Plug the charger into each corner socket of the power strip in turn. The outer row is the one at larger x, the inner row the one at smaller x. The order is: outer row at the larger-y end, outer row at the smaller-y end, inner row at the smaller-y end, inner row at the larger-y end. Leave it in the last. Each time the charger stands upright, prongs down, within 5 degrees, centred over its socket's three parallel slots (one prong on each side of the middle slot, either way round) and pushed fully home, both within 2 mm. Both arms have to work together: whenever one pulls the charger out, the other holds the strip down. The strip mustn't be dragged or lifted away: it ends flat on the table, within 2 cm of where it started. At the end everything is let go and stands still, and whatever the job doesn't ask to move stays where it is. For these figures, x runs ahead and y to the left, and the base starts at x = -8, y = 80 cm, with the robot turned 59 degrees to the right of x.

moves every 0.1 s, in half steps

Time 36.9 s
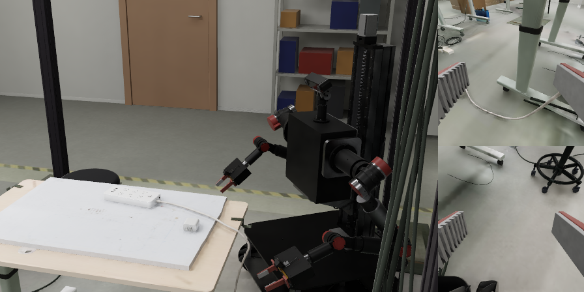C520 R501760811426564478470498595071e612740860 L538757613411535473471500596070e672746650 E500530

R500456500 L500456500
R501412498 L501406496
R501400498 L502394494
R498396499 L498416499
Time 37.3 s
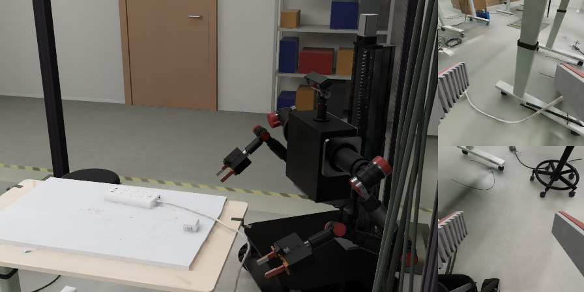C520 R501743811427564478470499595071e598743859 L538742613411536473470497595070e668740629 E500530

R497436501 L501420496492502500500e488360270
R499436497 L501422498491504501500e435316264
R504454499 L501436496494502500500e371284263
R496440499498496499500 L501420496492504500500
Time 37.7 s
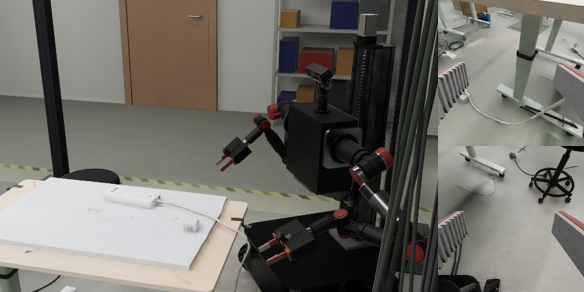C520 R501731811427564477469499595071e590736860 L539730614411537473470498595070e654705583 E500530

R501456498500500500500e451434575 L497438495491504501500
R494434500499500502500e415400618 L494420492493502502500e453394471
R503452505506498502500 L498446499e482430490
R497436503504496501500 L499428497
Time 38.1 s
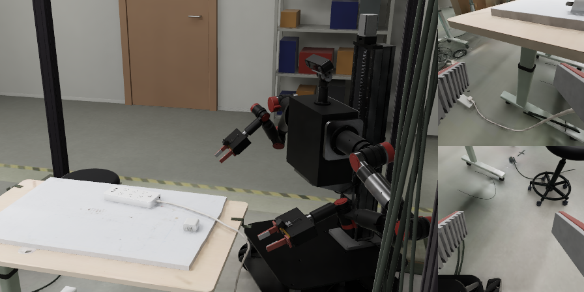C520 R501720812427564477469500595071e579721874 L538718613411536473471501596070e640681572 E500530

R506454500503500499500 L500448500
R498438499500500500500e456422534 L498430499
R504452499502502501500e489428528 L500446500
R497438503502498501500 L500432500
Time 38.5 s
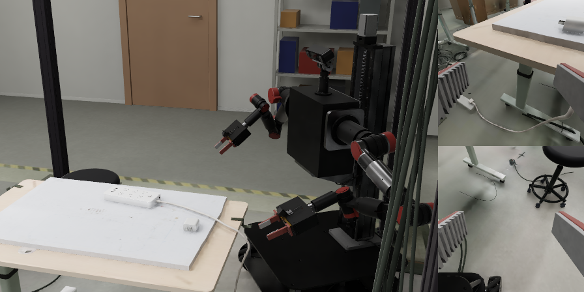C520 R500709812428565477469500595071e575708878 L538706613410535473472501596070e639669571 E500530

R503452499500500500500 L500446500
R505478497503504505500e547438517 L500476500
R503454499501500498500e499446504 L498446499
R503454499503500499500 L498446499e517464507
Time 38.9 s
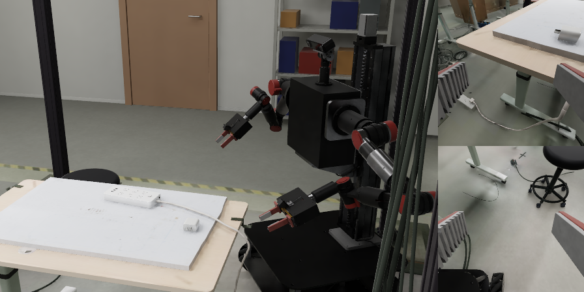C520 R501702811428565477469500595071e576699878 L539700613411537473471501596070e639662572 E500530

R496440499500498500500 L498432499e501446498
R503452499502500501500 L500450500
R486438491 L481436494501500496500
R470416489501502498500 L464414489504502495500e474412488
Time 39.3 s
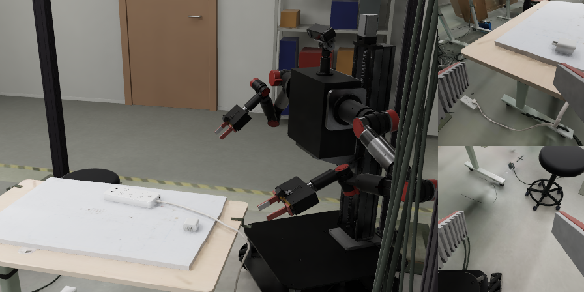C520 R499689812427565479471498596071e570691873 L536687612412539473472501596070e637650571 E500530

R480442492 L477434493503500497500
R461452484501498498500 L464446487502498488490
R438442478502498492500 L437436480506500481490
R425432472502500492500 L421426477508500480488
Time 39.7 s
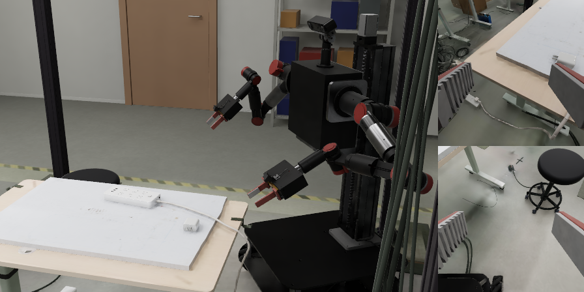C520 R488676808430568479471499596071e547684861 L526675608417550474471502596060e629638570 E500530

R417434472502500494500 L415426476508498481492e424498508
R419438471502500494500 L417428478510500480489e416502514
R421442471500500492500 L421434479510500480492
R419440471500498492500 L420436481508500480489
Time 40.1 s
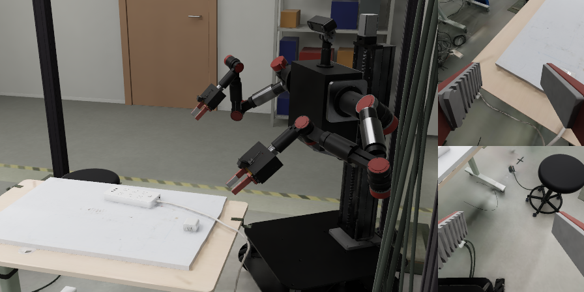C520 R470664803434572480471500596071e522673847 L508663603427565477471501596047e611635573 E500530

R418438472502498492500 L419430477508500480492
R420438473502500492500 L419430477508498480490e398468539
R420442473502500492500 L420434475508498480492e392474552
R455466482 L454458492505500489500
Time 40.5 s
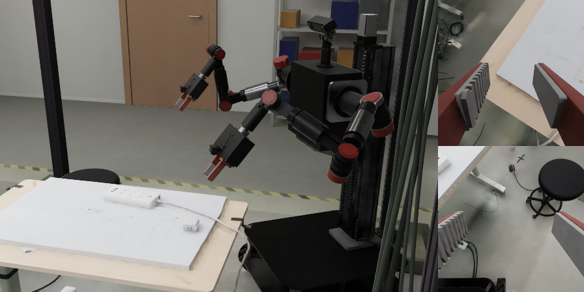C520 R454652798438576481471500596071e509660839 L492650598438576481471500596035e591628580 E500530

R490490493e493494481 L492486500
R501502496e500504485
R501500496 L501498496
L501498496
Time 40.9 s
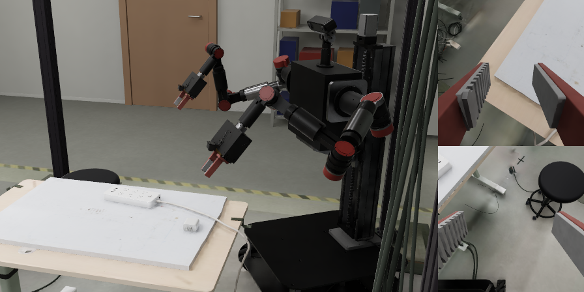C520 R453651797438576481471500596071e508659837 L491649599438577482471500596035e589627581 E500530

R501500496
hold
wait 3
B505500505
B509499510
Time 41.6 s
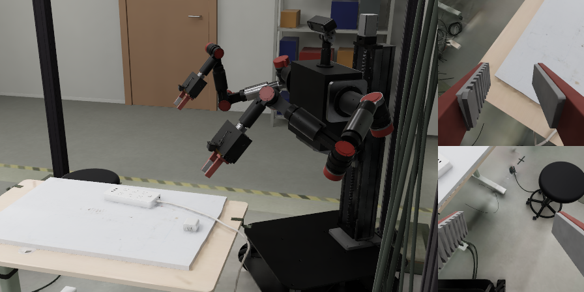C520 R453651797438576481470500595071e507659836 L491649598439577481471500596035e589627581 E500530

B514499515
B517499517
B518498519
B518498520
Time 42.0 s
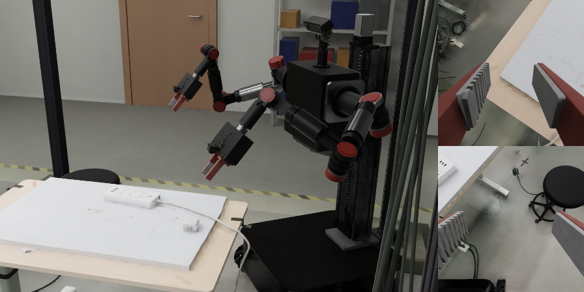C520 R447651790439576479467500595071e501659832 L491649593439577479468500595035e590627579 E500530

B518497520
B518497520
B518497519
B518497519
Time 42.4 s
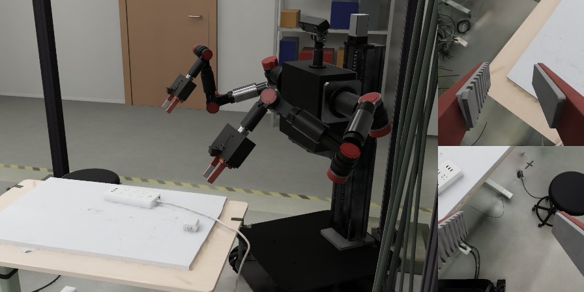C520 R441651783440576477464500593071e493659826 L493649588440577477464500593035e592627577 E500530

B518497519
B518497520
B518497520
B518497520
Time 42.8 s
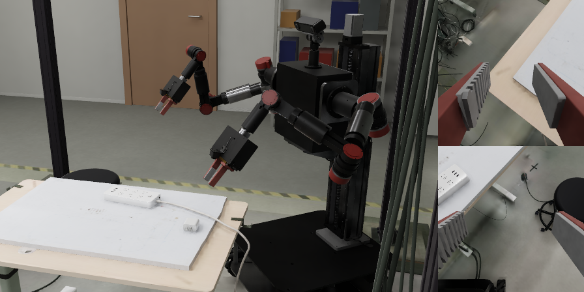C520 R434651775441576474460500592071e485659821 L494649582441577475461500592035e593627575 E500530

B518497520
B518497520
B518497520
B518498520
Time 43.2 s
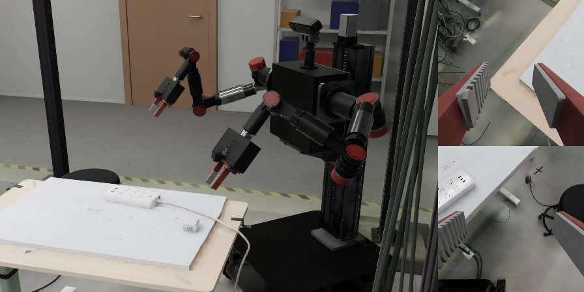C520 R429651767442576472457500590071e477659815 L495649576442577473457500590035e595627573 E500530

B518498519
B519498519
B519498519
B519498520
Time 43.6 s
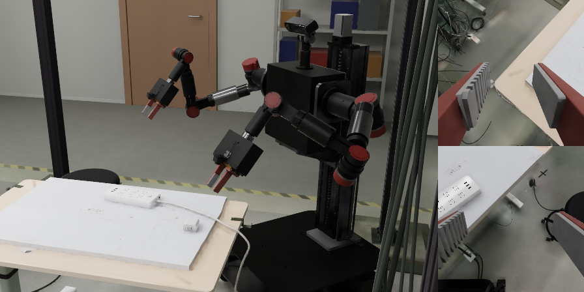C520 R423651759443576470453500588071e470659809 L497649571443577470454500589035e596627572 E500530

B518499520
B518499520
B518500520
B518500520
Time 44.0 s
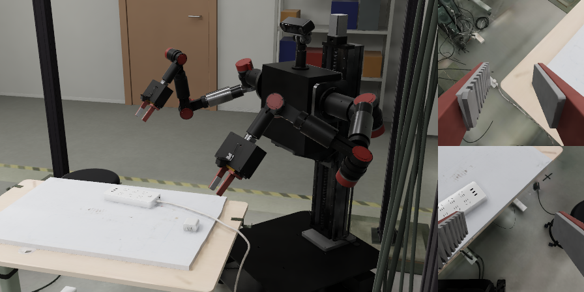C520 R417651751444576468450500587071e462659802 L499649566444577468451500587035e598627570 E500530

B519499520
B519499520
B519499519
B514500514
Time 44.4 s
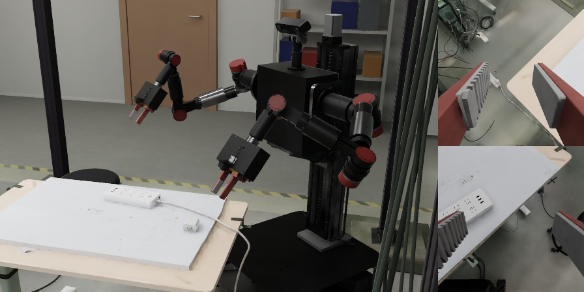C520 R412651742445576466447500585071e456659795 L500649560445577466447500585035e600627569 E500530

B509500508
hold
hold
hold
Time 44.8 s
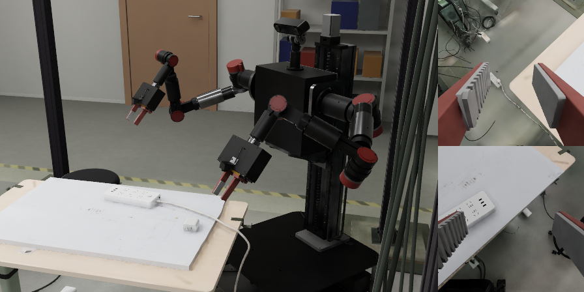C520 R411651739446576465446500584071e454659792 L501649559446577466446500584035e600627568 E500530

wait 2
R503506485500498500500e503502492
R509524442501488498500e511512476
R525548388502476497500e522520455
R547572340503468495500e534528436
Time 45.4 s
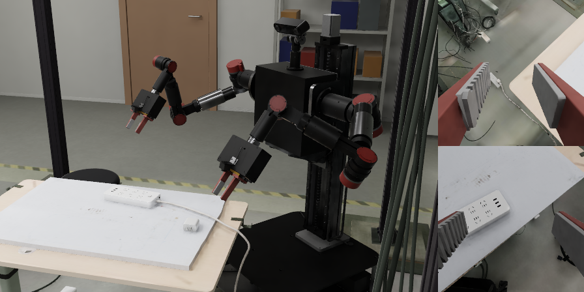C520 R415659722452578460436500577071e457662786 L501649559446577466446500584035e600627568 E500530

R575590308503462495500e547532423
R606604290502458497500e559536417
R639612285501454498500e571536417
R665610297498454499500e578532420
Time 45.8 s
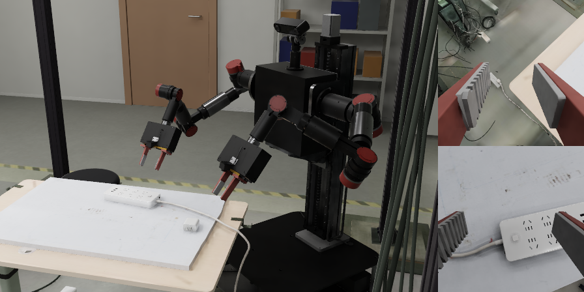C520 R435678683466579449417500556071e468669770 L501649559446577466446500584035e600627568 E500530

R679600320498456499500e580526425
R676586350497462501500e576518437
R662568383496468502500e568514451
R629548419496474502500e553508466
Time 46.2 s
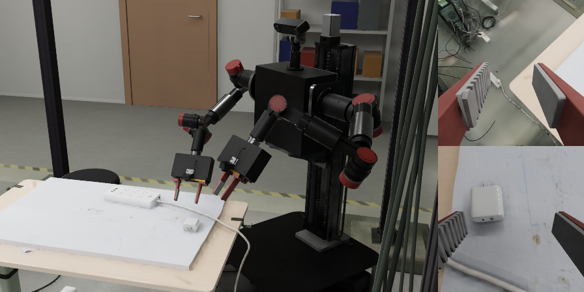C520 R474699648483578439404500528071e484673756 L501649559446577466446500584035e600627568 E500530

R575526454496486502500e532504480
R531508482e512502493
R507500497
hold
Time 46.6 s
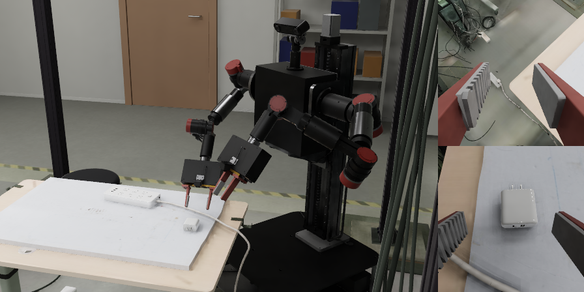C520 R481701644485577438403500524071e488674754 L501649559446577466446500584035e600627568 E500530

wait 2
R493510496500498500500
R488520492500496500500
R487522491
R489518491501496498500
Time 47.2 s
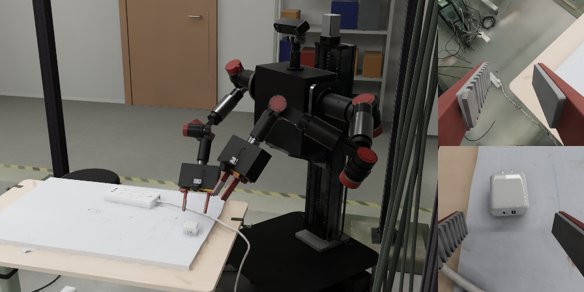C520 R479705642486577438402500522071e488674754 L501649559446577466446500584035e600627568 E500530

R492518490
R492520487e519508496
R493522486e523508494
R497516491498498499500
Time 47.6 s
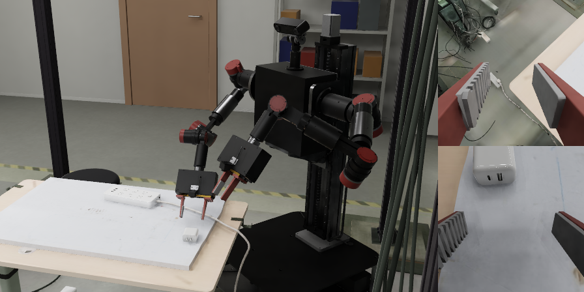C520 R477710640487577438402500520071e490674753 L501649559446577466446500584035e600627568 E500530

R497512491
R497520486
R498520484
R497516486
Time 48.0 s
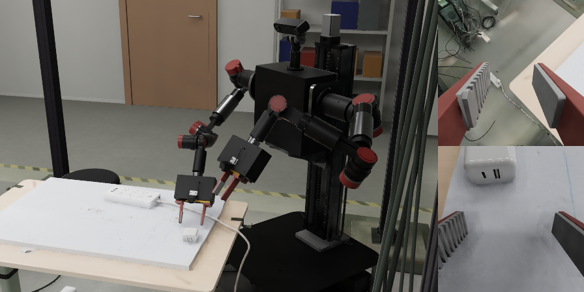C520 R476714637488577437402501520071e491674753 L501649559446577466446500584035e600627568 E500530

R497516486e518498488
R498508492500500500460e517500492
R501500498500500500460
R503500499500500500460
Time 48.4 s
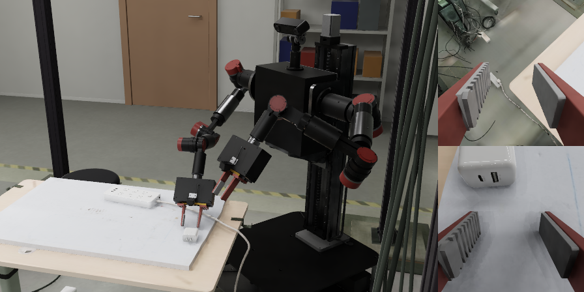C520 R475715635487577437402500520043e493674751 L501649559446577466446500584035e600627568 E500530

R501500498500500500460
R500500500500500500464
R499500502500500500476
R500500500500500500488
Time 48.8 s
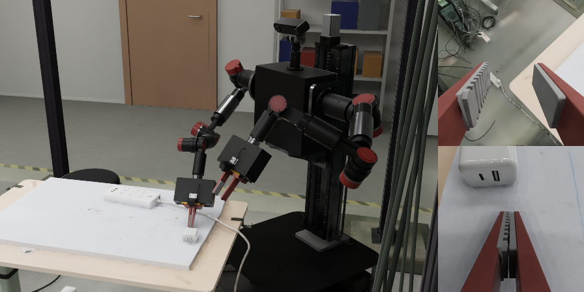C520 R476715635487577437402500520000e493674751 L501649559446577466446500584035e600627568 E500530

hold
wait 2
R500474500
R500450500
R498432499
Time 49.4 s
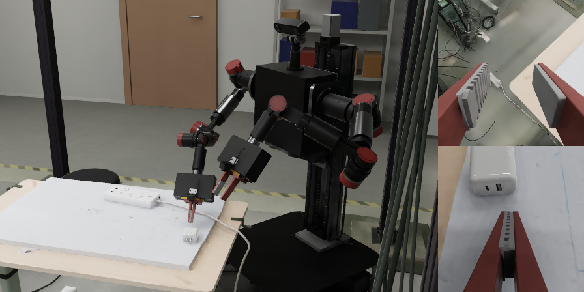C520 R476709636488577437402500520000e492672750 L501649559446577466446500584035e600627568 E500530

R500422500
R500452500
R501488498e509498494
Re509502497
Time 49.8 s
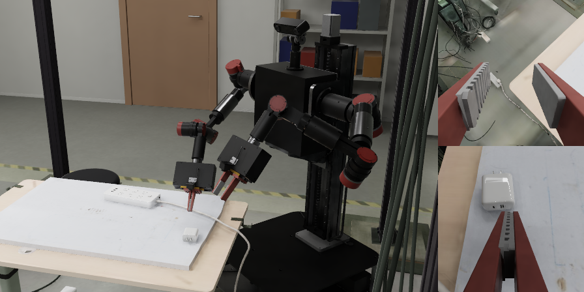C520 R475700635487576437402500520000e491669748 L501649559446577466446500584035e600627568 E500530

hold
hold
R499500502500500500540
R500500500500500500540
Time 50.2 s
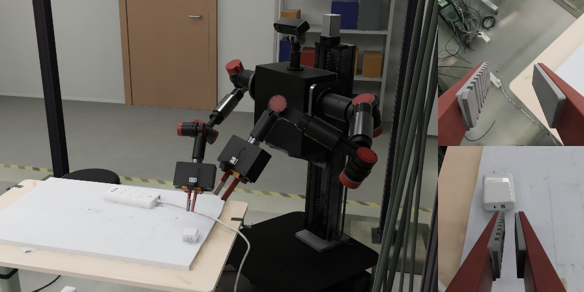C520 R476700635487576437402500520008e491670748 L501649559446577466446500584035e600627568 E500530

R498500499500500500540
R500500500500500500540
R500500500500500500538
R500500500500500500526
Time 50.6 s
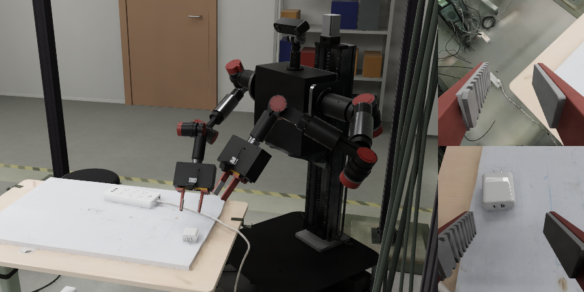C520 R475700635487577437402500520062e491670748 L501649559446577466446500584035e600627568 E500530

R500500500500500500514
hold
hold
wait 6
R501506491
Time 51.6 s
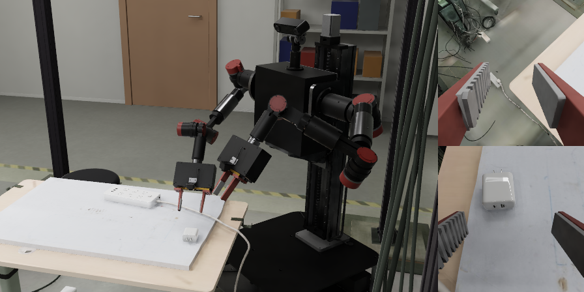C520 R476701635488577437402501520070e491669748 L501649559446577466446500584035e600627568 E500530

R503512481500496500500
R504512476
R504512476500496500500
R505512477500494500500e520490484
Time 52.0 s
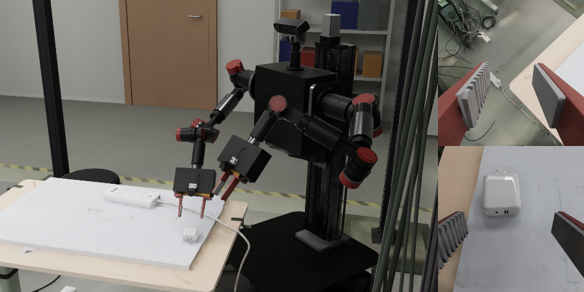C520 R476704631490577437401500517070e493667745 L501649559446577466446500584035e600627568 E500530

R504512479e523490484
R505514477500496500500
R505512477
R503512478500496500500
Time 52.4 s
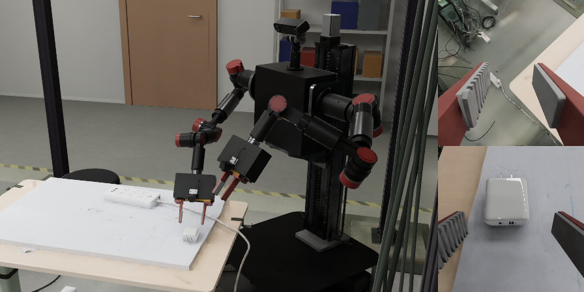C520 R477707626491577437401500514070e495665742 L501649559446577466446500584035e600627568 E500530

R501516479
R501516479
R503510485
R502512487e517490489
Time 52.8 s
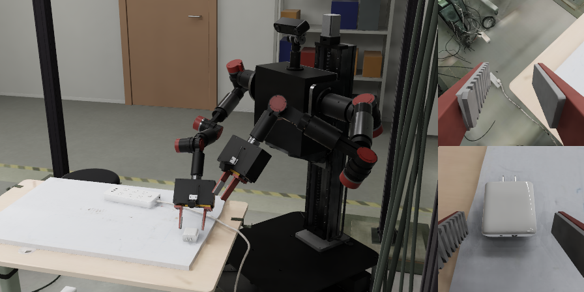C520 R477711622492577437401500513070e496661739 L501649559446577466446500584035e600627568 E500530

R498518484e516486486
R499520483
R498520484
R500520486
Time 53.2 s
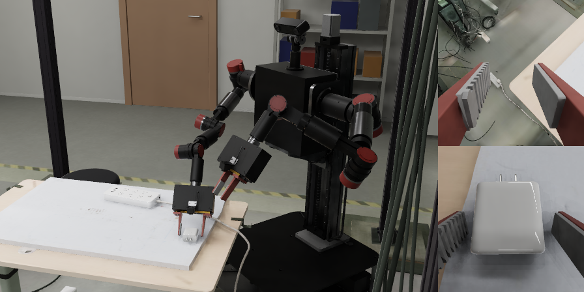C520 R477715619492577437401500513070e498657736 L501649559446577466446500584035e600627568 E500530

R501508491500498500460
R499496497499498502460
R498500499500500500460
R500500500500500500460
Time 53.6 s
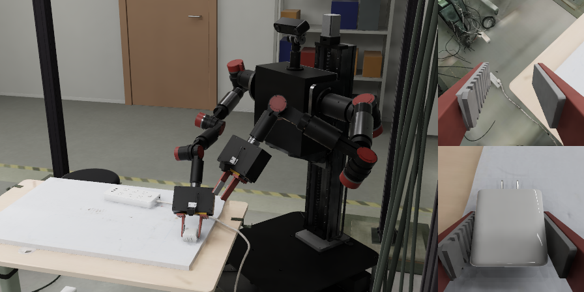C520 R477715617492577436401500512047e499655734 L501649559446577466446500584035e600627568 E500530

R500498500500500500460
R500500500500500500460
R501498498500500500460
R500476500
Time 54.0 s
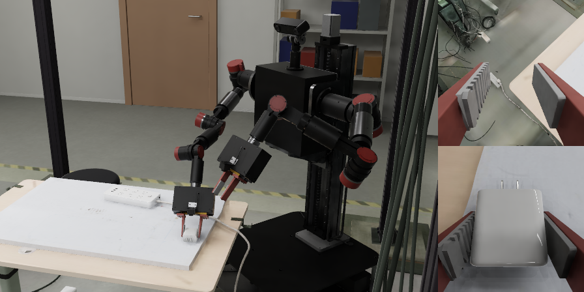C520 R477715618492577437401500512047e499655734 L501649559446577466446500584035e600627568 E500530

R500450500
R500432500
R500422500
R498454499
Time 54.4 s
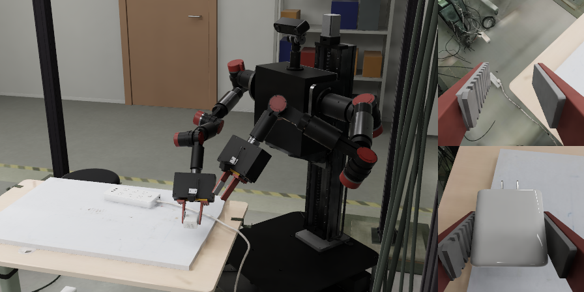C520 R477701617492577436401500512047e497654734 L501649559446577466446500584035e600627568 E500530

R500490500
Re510504499
hold
hold
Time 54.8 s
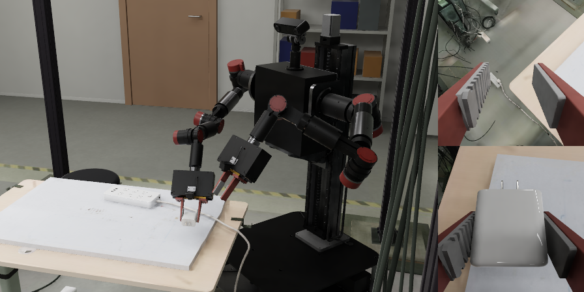C520 R476700618492577436401500512047e498653734 L501649559446577466446500584035e600627568 E500530

hold
hold
hold
hold
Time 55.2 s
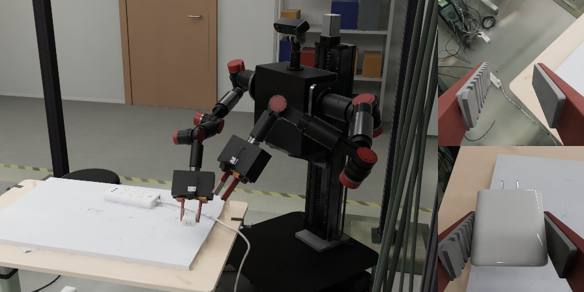C520 R476700618492577436401500512047e497653734 L501649559446577466446500584035e600627568 E500530

hold
hold
B501497495
B501492489
B502488484
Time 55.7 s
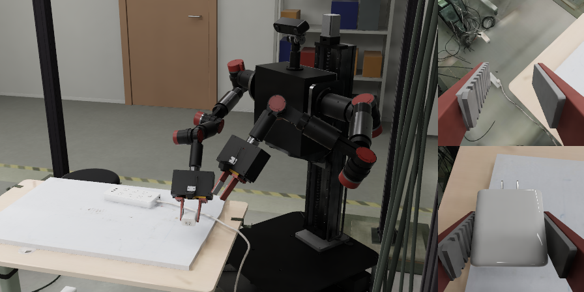C520 R476700618492577436401500513047e497653734 L500649559446577466447500585035e600627568 E500530

B502484481
B502483480
B502483479
B501483479
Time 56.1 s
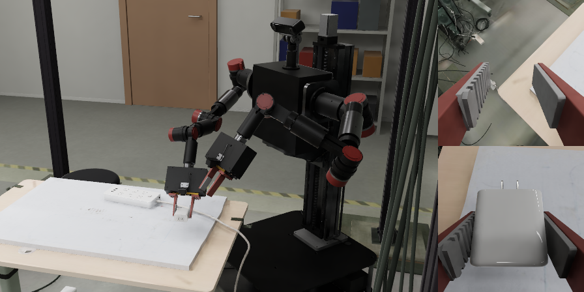C520 R469700626489577437401500517047e495653742 L490649566444577468450500587035e590627571 E500530

B501483480
B501483480
B502482480
B502482479
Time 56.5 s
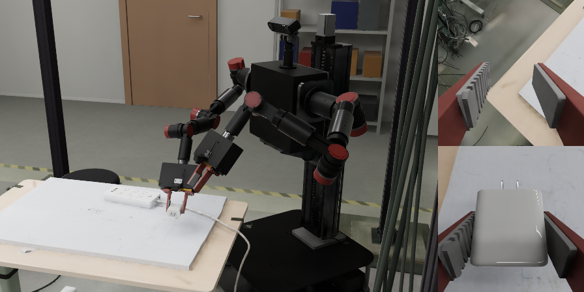C520 R462700635487577437402500521047e493653749 L481649574443577470454500589035e581627575 E500530

B502482479
B502483479
B502483479
B502487485
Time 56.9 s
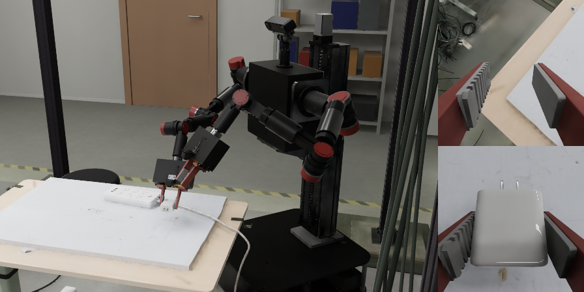C520 R455700643484577438403500525047e491653756 L472649582442577472457500590035e573627579 E500530

B501492491
hold
hold
hold
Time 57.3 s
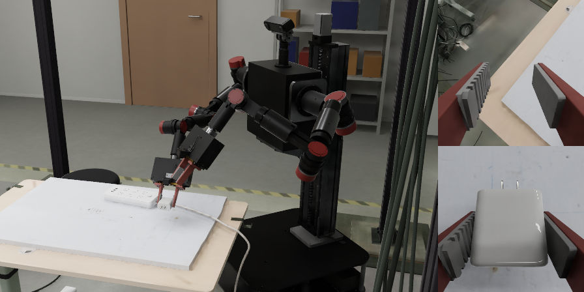C520 R454700646484577438403500526047e490653758 L470649584442577473458500591035e569627580 E500530

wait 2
Re499502502
R497498501497504496490e499504502
R497498501496508494490e501506503
R499498502497510492490e499504502
R498498504495512487490e498504504
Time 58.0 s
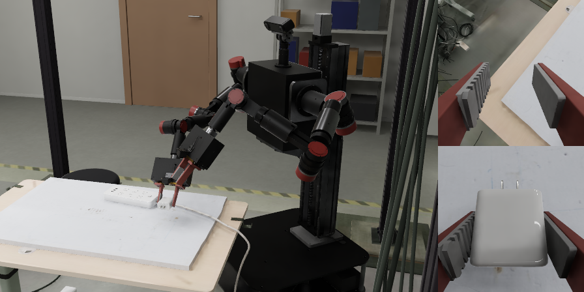C520 R454700646484576437405506531047e490654759 L470649584442577473458500591035e569627580 E500530

R496498503494516484490e500506504
R496498505495520482490e500508504
R496496505493522481490e499510506
R495496506492526479490e498514508
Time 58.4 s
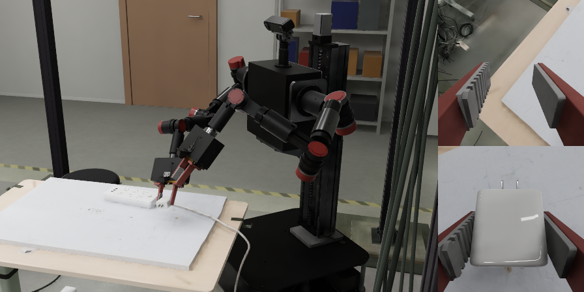C520 R453699647485575436414521546047e490656760 L470649584442577473458500591035e569627580 E500530

R494498508491528476490e498512508
R491498509490528473490e498514510
R491496509489530471490e499512511
R489496510489534471490e500514509
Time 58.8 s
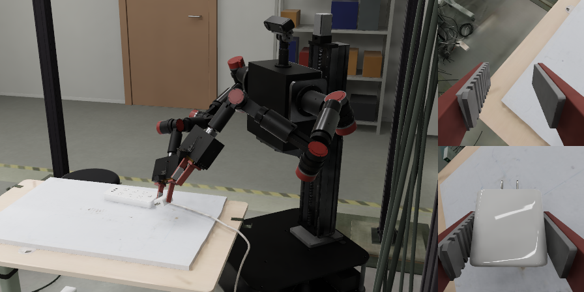C520 R451699649485574434430539559047e490659762 L470649584442577473458500591035e569627580 E500530

R488498512490536469490e499514511
R489498515489536466490e499514511
R486496516489536466490e501516512
R485496517488538464490e501516512
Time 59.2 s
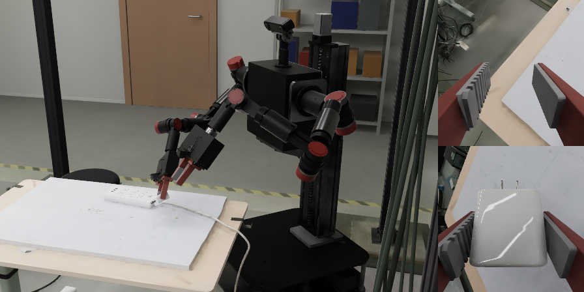C520 R448698652485572432466561572047e490662764 L470649584442577473458500591035e569627580 E500530

R485496517488538464490e500518513
R484500519488540464490e500516513
R482498520487540463490e502518514
R481500522488540464490e502516514
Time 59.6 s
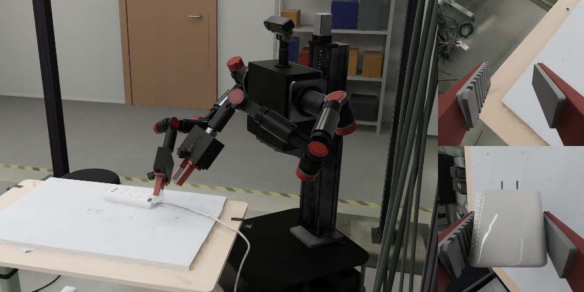C520 R444697656484569430508572569047e491666767 L470649584442577473458500591035e569627580 E500530

R480500524489540462490e500516513
R482500525487540461490e502516514
R481500526487542461490e504518515
R481500526488540464490e504518515
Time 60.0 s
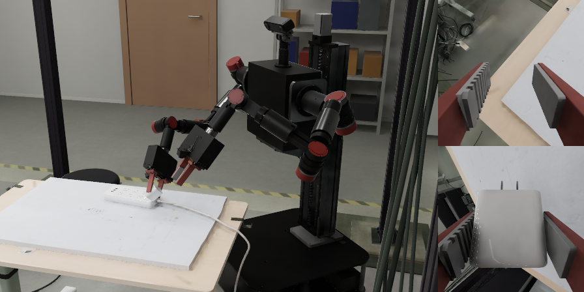C520 R440697662482568429550569553047e491670770 L470649584442577473458500591035e569627580 E500530

R478502527488538464490e504516515
R480502528487538463490e504516515
R480502528488538465490e503518517
R480504528489536466490e504516515
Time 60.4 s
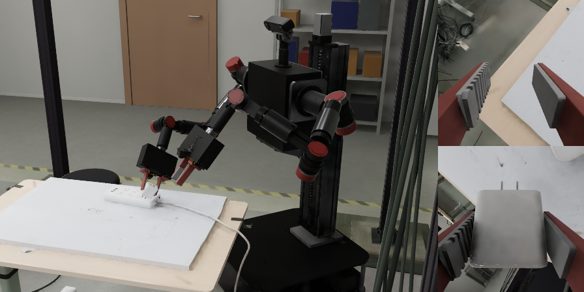C520 R436697668479566428580554527047e492673774 L470649584442577473458500591035e569627580 E500530

R482502529488536468490e504514515
R482502529488534468490e504516515
R483502527488532470490e505512513
R483504527489532471490e505512513
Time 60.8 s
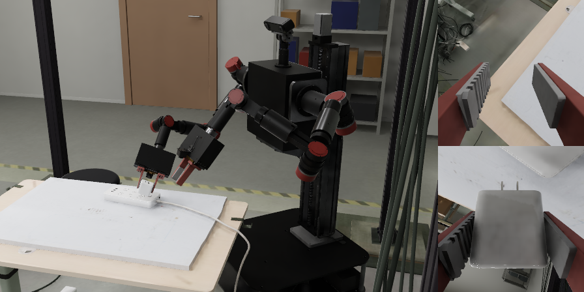C520 R432698674476565428594534499047e493676776 L470649584442577473458500591035e569627580 E500530

R485504526490528473490e504510511
R486502524490526475490e506510511
R489502524491524478490e504510511
R490502522492522479490e502508510
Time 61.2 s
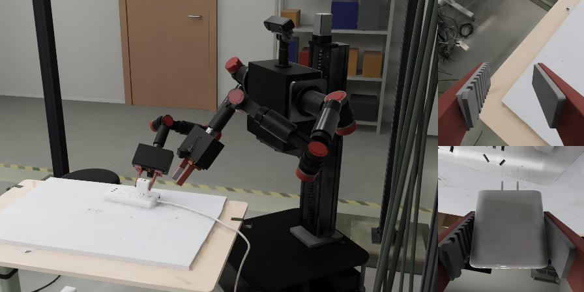C520 R429698679474564428596515478047e494679779 L470649584442577473458500591035e569627580 E500530

R491504520493520481490e503506508
R492502516493518486490e503506508
R494502513495514487490e501504507
R495500511496510489490e500502504
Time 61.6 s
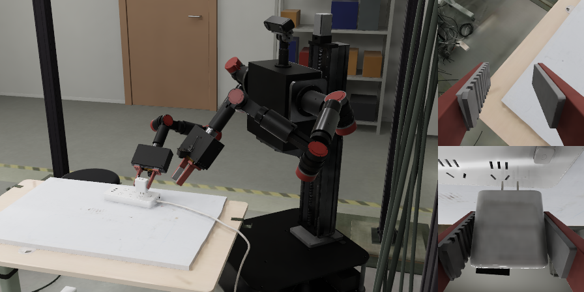C520 R427699683472564429594503466047e494680780 L470649584442577473458500591035e569627580 E500530

R497500507496508494490e501502503
R498500504e501502503
Re500500500
hold
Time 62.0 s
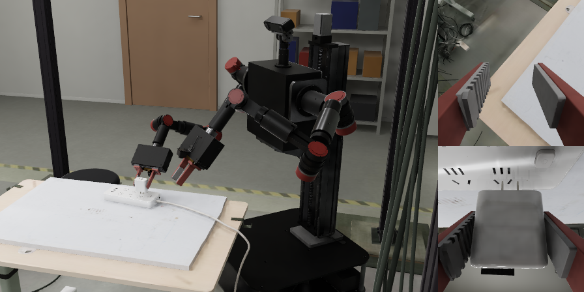C520 R427699684472564429593500463047e494680781 L470649584442577473458500591035e569628581 E500530

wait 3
L485514513500504500500e493510506
L444558553499516502500e471538520
L402610611498534504500e447572542
L382652670497548505500e435600567
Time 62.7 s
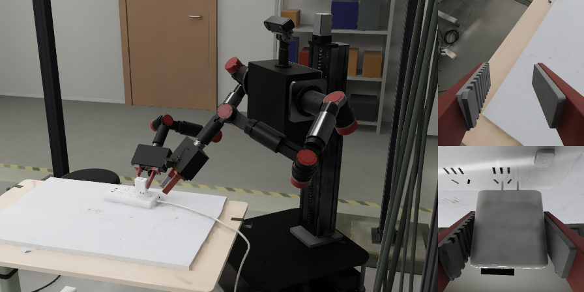C520 R427699684472564429593500464047e494680781 L455665600436575483475501597035e562638587 E500530

L387670725498556508500e433618590
L409666769500560513500e444624609
L441644795505562518500e462618619
L475606784507556519500e477600615
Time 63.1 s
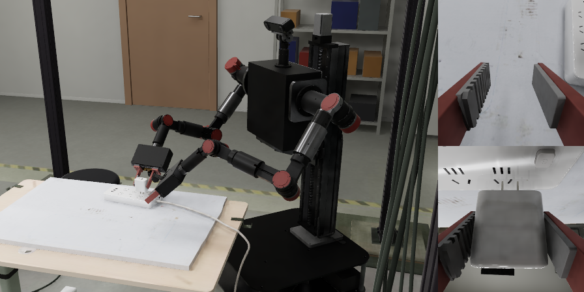C520 R427699684472564429593500463047e494680781 L439698657427567514519500598035e551661608 E500530

L500566730506544516500e489572594
L507530645506528511500e496542560
L503510554502510505500e501516522
L500502509
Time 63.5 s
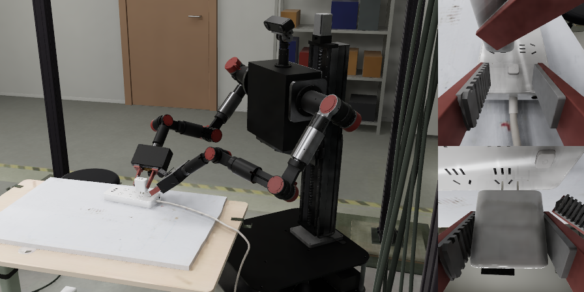C520 R427699684472564429593500463047e494680781 L439704683426561529536500593035e550670620 E500530

hold
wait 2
R497506501 L496506500
R495510502500498500490 L492512498
R494510504 L489512499e508524530
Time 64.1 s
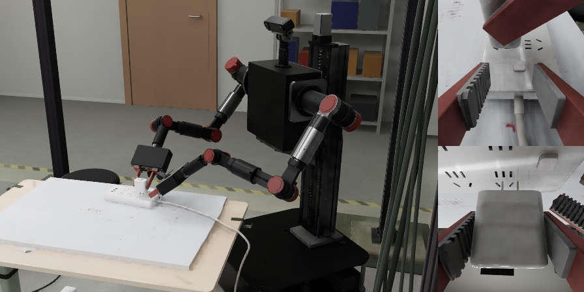C520 R426700684472564429593500464047e494680781 L438706682426562528536500593035e550670620 E500530

R494508504 L491510500e511532538
R497508501 L496512503
R501508503 L500514500
R501504503 L500508500e511522527
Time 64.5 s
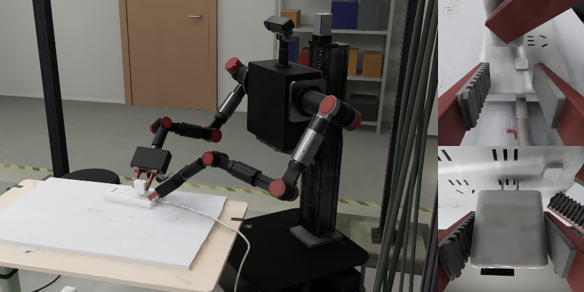C520 R426702684472564428593500464047e494681782 L437708682426561528536500593035e552675626 E500530

L502506501e515528534
R498500499 L504508500
R497502501 L504508500
L503508499
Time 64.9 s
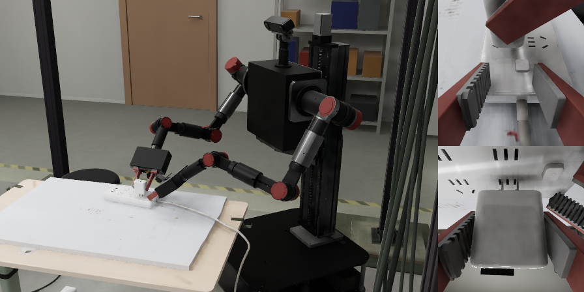C520 R426702684472564428593500464047e494681782 L437708682425560528536501593035e554679630 E500530

L504508497e511518523
L504506500e513520528
R499500502 L504508500
L505508498
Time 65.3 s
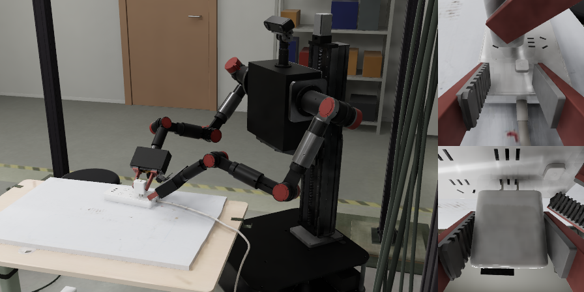C520 R425702685472564428593500464047e494681782 L437708682425559529536501593035e556681633 E500530

R497500501 L504508500
L503508499
R497500501 L503508499e506508516
R496500503 L503506499e507510519
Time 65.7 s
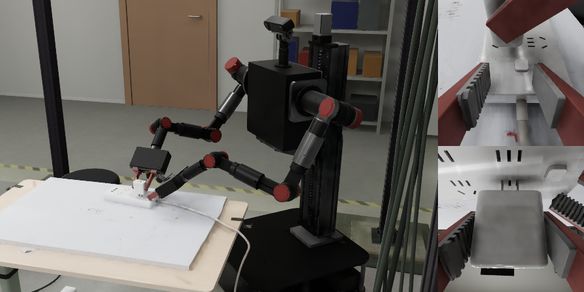C520 R425702685472564428593500464047e494681782 L437708682425559529536501593035e556682634 E500530

R496500503 L504506500
R500502500 L504506500
R503502499 L503508499
R503504499 L503508499
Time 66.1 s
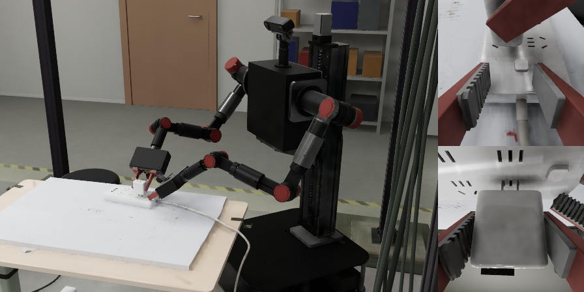C520 R425702685472564428593500464047e494681782 L437708682424559529536501593035e557683636 E500530

R503504499 L503506499
L504506497
L504506497
L503506499
L503508499
L503508499
L503506499
L504506497
L504506497
R500502500 L504508500
R500506500 L504508500
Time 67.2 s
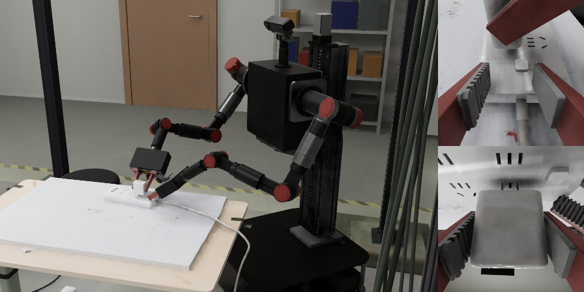C520 R425703685472564428593500464047e494681782 L437708682424559529536501593035e557683636 E500530

R501506498 L503506499
R500506500 L504506497
R500506500 L504506497
R500506500 L503506499
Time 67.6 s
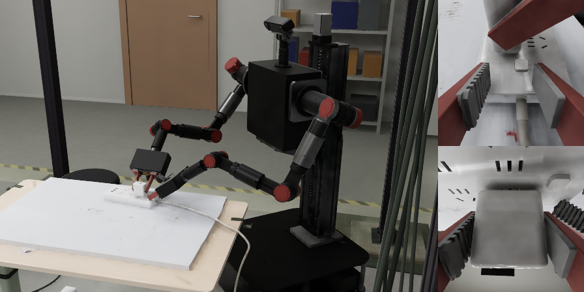C520 R425704685472564428593500464047e494681783 L437708683424559529536501593035e557683636 E500530

R500504500 L503506499
R501506503 L503508499
R501506503 L503508499
R501508503 L503506499
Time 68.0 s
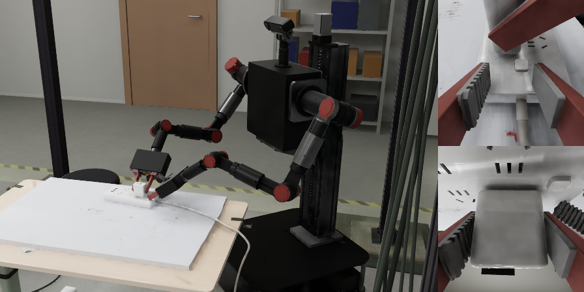C520 R425704685472563428593500464047e495682783 L437708683424559529536501593035e557682636 E500530

R501508503 L503506499
R501508503 L503508499
R499508502 L503506499
R499506502 L504506497
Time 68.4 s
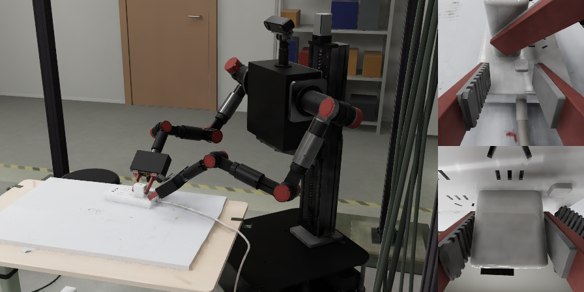C520 R425706685472563428593500464047e495682783 L437708683424559529536501593035e557682636 E500530

R501506503 L504508497
R501504503 L503506499
L503506499
L504508497
L504506497
L503506499
L504508497
L504506497
L503506499
R497492496 L503508499
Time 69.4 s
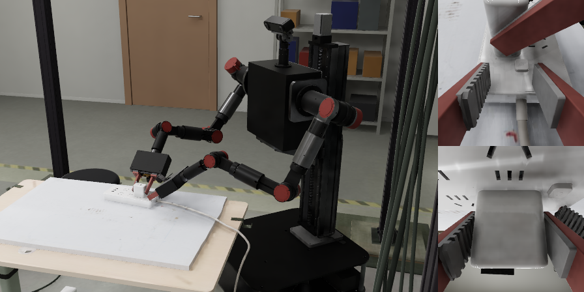C520 R425706685472563428593500464047e495682783 L437708683424559529536500593035e557682636 E500530

R497480492 L504508497
R497480492 L504506497
R498486495 L503506499
R498480499 L504506497
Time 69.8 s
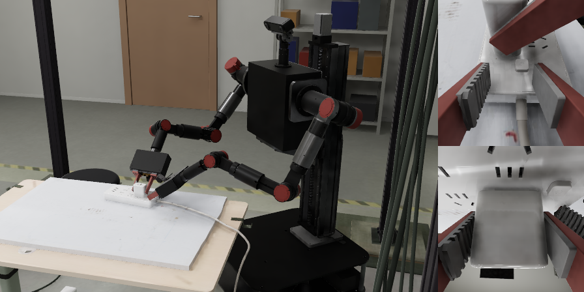C520 R425705685473565429594501465047e494681782 L437708683425559529536500593035e557682636 E500530

R501476503 L504508497
R502476501 L503508499
R500478500 L504506497
R499488502 L504506497
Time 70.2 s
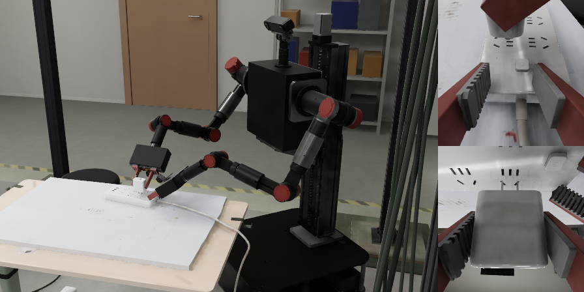C520 R425700685472564429593500464047e493680782 L437708683425559529536501593035e557682636 E500530

L503506499
L503506499
L504508497
L504508497
L503506499
L503506499
L504508497
R477504507501498498490e481490502 L504506497
R423506523e444474511 L503506499
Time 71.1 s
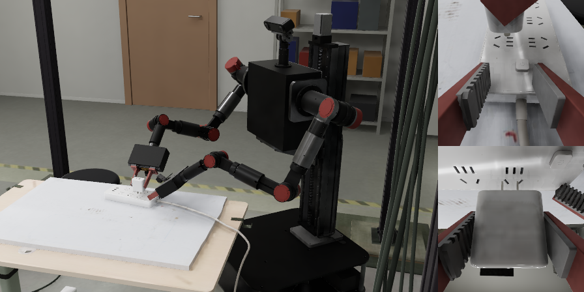C520 R421700686474565428594499465047e490679782 L437708683425559529536501593035e557683636 E500530

R386502539e423464519 L503508499
R408496536e439468518 L504508497
R459496516e474486508 L504506497
R490494502 L503506499
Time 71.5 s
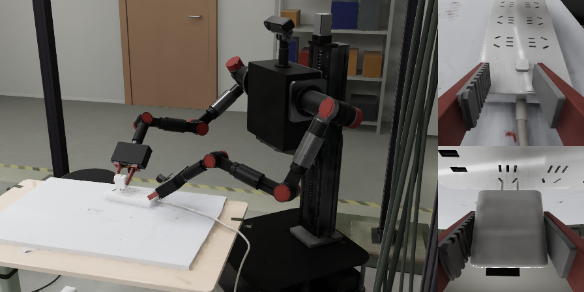C520 R406700692473565429593499464047e480673785 L437708683425559529536501593035e557682636 E500530

L503506499
L504506497
L504508497
L503508499
L503506499
L504506497
L504506497
L497492501
L489476504
L465462512
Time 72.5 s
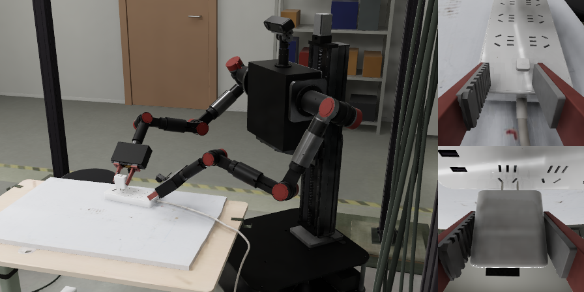C520 R406700692473565429593499464047e480673785 L436708683426562528536501593035e554680636 E500530

L443452522
L435448525
L435448525
L465472514
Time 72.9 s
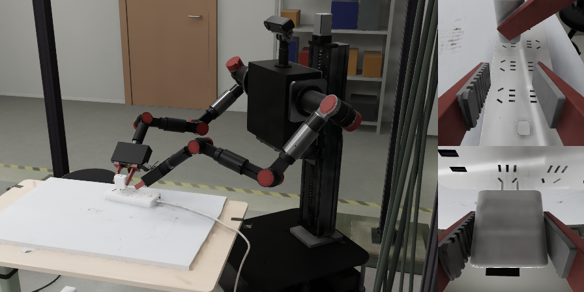C520 R406700692473565429593499464047e480673785 L424698688426561528536500593035e543671641 E500530

L491490505
hold
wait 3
R501504503499502502490 L499510502
R500508504 L496522503500502500500
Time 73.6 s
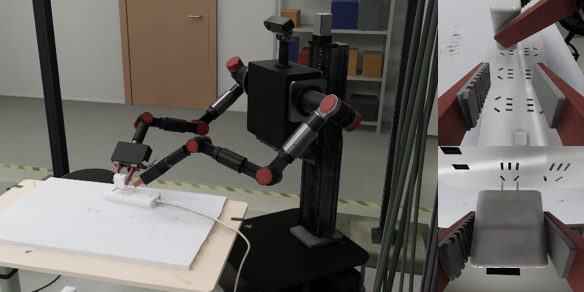C520 R405699692472564428593500464047e480674785 L423698688426561528536500593035e542670642 E500530

R500508504500504500490 L496524503
R503508504 L496522503500502500500
R501506503 L496514503
R499504502 L497510501
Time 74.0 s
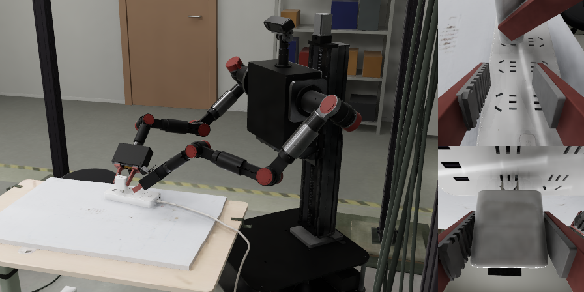C520 R406701693471564429593500462047e481675785 L422703688427561529537501593035e542671642 E500530

R500504500 L497514501
R502504501 L498516504
L498514504
R499502502 L497510501
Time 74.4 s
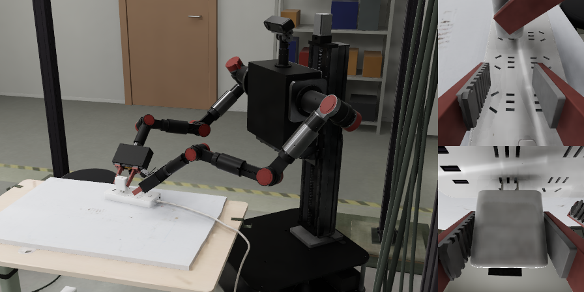C520 R406702693471564429593500462047e482675785 L422706688427562529537500593035e542671643 E500530

L497508501
R497502501 L499510502
R496502503 L500508500
L503506499
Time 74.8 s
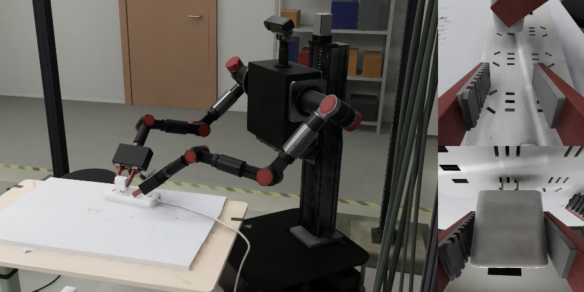C520 R406702693471564429593500463047e482675786 L422708689427562529537500593035e542671643 E500530

L503506499
R498500499 L503508499
L503506499
R499500502 L503506499
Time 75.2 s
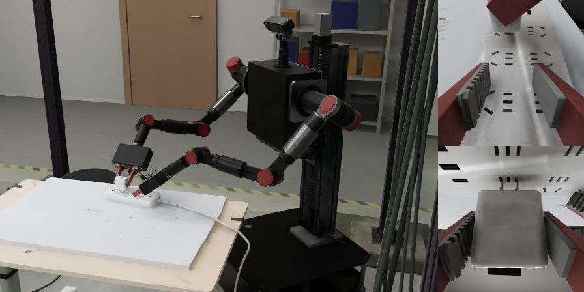C520 R406702693471564429593500463047e481675786 L422708689426560530537500593035e543672644 E500530

L503506499
L503506499
L504506500
R497500501 L505506498
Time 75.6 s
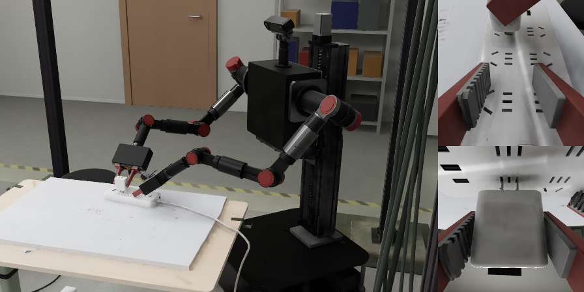C520 R406702693471564429593500463047e481675786 L422708689425560530538501593035e544673644 E500530

L504508497
L504510497
L504508497
R500502500 L504506497
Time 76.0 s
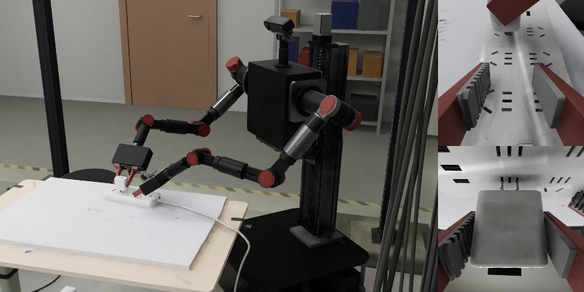C520 R406702693471564429593500463047e481675786 L422708689425559530538500593035e544673643 E500530

R503504499 L503506499
R505504498 L503506499
L504506497
L504506497
L503506499
L503506499
L503506499
L504506497
L504506497
L503508499
L503506499
R499498502 L503506499
R498496504 L503506499
R496498503 L504506497
R495500502 L504508497
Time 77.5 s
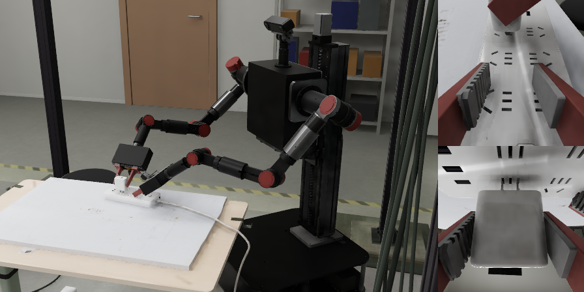C520 R405702693471564429593500462047e482676786 L422708689425559530538501593035e544673643 E500530

R500500500 L503506499
R504500500 L503506499
R504500500 L503506499
L503506499
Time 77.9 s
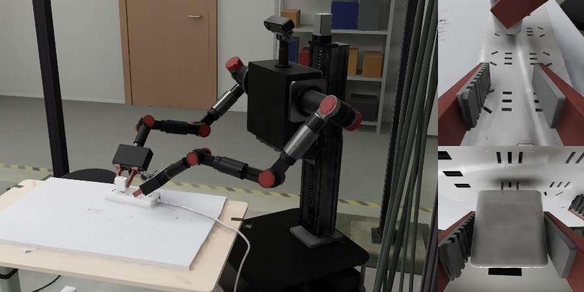C520 R406702693471564429593500462047e482676786 L422708689425559530538501593035e544673643 E500530

L504508497
L504506497
L503506499
L503508499
L504506497
L504506497
L504506497
R499504497 L504508497
R499506497 L504508497
R498506499 L504508497
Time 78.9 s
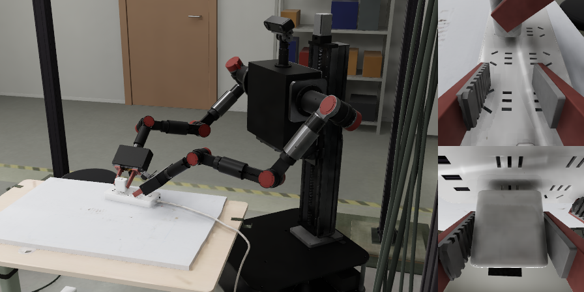C520 R406703693471564429593500462047e482676786 L422708689425559530538501593035e544673643 E500530

R498506499 L504508497
R499506497 L504508497
R501504498 L504508497
R500504500 L504508497
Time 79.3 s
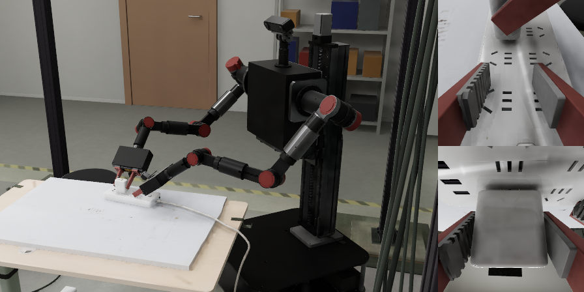C520 R406704693471564429593500462047e482676786 L422708689425559530538500593035e544673643 E500530

R499506502 L504508500
R499506502 L504508500
R501506503 L504508497
R501506503 L504508497
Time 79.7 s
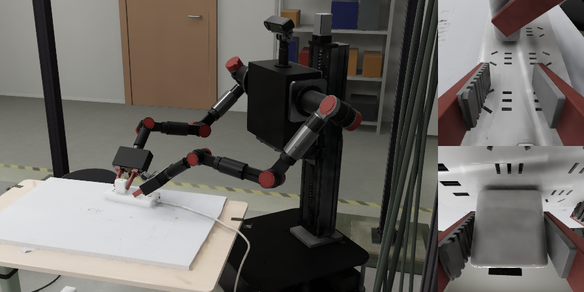C520 R405705693471563428593500462047e482676786 L422708689425559530537501593035e544673643 E500530

R501508503 L504508500
R502508501 L504508500
R500506500 L504508497
R499504502 L504508497
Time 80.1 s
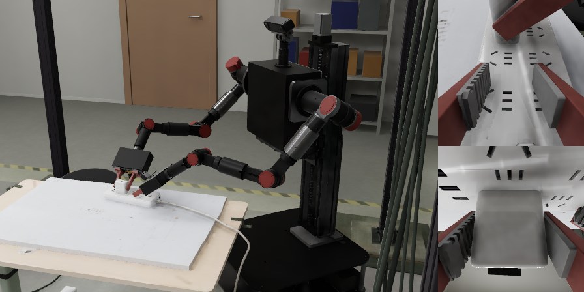C520 R406706693471563428593500463047e483677786 L422708689425559530538501593035e544673643 E500530

L504508497
L504508497
L504508497
L504508500
L505508498
L504508497
L503508499
L504508497
R500490496 L504508497
R498480490 L504508500
R497480492 L505508498
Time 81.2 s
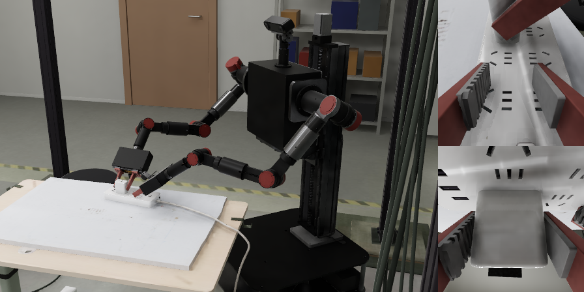C520 R406705693471565429593500463047e482676786 L422708689425559530538501593035e544673643 E500530

R497484496 L504508497
R498480499 L503508499
R500474500 L504508497
R511466523 L504510497
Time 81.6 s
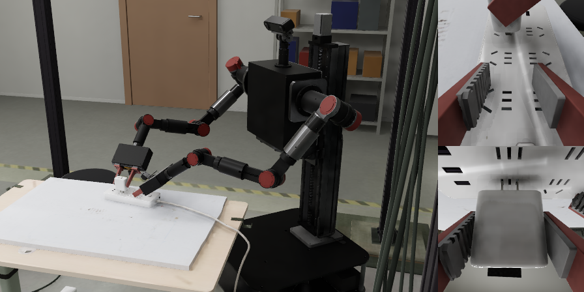C520 R406700693471564429593500463047e481675786 L422708689425559530538500593035e544673643 E500530

R523464544 L504508497
R515480529 L504508497
R505502509 L504508497
L504508497
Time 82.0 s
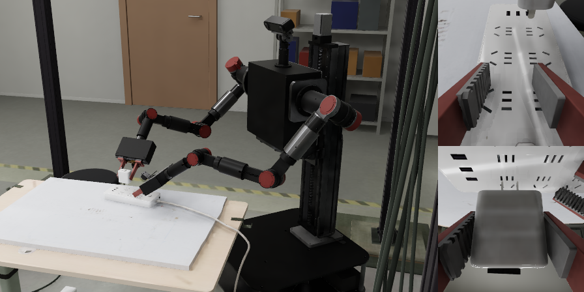C520 R409696698471564429593500463047e483677788 L422708689425559530538500593035e544673643 E500530

L505508498
L504508497
L504508497
L504508497
L504508497
R500506500 L504508500
R502512501 L503508499
R501514503 L504508497
R502508501 L504508497
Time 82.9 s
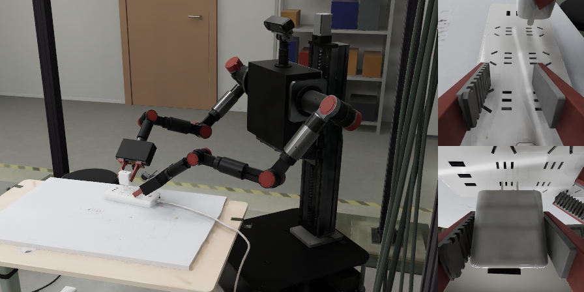C520 R409698698472564429593500463047e483678788 L422708689425559530538501593035e544673643 E500530

R502508501 L504508497
R500510500 L504508497
R499510502 L504508497
R502508501 L504508497
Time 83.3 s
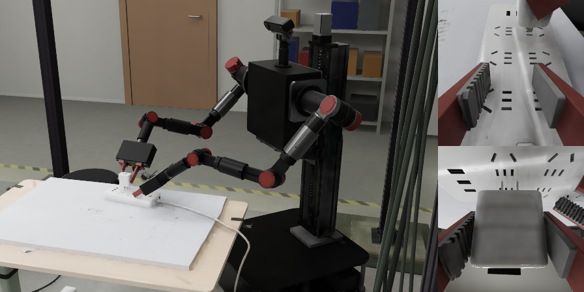C520 R409700698471564429593500463047e484679788 L422708689425559530538500593034e544673643 E500530

R502508501 L504508497
R500506500 L504508497
R500504500 L504508497
R501504503 L504508497
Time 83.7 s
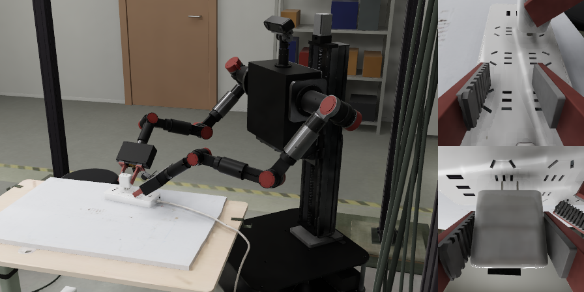C520 R409701698472564429593500463047e484679789 L422708689425559530538500593034e544673643 E500530

R501506503 L505508498
R497504501 L504508497
R496502503 L504508497
R496502503 L504508497
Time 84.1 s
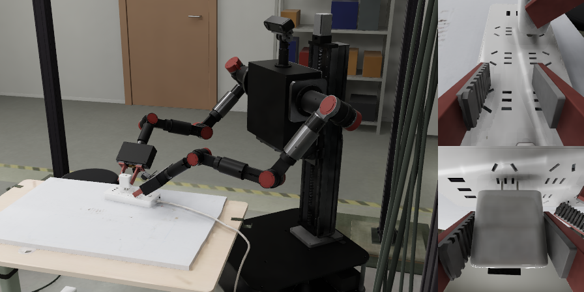C520 R409702699472564429593500463047e484679789 L422708689425559530538500593034e544673643 E500530

R495502502 L504508497
R494502504 L503508499
R496502505 L504508497
R502504501 L504508497
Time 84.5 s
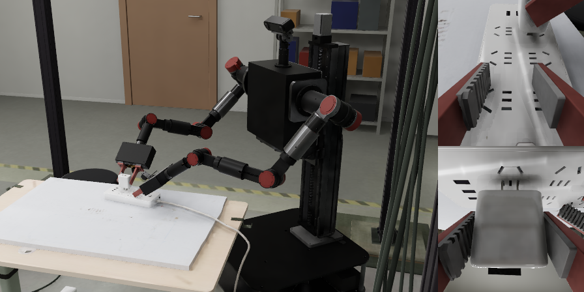C520 R408702699471564429593500463047e484679789 L422708689425559530538500593034e544673643 E500530

R504504497 L504508497
R503504499 L504508497
R503502499 L504508497
L504508497
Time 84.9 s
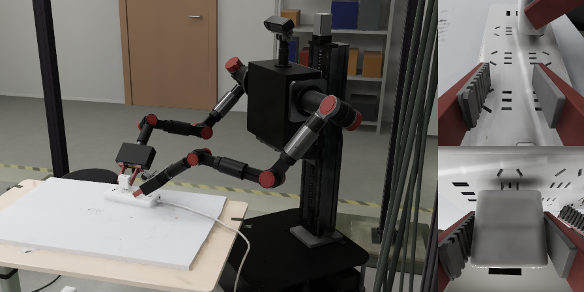C520 R408703699471564429593500462047e484680789 L422708689425559530538500593034e544673643 E500530

L504508497
L504508497
L504508497
L504508497
L504508497
L504508497
L504508497
R500504500 L504508497
R500508500 L504508497
R500506500 L504508497
R500506500 L504508497
R500506500 L504508497
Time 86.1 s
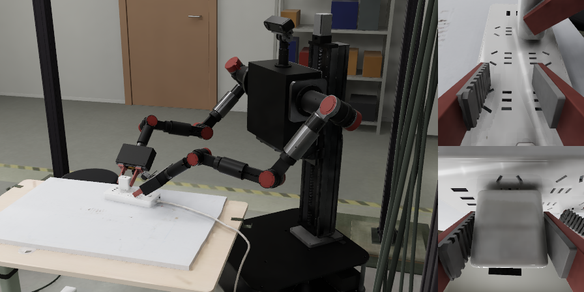C520 R408704699471564429593500462047e485680790 L422708689425559530538500593034e544673643 E500530

R501504498 L504508497
R500504500 L504508497
R502506501 L504508497
R501506503 L504508497
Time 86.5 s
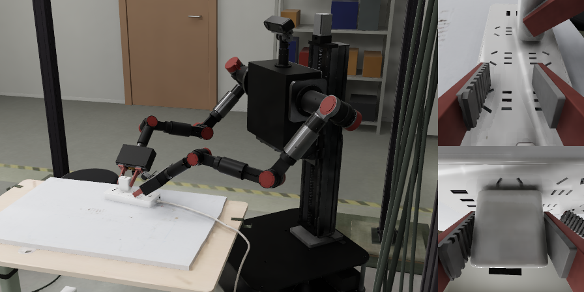C520 R408705699471563428593500462047e485680790 L422708689425559530538500593034e544673643 E500530

R501508503 L504508497
R502508501 L504508497
R502506501 L504508497
R501504503 L504508497
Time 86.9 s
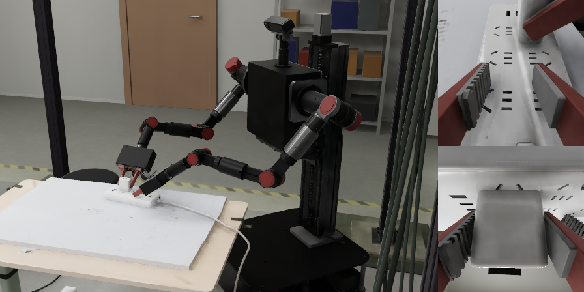C520 R408706699471563428593500463047e485681790 L422708689425559530538500593034e544673643 E500530

R501506503 L504508497
R502506501 L504508497
R501504503 L504508497
L504508497
L504508497
L504508497
L504508497
L505508498
L504508497
L504508497
R498492495 L504508497
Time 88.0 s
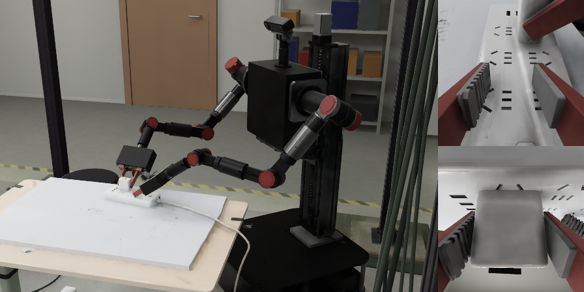C520 R408706699471563428593500463047e486681790 L422708689425559530538501593034e544673643 E500530

R497480492 L504508497
R497480492 L504508497
R498484495 L504508497
R500480500 L504508497
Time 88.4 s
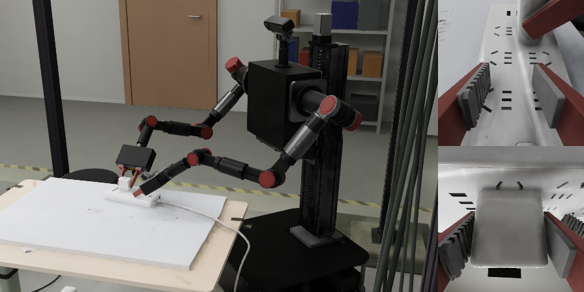C520 R408705699472565430593500463047e484679789 L422708689425559530538501593034e544673643 E500530

R501476503 L504508497
R500474500 L504508497
R502480501 L504508497
R500490500 L504508497
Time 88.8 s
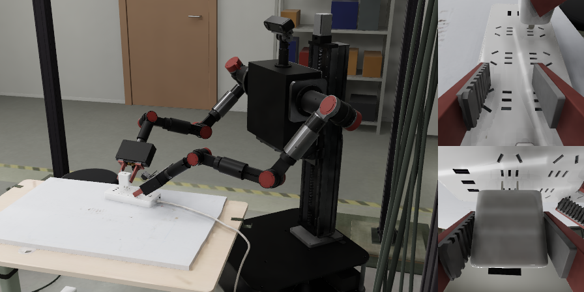C520 R408700699471564429593500463047e483679789 L422708689425559530538500593034e544673643 E500530

L504508497
L504508497
L504508497
L504508497
L504508497
L504508497
L504508497
L496494498
L490482502
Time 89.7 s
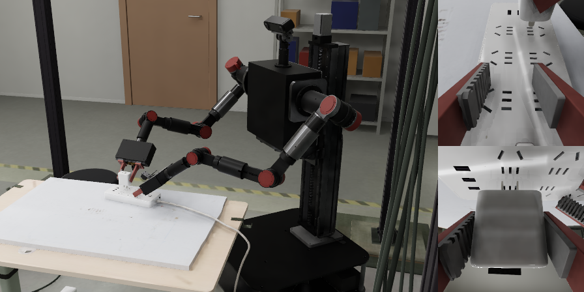C520 R408699699471564429593500463047e483679789 L422708689426560530538501593034e544673643 E500530

L515456492
L542430482
L562438472
L574440470
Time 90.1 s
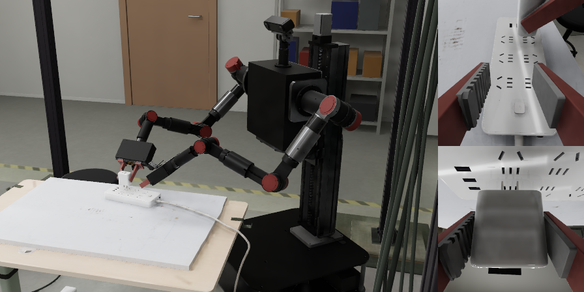C520 R408699699471564429593500463047e483679789 L432696685426561530538501593034e547675637 E500530

L575448467
L575444467
L542468482
L510496493
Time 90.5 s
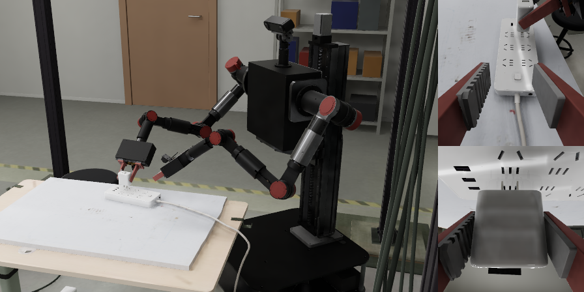C520 R408699699471564429593500463047e484679789 L443687680426561529537501593034e553677630 E500530

hold
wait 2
R539504483502502501490e528512491
R613506452e576532478
R628502448e585532478
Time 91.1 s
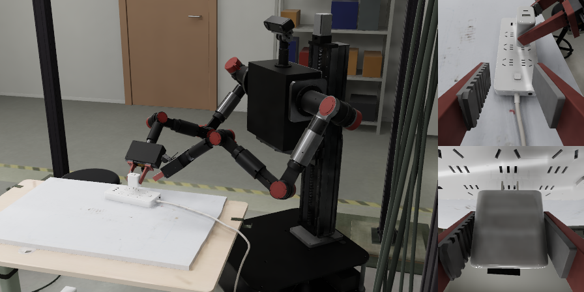C520 R422700693470565430592501462047e491682786 L443687680426561529537501593034e553677630 E500530

R565500475e543514489
R512502497
hold
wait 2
R500504500498502499490
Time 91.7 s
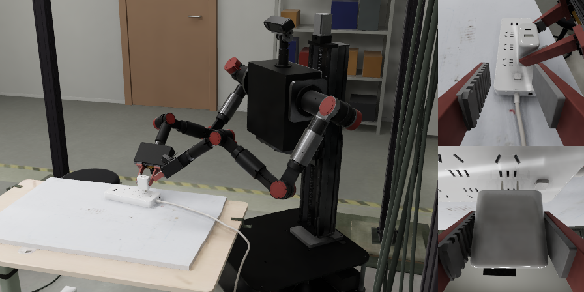C520 R428700691471565430593500462047e496684785 L444687680426561529537501593034e553677630 E500530

R500508500
R500508500
R500506500
R500506500
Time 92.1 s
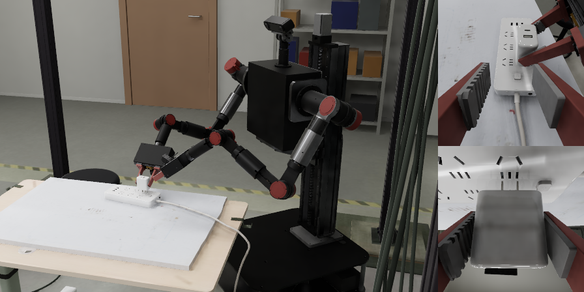C520 R427701691470564429592500461047e497684785 L444687680426561529537501593034e553677630 E500530

R500506500
R501504503e511500494
R498502504e510500493
R496504503
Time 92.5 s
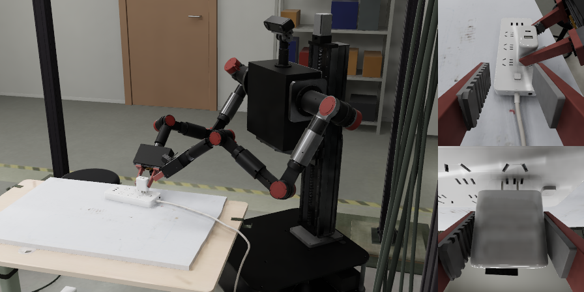C520 R427702692470564430592500461047e498684785 L444687680426561529537501593034e553677630 E500530

R497502501
R496502503
R496502503
R497502501
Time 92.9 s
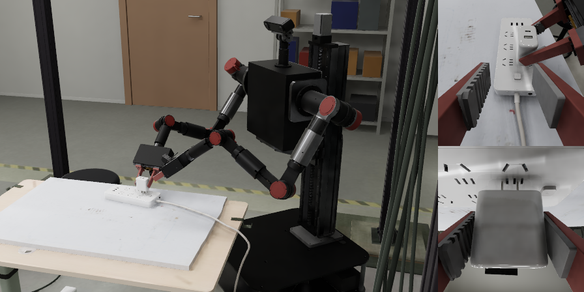C520 R427702692470564429592500461047e498684785 L444687680426561529537501593034e553677630 E500530

R500502500
R503502499
R505504498
R504504500
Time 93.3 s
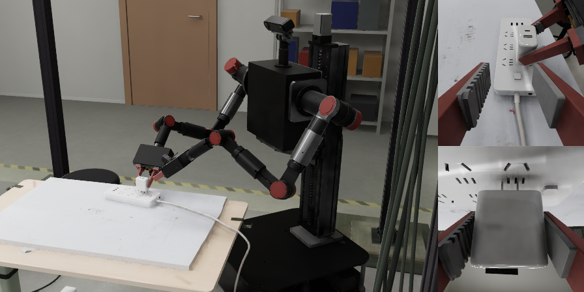C520 R426702692470564429592500461047e498684785 L444687680426561529537501593034e553677630 E500530

hold
hold
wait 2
R501488498
R500476496
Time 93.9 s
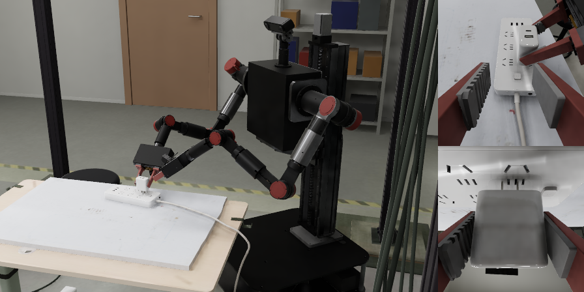C520 R427702692470564430592500461047e498684785 L444687680426561529537501593034e553677630 E500530

R500484496
R498496499
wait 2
R503502499
R504504497
R504504497
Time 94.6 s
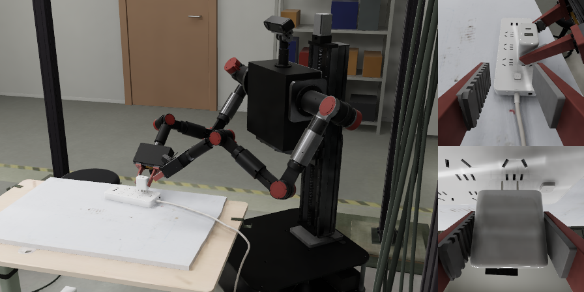C520 R427701692470564430592500461047e498684784 L444687680426561529537501593034e553677630 E500530

R503504499
R500506500
R500504500
R502502501
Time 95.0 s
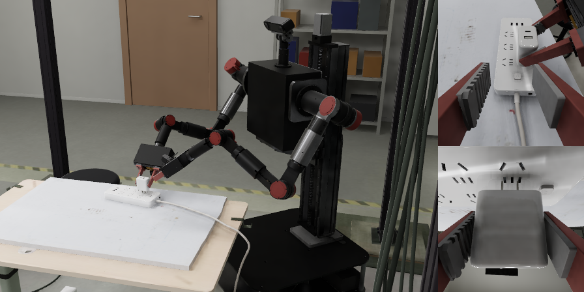C520 R427702691470564430592500461047e498684784 L444687680426561529537501593034e553677630 E500530

R504502500
R504500500
R505500498
R505500498
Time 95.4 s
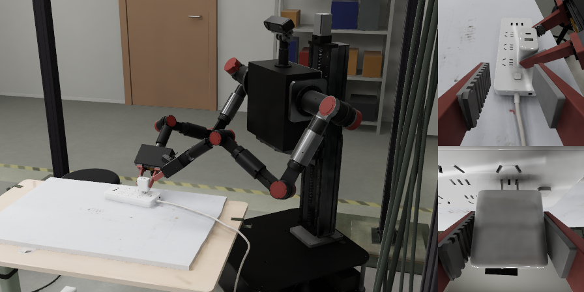C520 R428702691470564430592500461047e499685785 L444687680426561529537501593034e553677630 E500530

R504502497
R500502500
R497502501
R496502500
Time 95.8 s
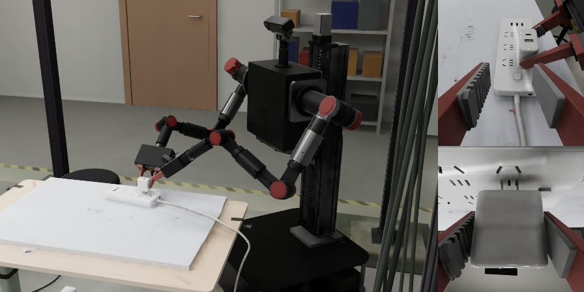C520 R428702691470564429592501461047e499685785 L444687680426561529537501593034e553677630 E500530

R496502500
hold
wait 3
R500502500
R500506500
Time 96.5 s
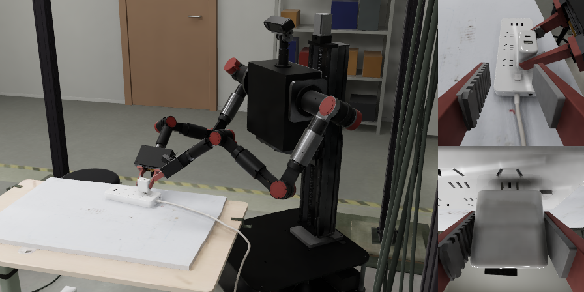C520 R428703691470564429592501461047e499685785 L444687680426561529537501593034e553677630 E500530

R500508500
R500506500
R500506500
R500506500
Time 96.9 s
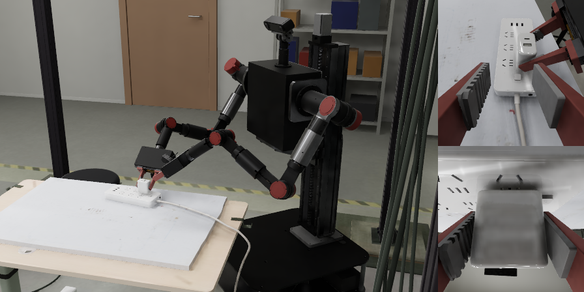C520 R428704691470564429592500461047e500685785 L444687680426561529537501593034e553677630 E500530

R500504500
R499504502
R501506503
R502508501
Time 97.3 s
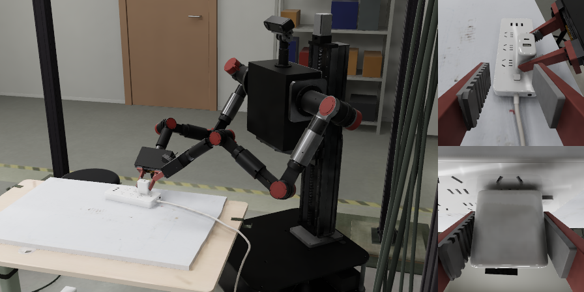C520 R428704691470563429592500461047e500685785 L443687680426561529537501593034e553677630 E500530

R502508501
R501506503
R501508503
R500510504
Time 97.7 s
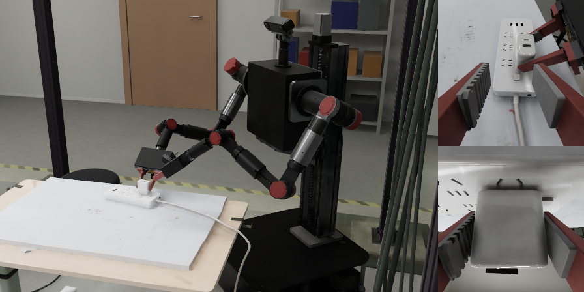C520 R428705691470563429592500461047e500686786 L443687680426561529537501593034e552677630 E500530

R500508504
hold
hold
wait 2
R497492496
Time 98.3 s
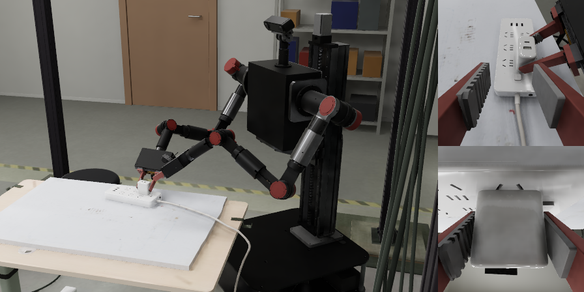C520 R428706691470563429592500461047e501686786 L443687680426561529537501593034e552677630 E500530

R497484492
R498488495500500500524
R499496497500500500524
R498500499500500500520
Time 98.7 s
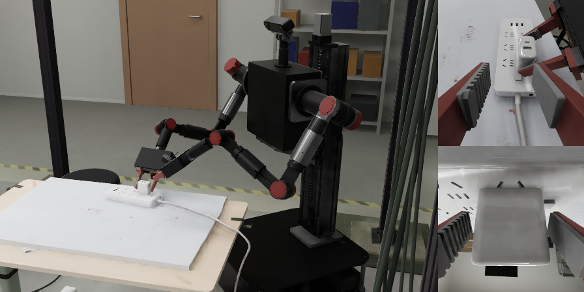C520 R428705691470564430592500461063e500685785 L443687680426561529537501593034e552677630 E500530

R500500500500500500507
hold
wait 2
R508480521
R518458542
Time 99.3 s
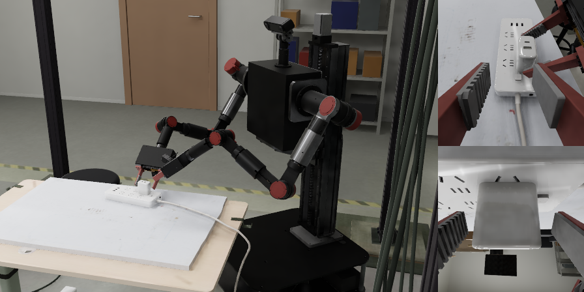C520 R429702693470564429592500461070e500685786 L444687680426561529537501593034e553677630 E500530

R522438548
R521420550
R521414550
R517408548
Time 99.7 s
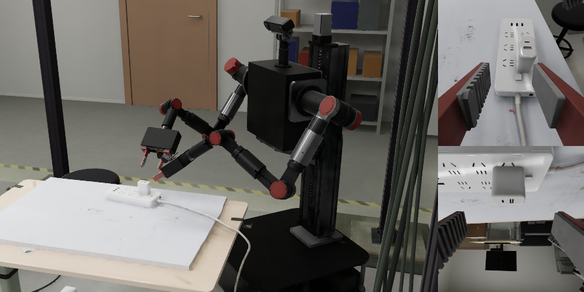C520 R434685704471565430592500461070e498685786 L444687680426561529537501593034e553677630 E500530

R510446527e494488484
R502486505e508496488
hold
hold
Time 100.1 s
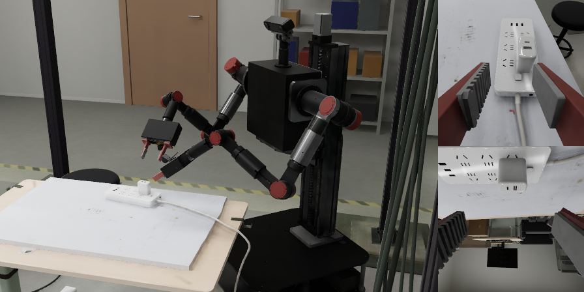C520 R434680707470564429592500461070e497684785 L443687680426561529537501593034e553677630 E500530

hold
hold
hold
hold
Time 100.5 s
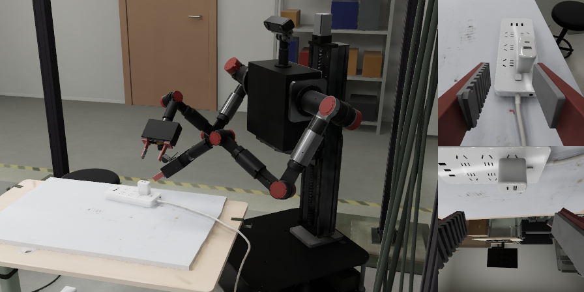C520 R434680707470564429592500461070e497684785 L443687680426561529537501593034e552677630 E500530

hold
hold
hold
hold
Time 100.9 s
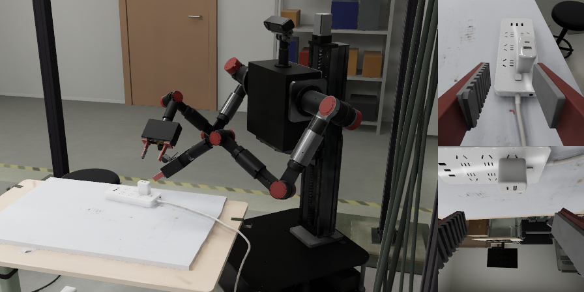C520 R434680707470564429592500461070e497684785 L443687680426561529537501593034e552677630 E500530

hold
hold
hold
hold
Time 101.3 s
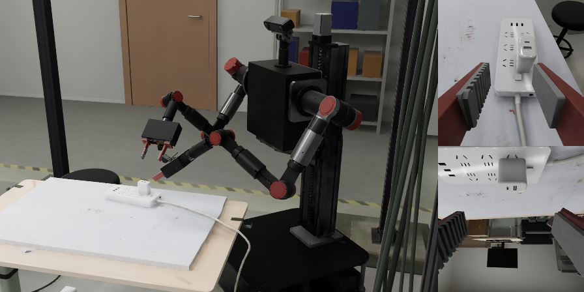C520 R434680707470564429592500461070e497684785 L443687680426561529537501593034e552677630 E500530

done
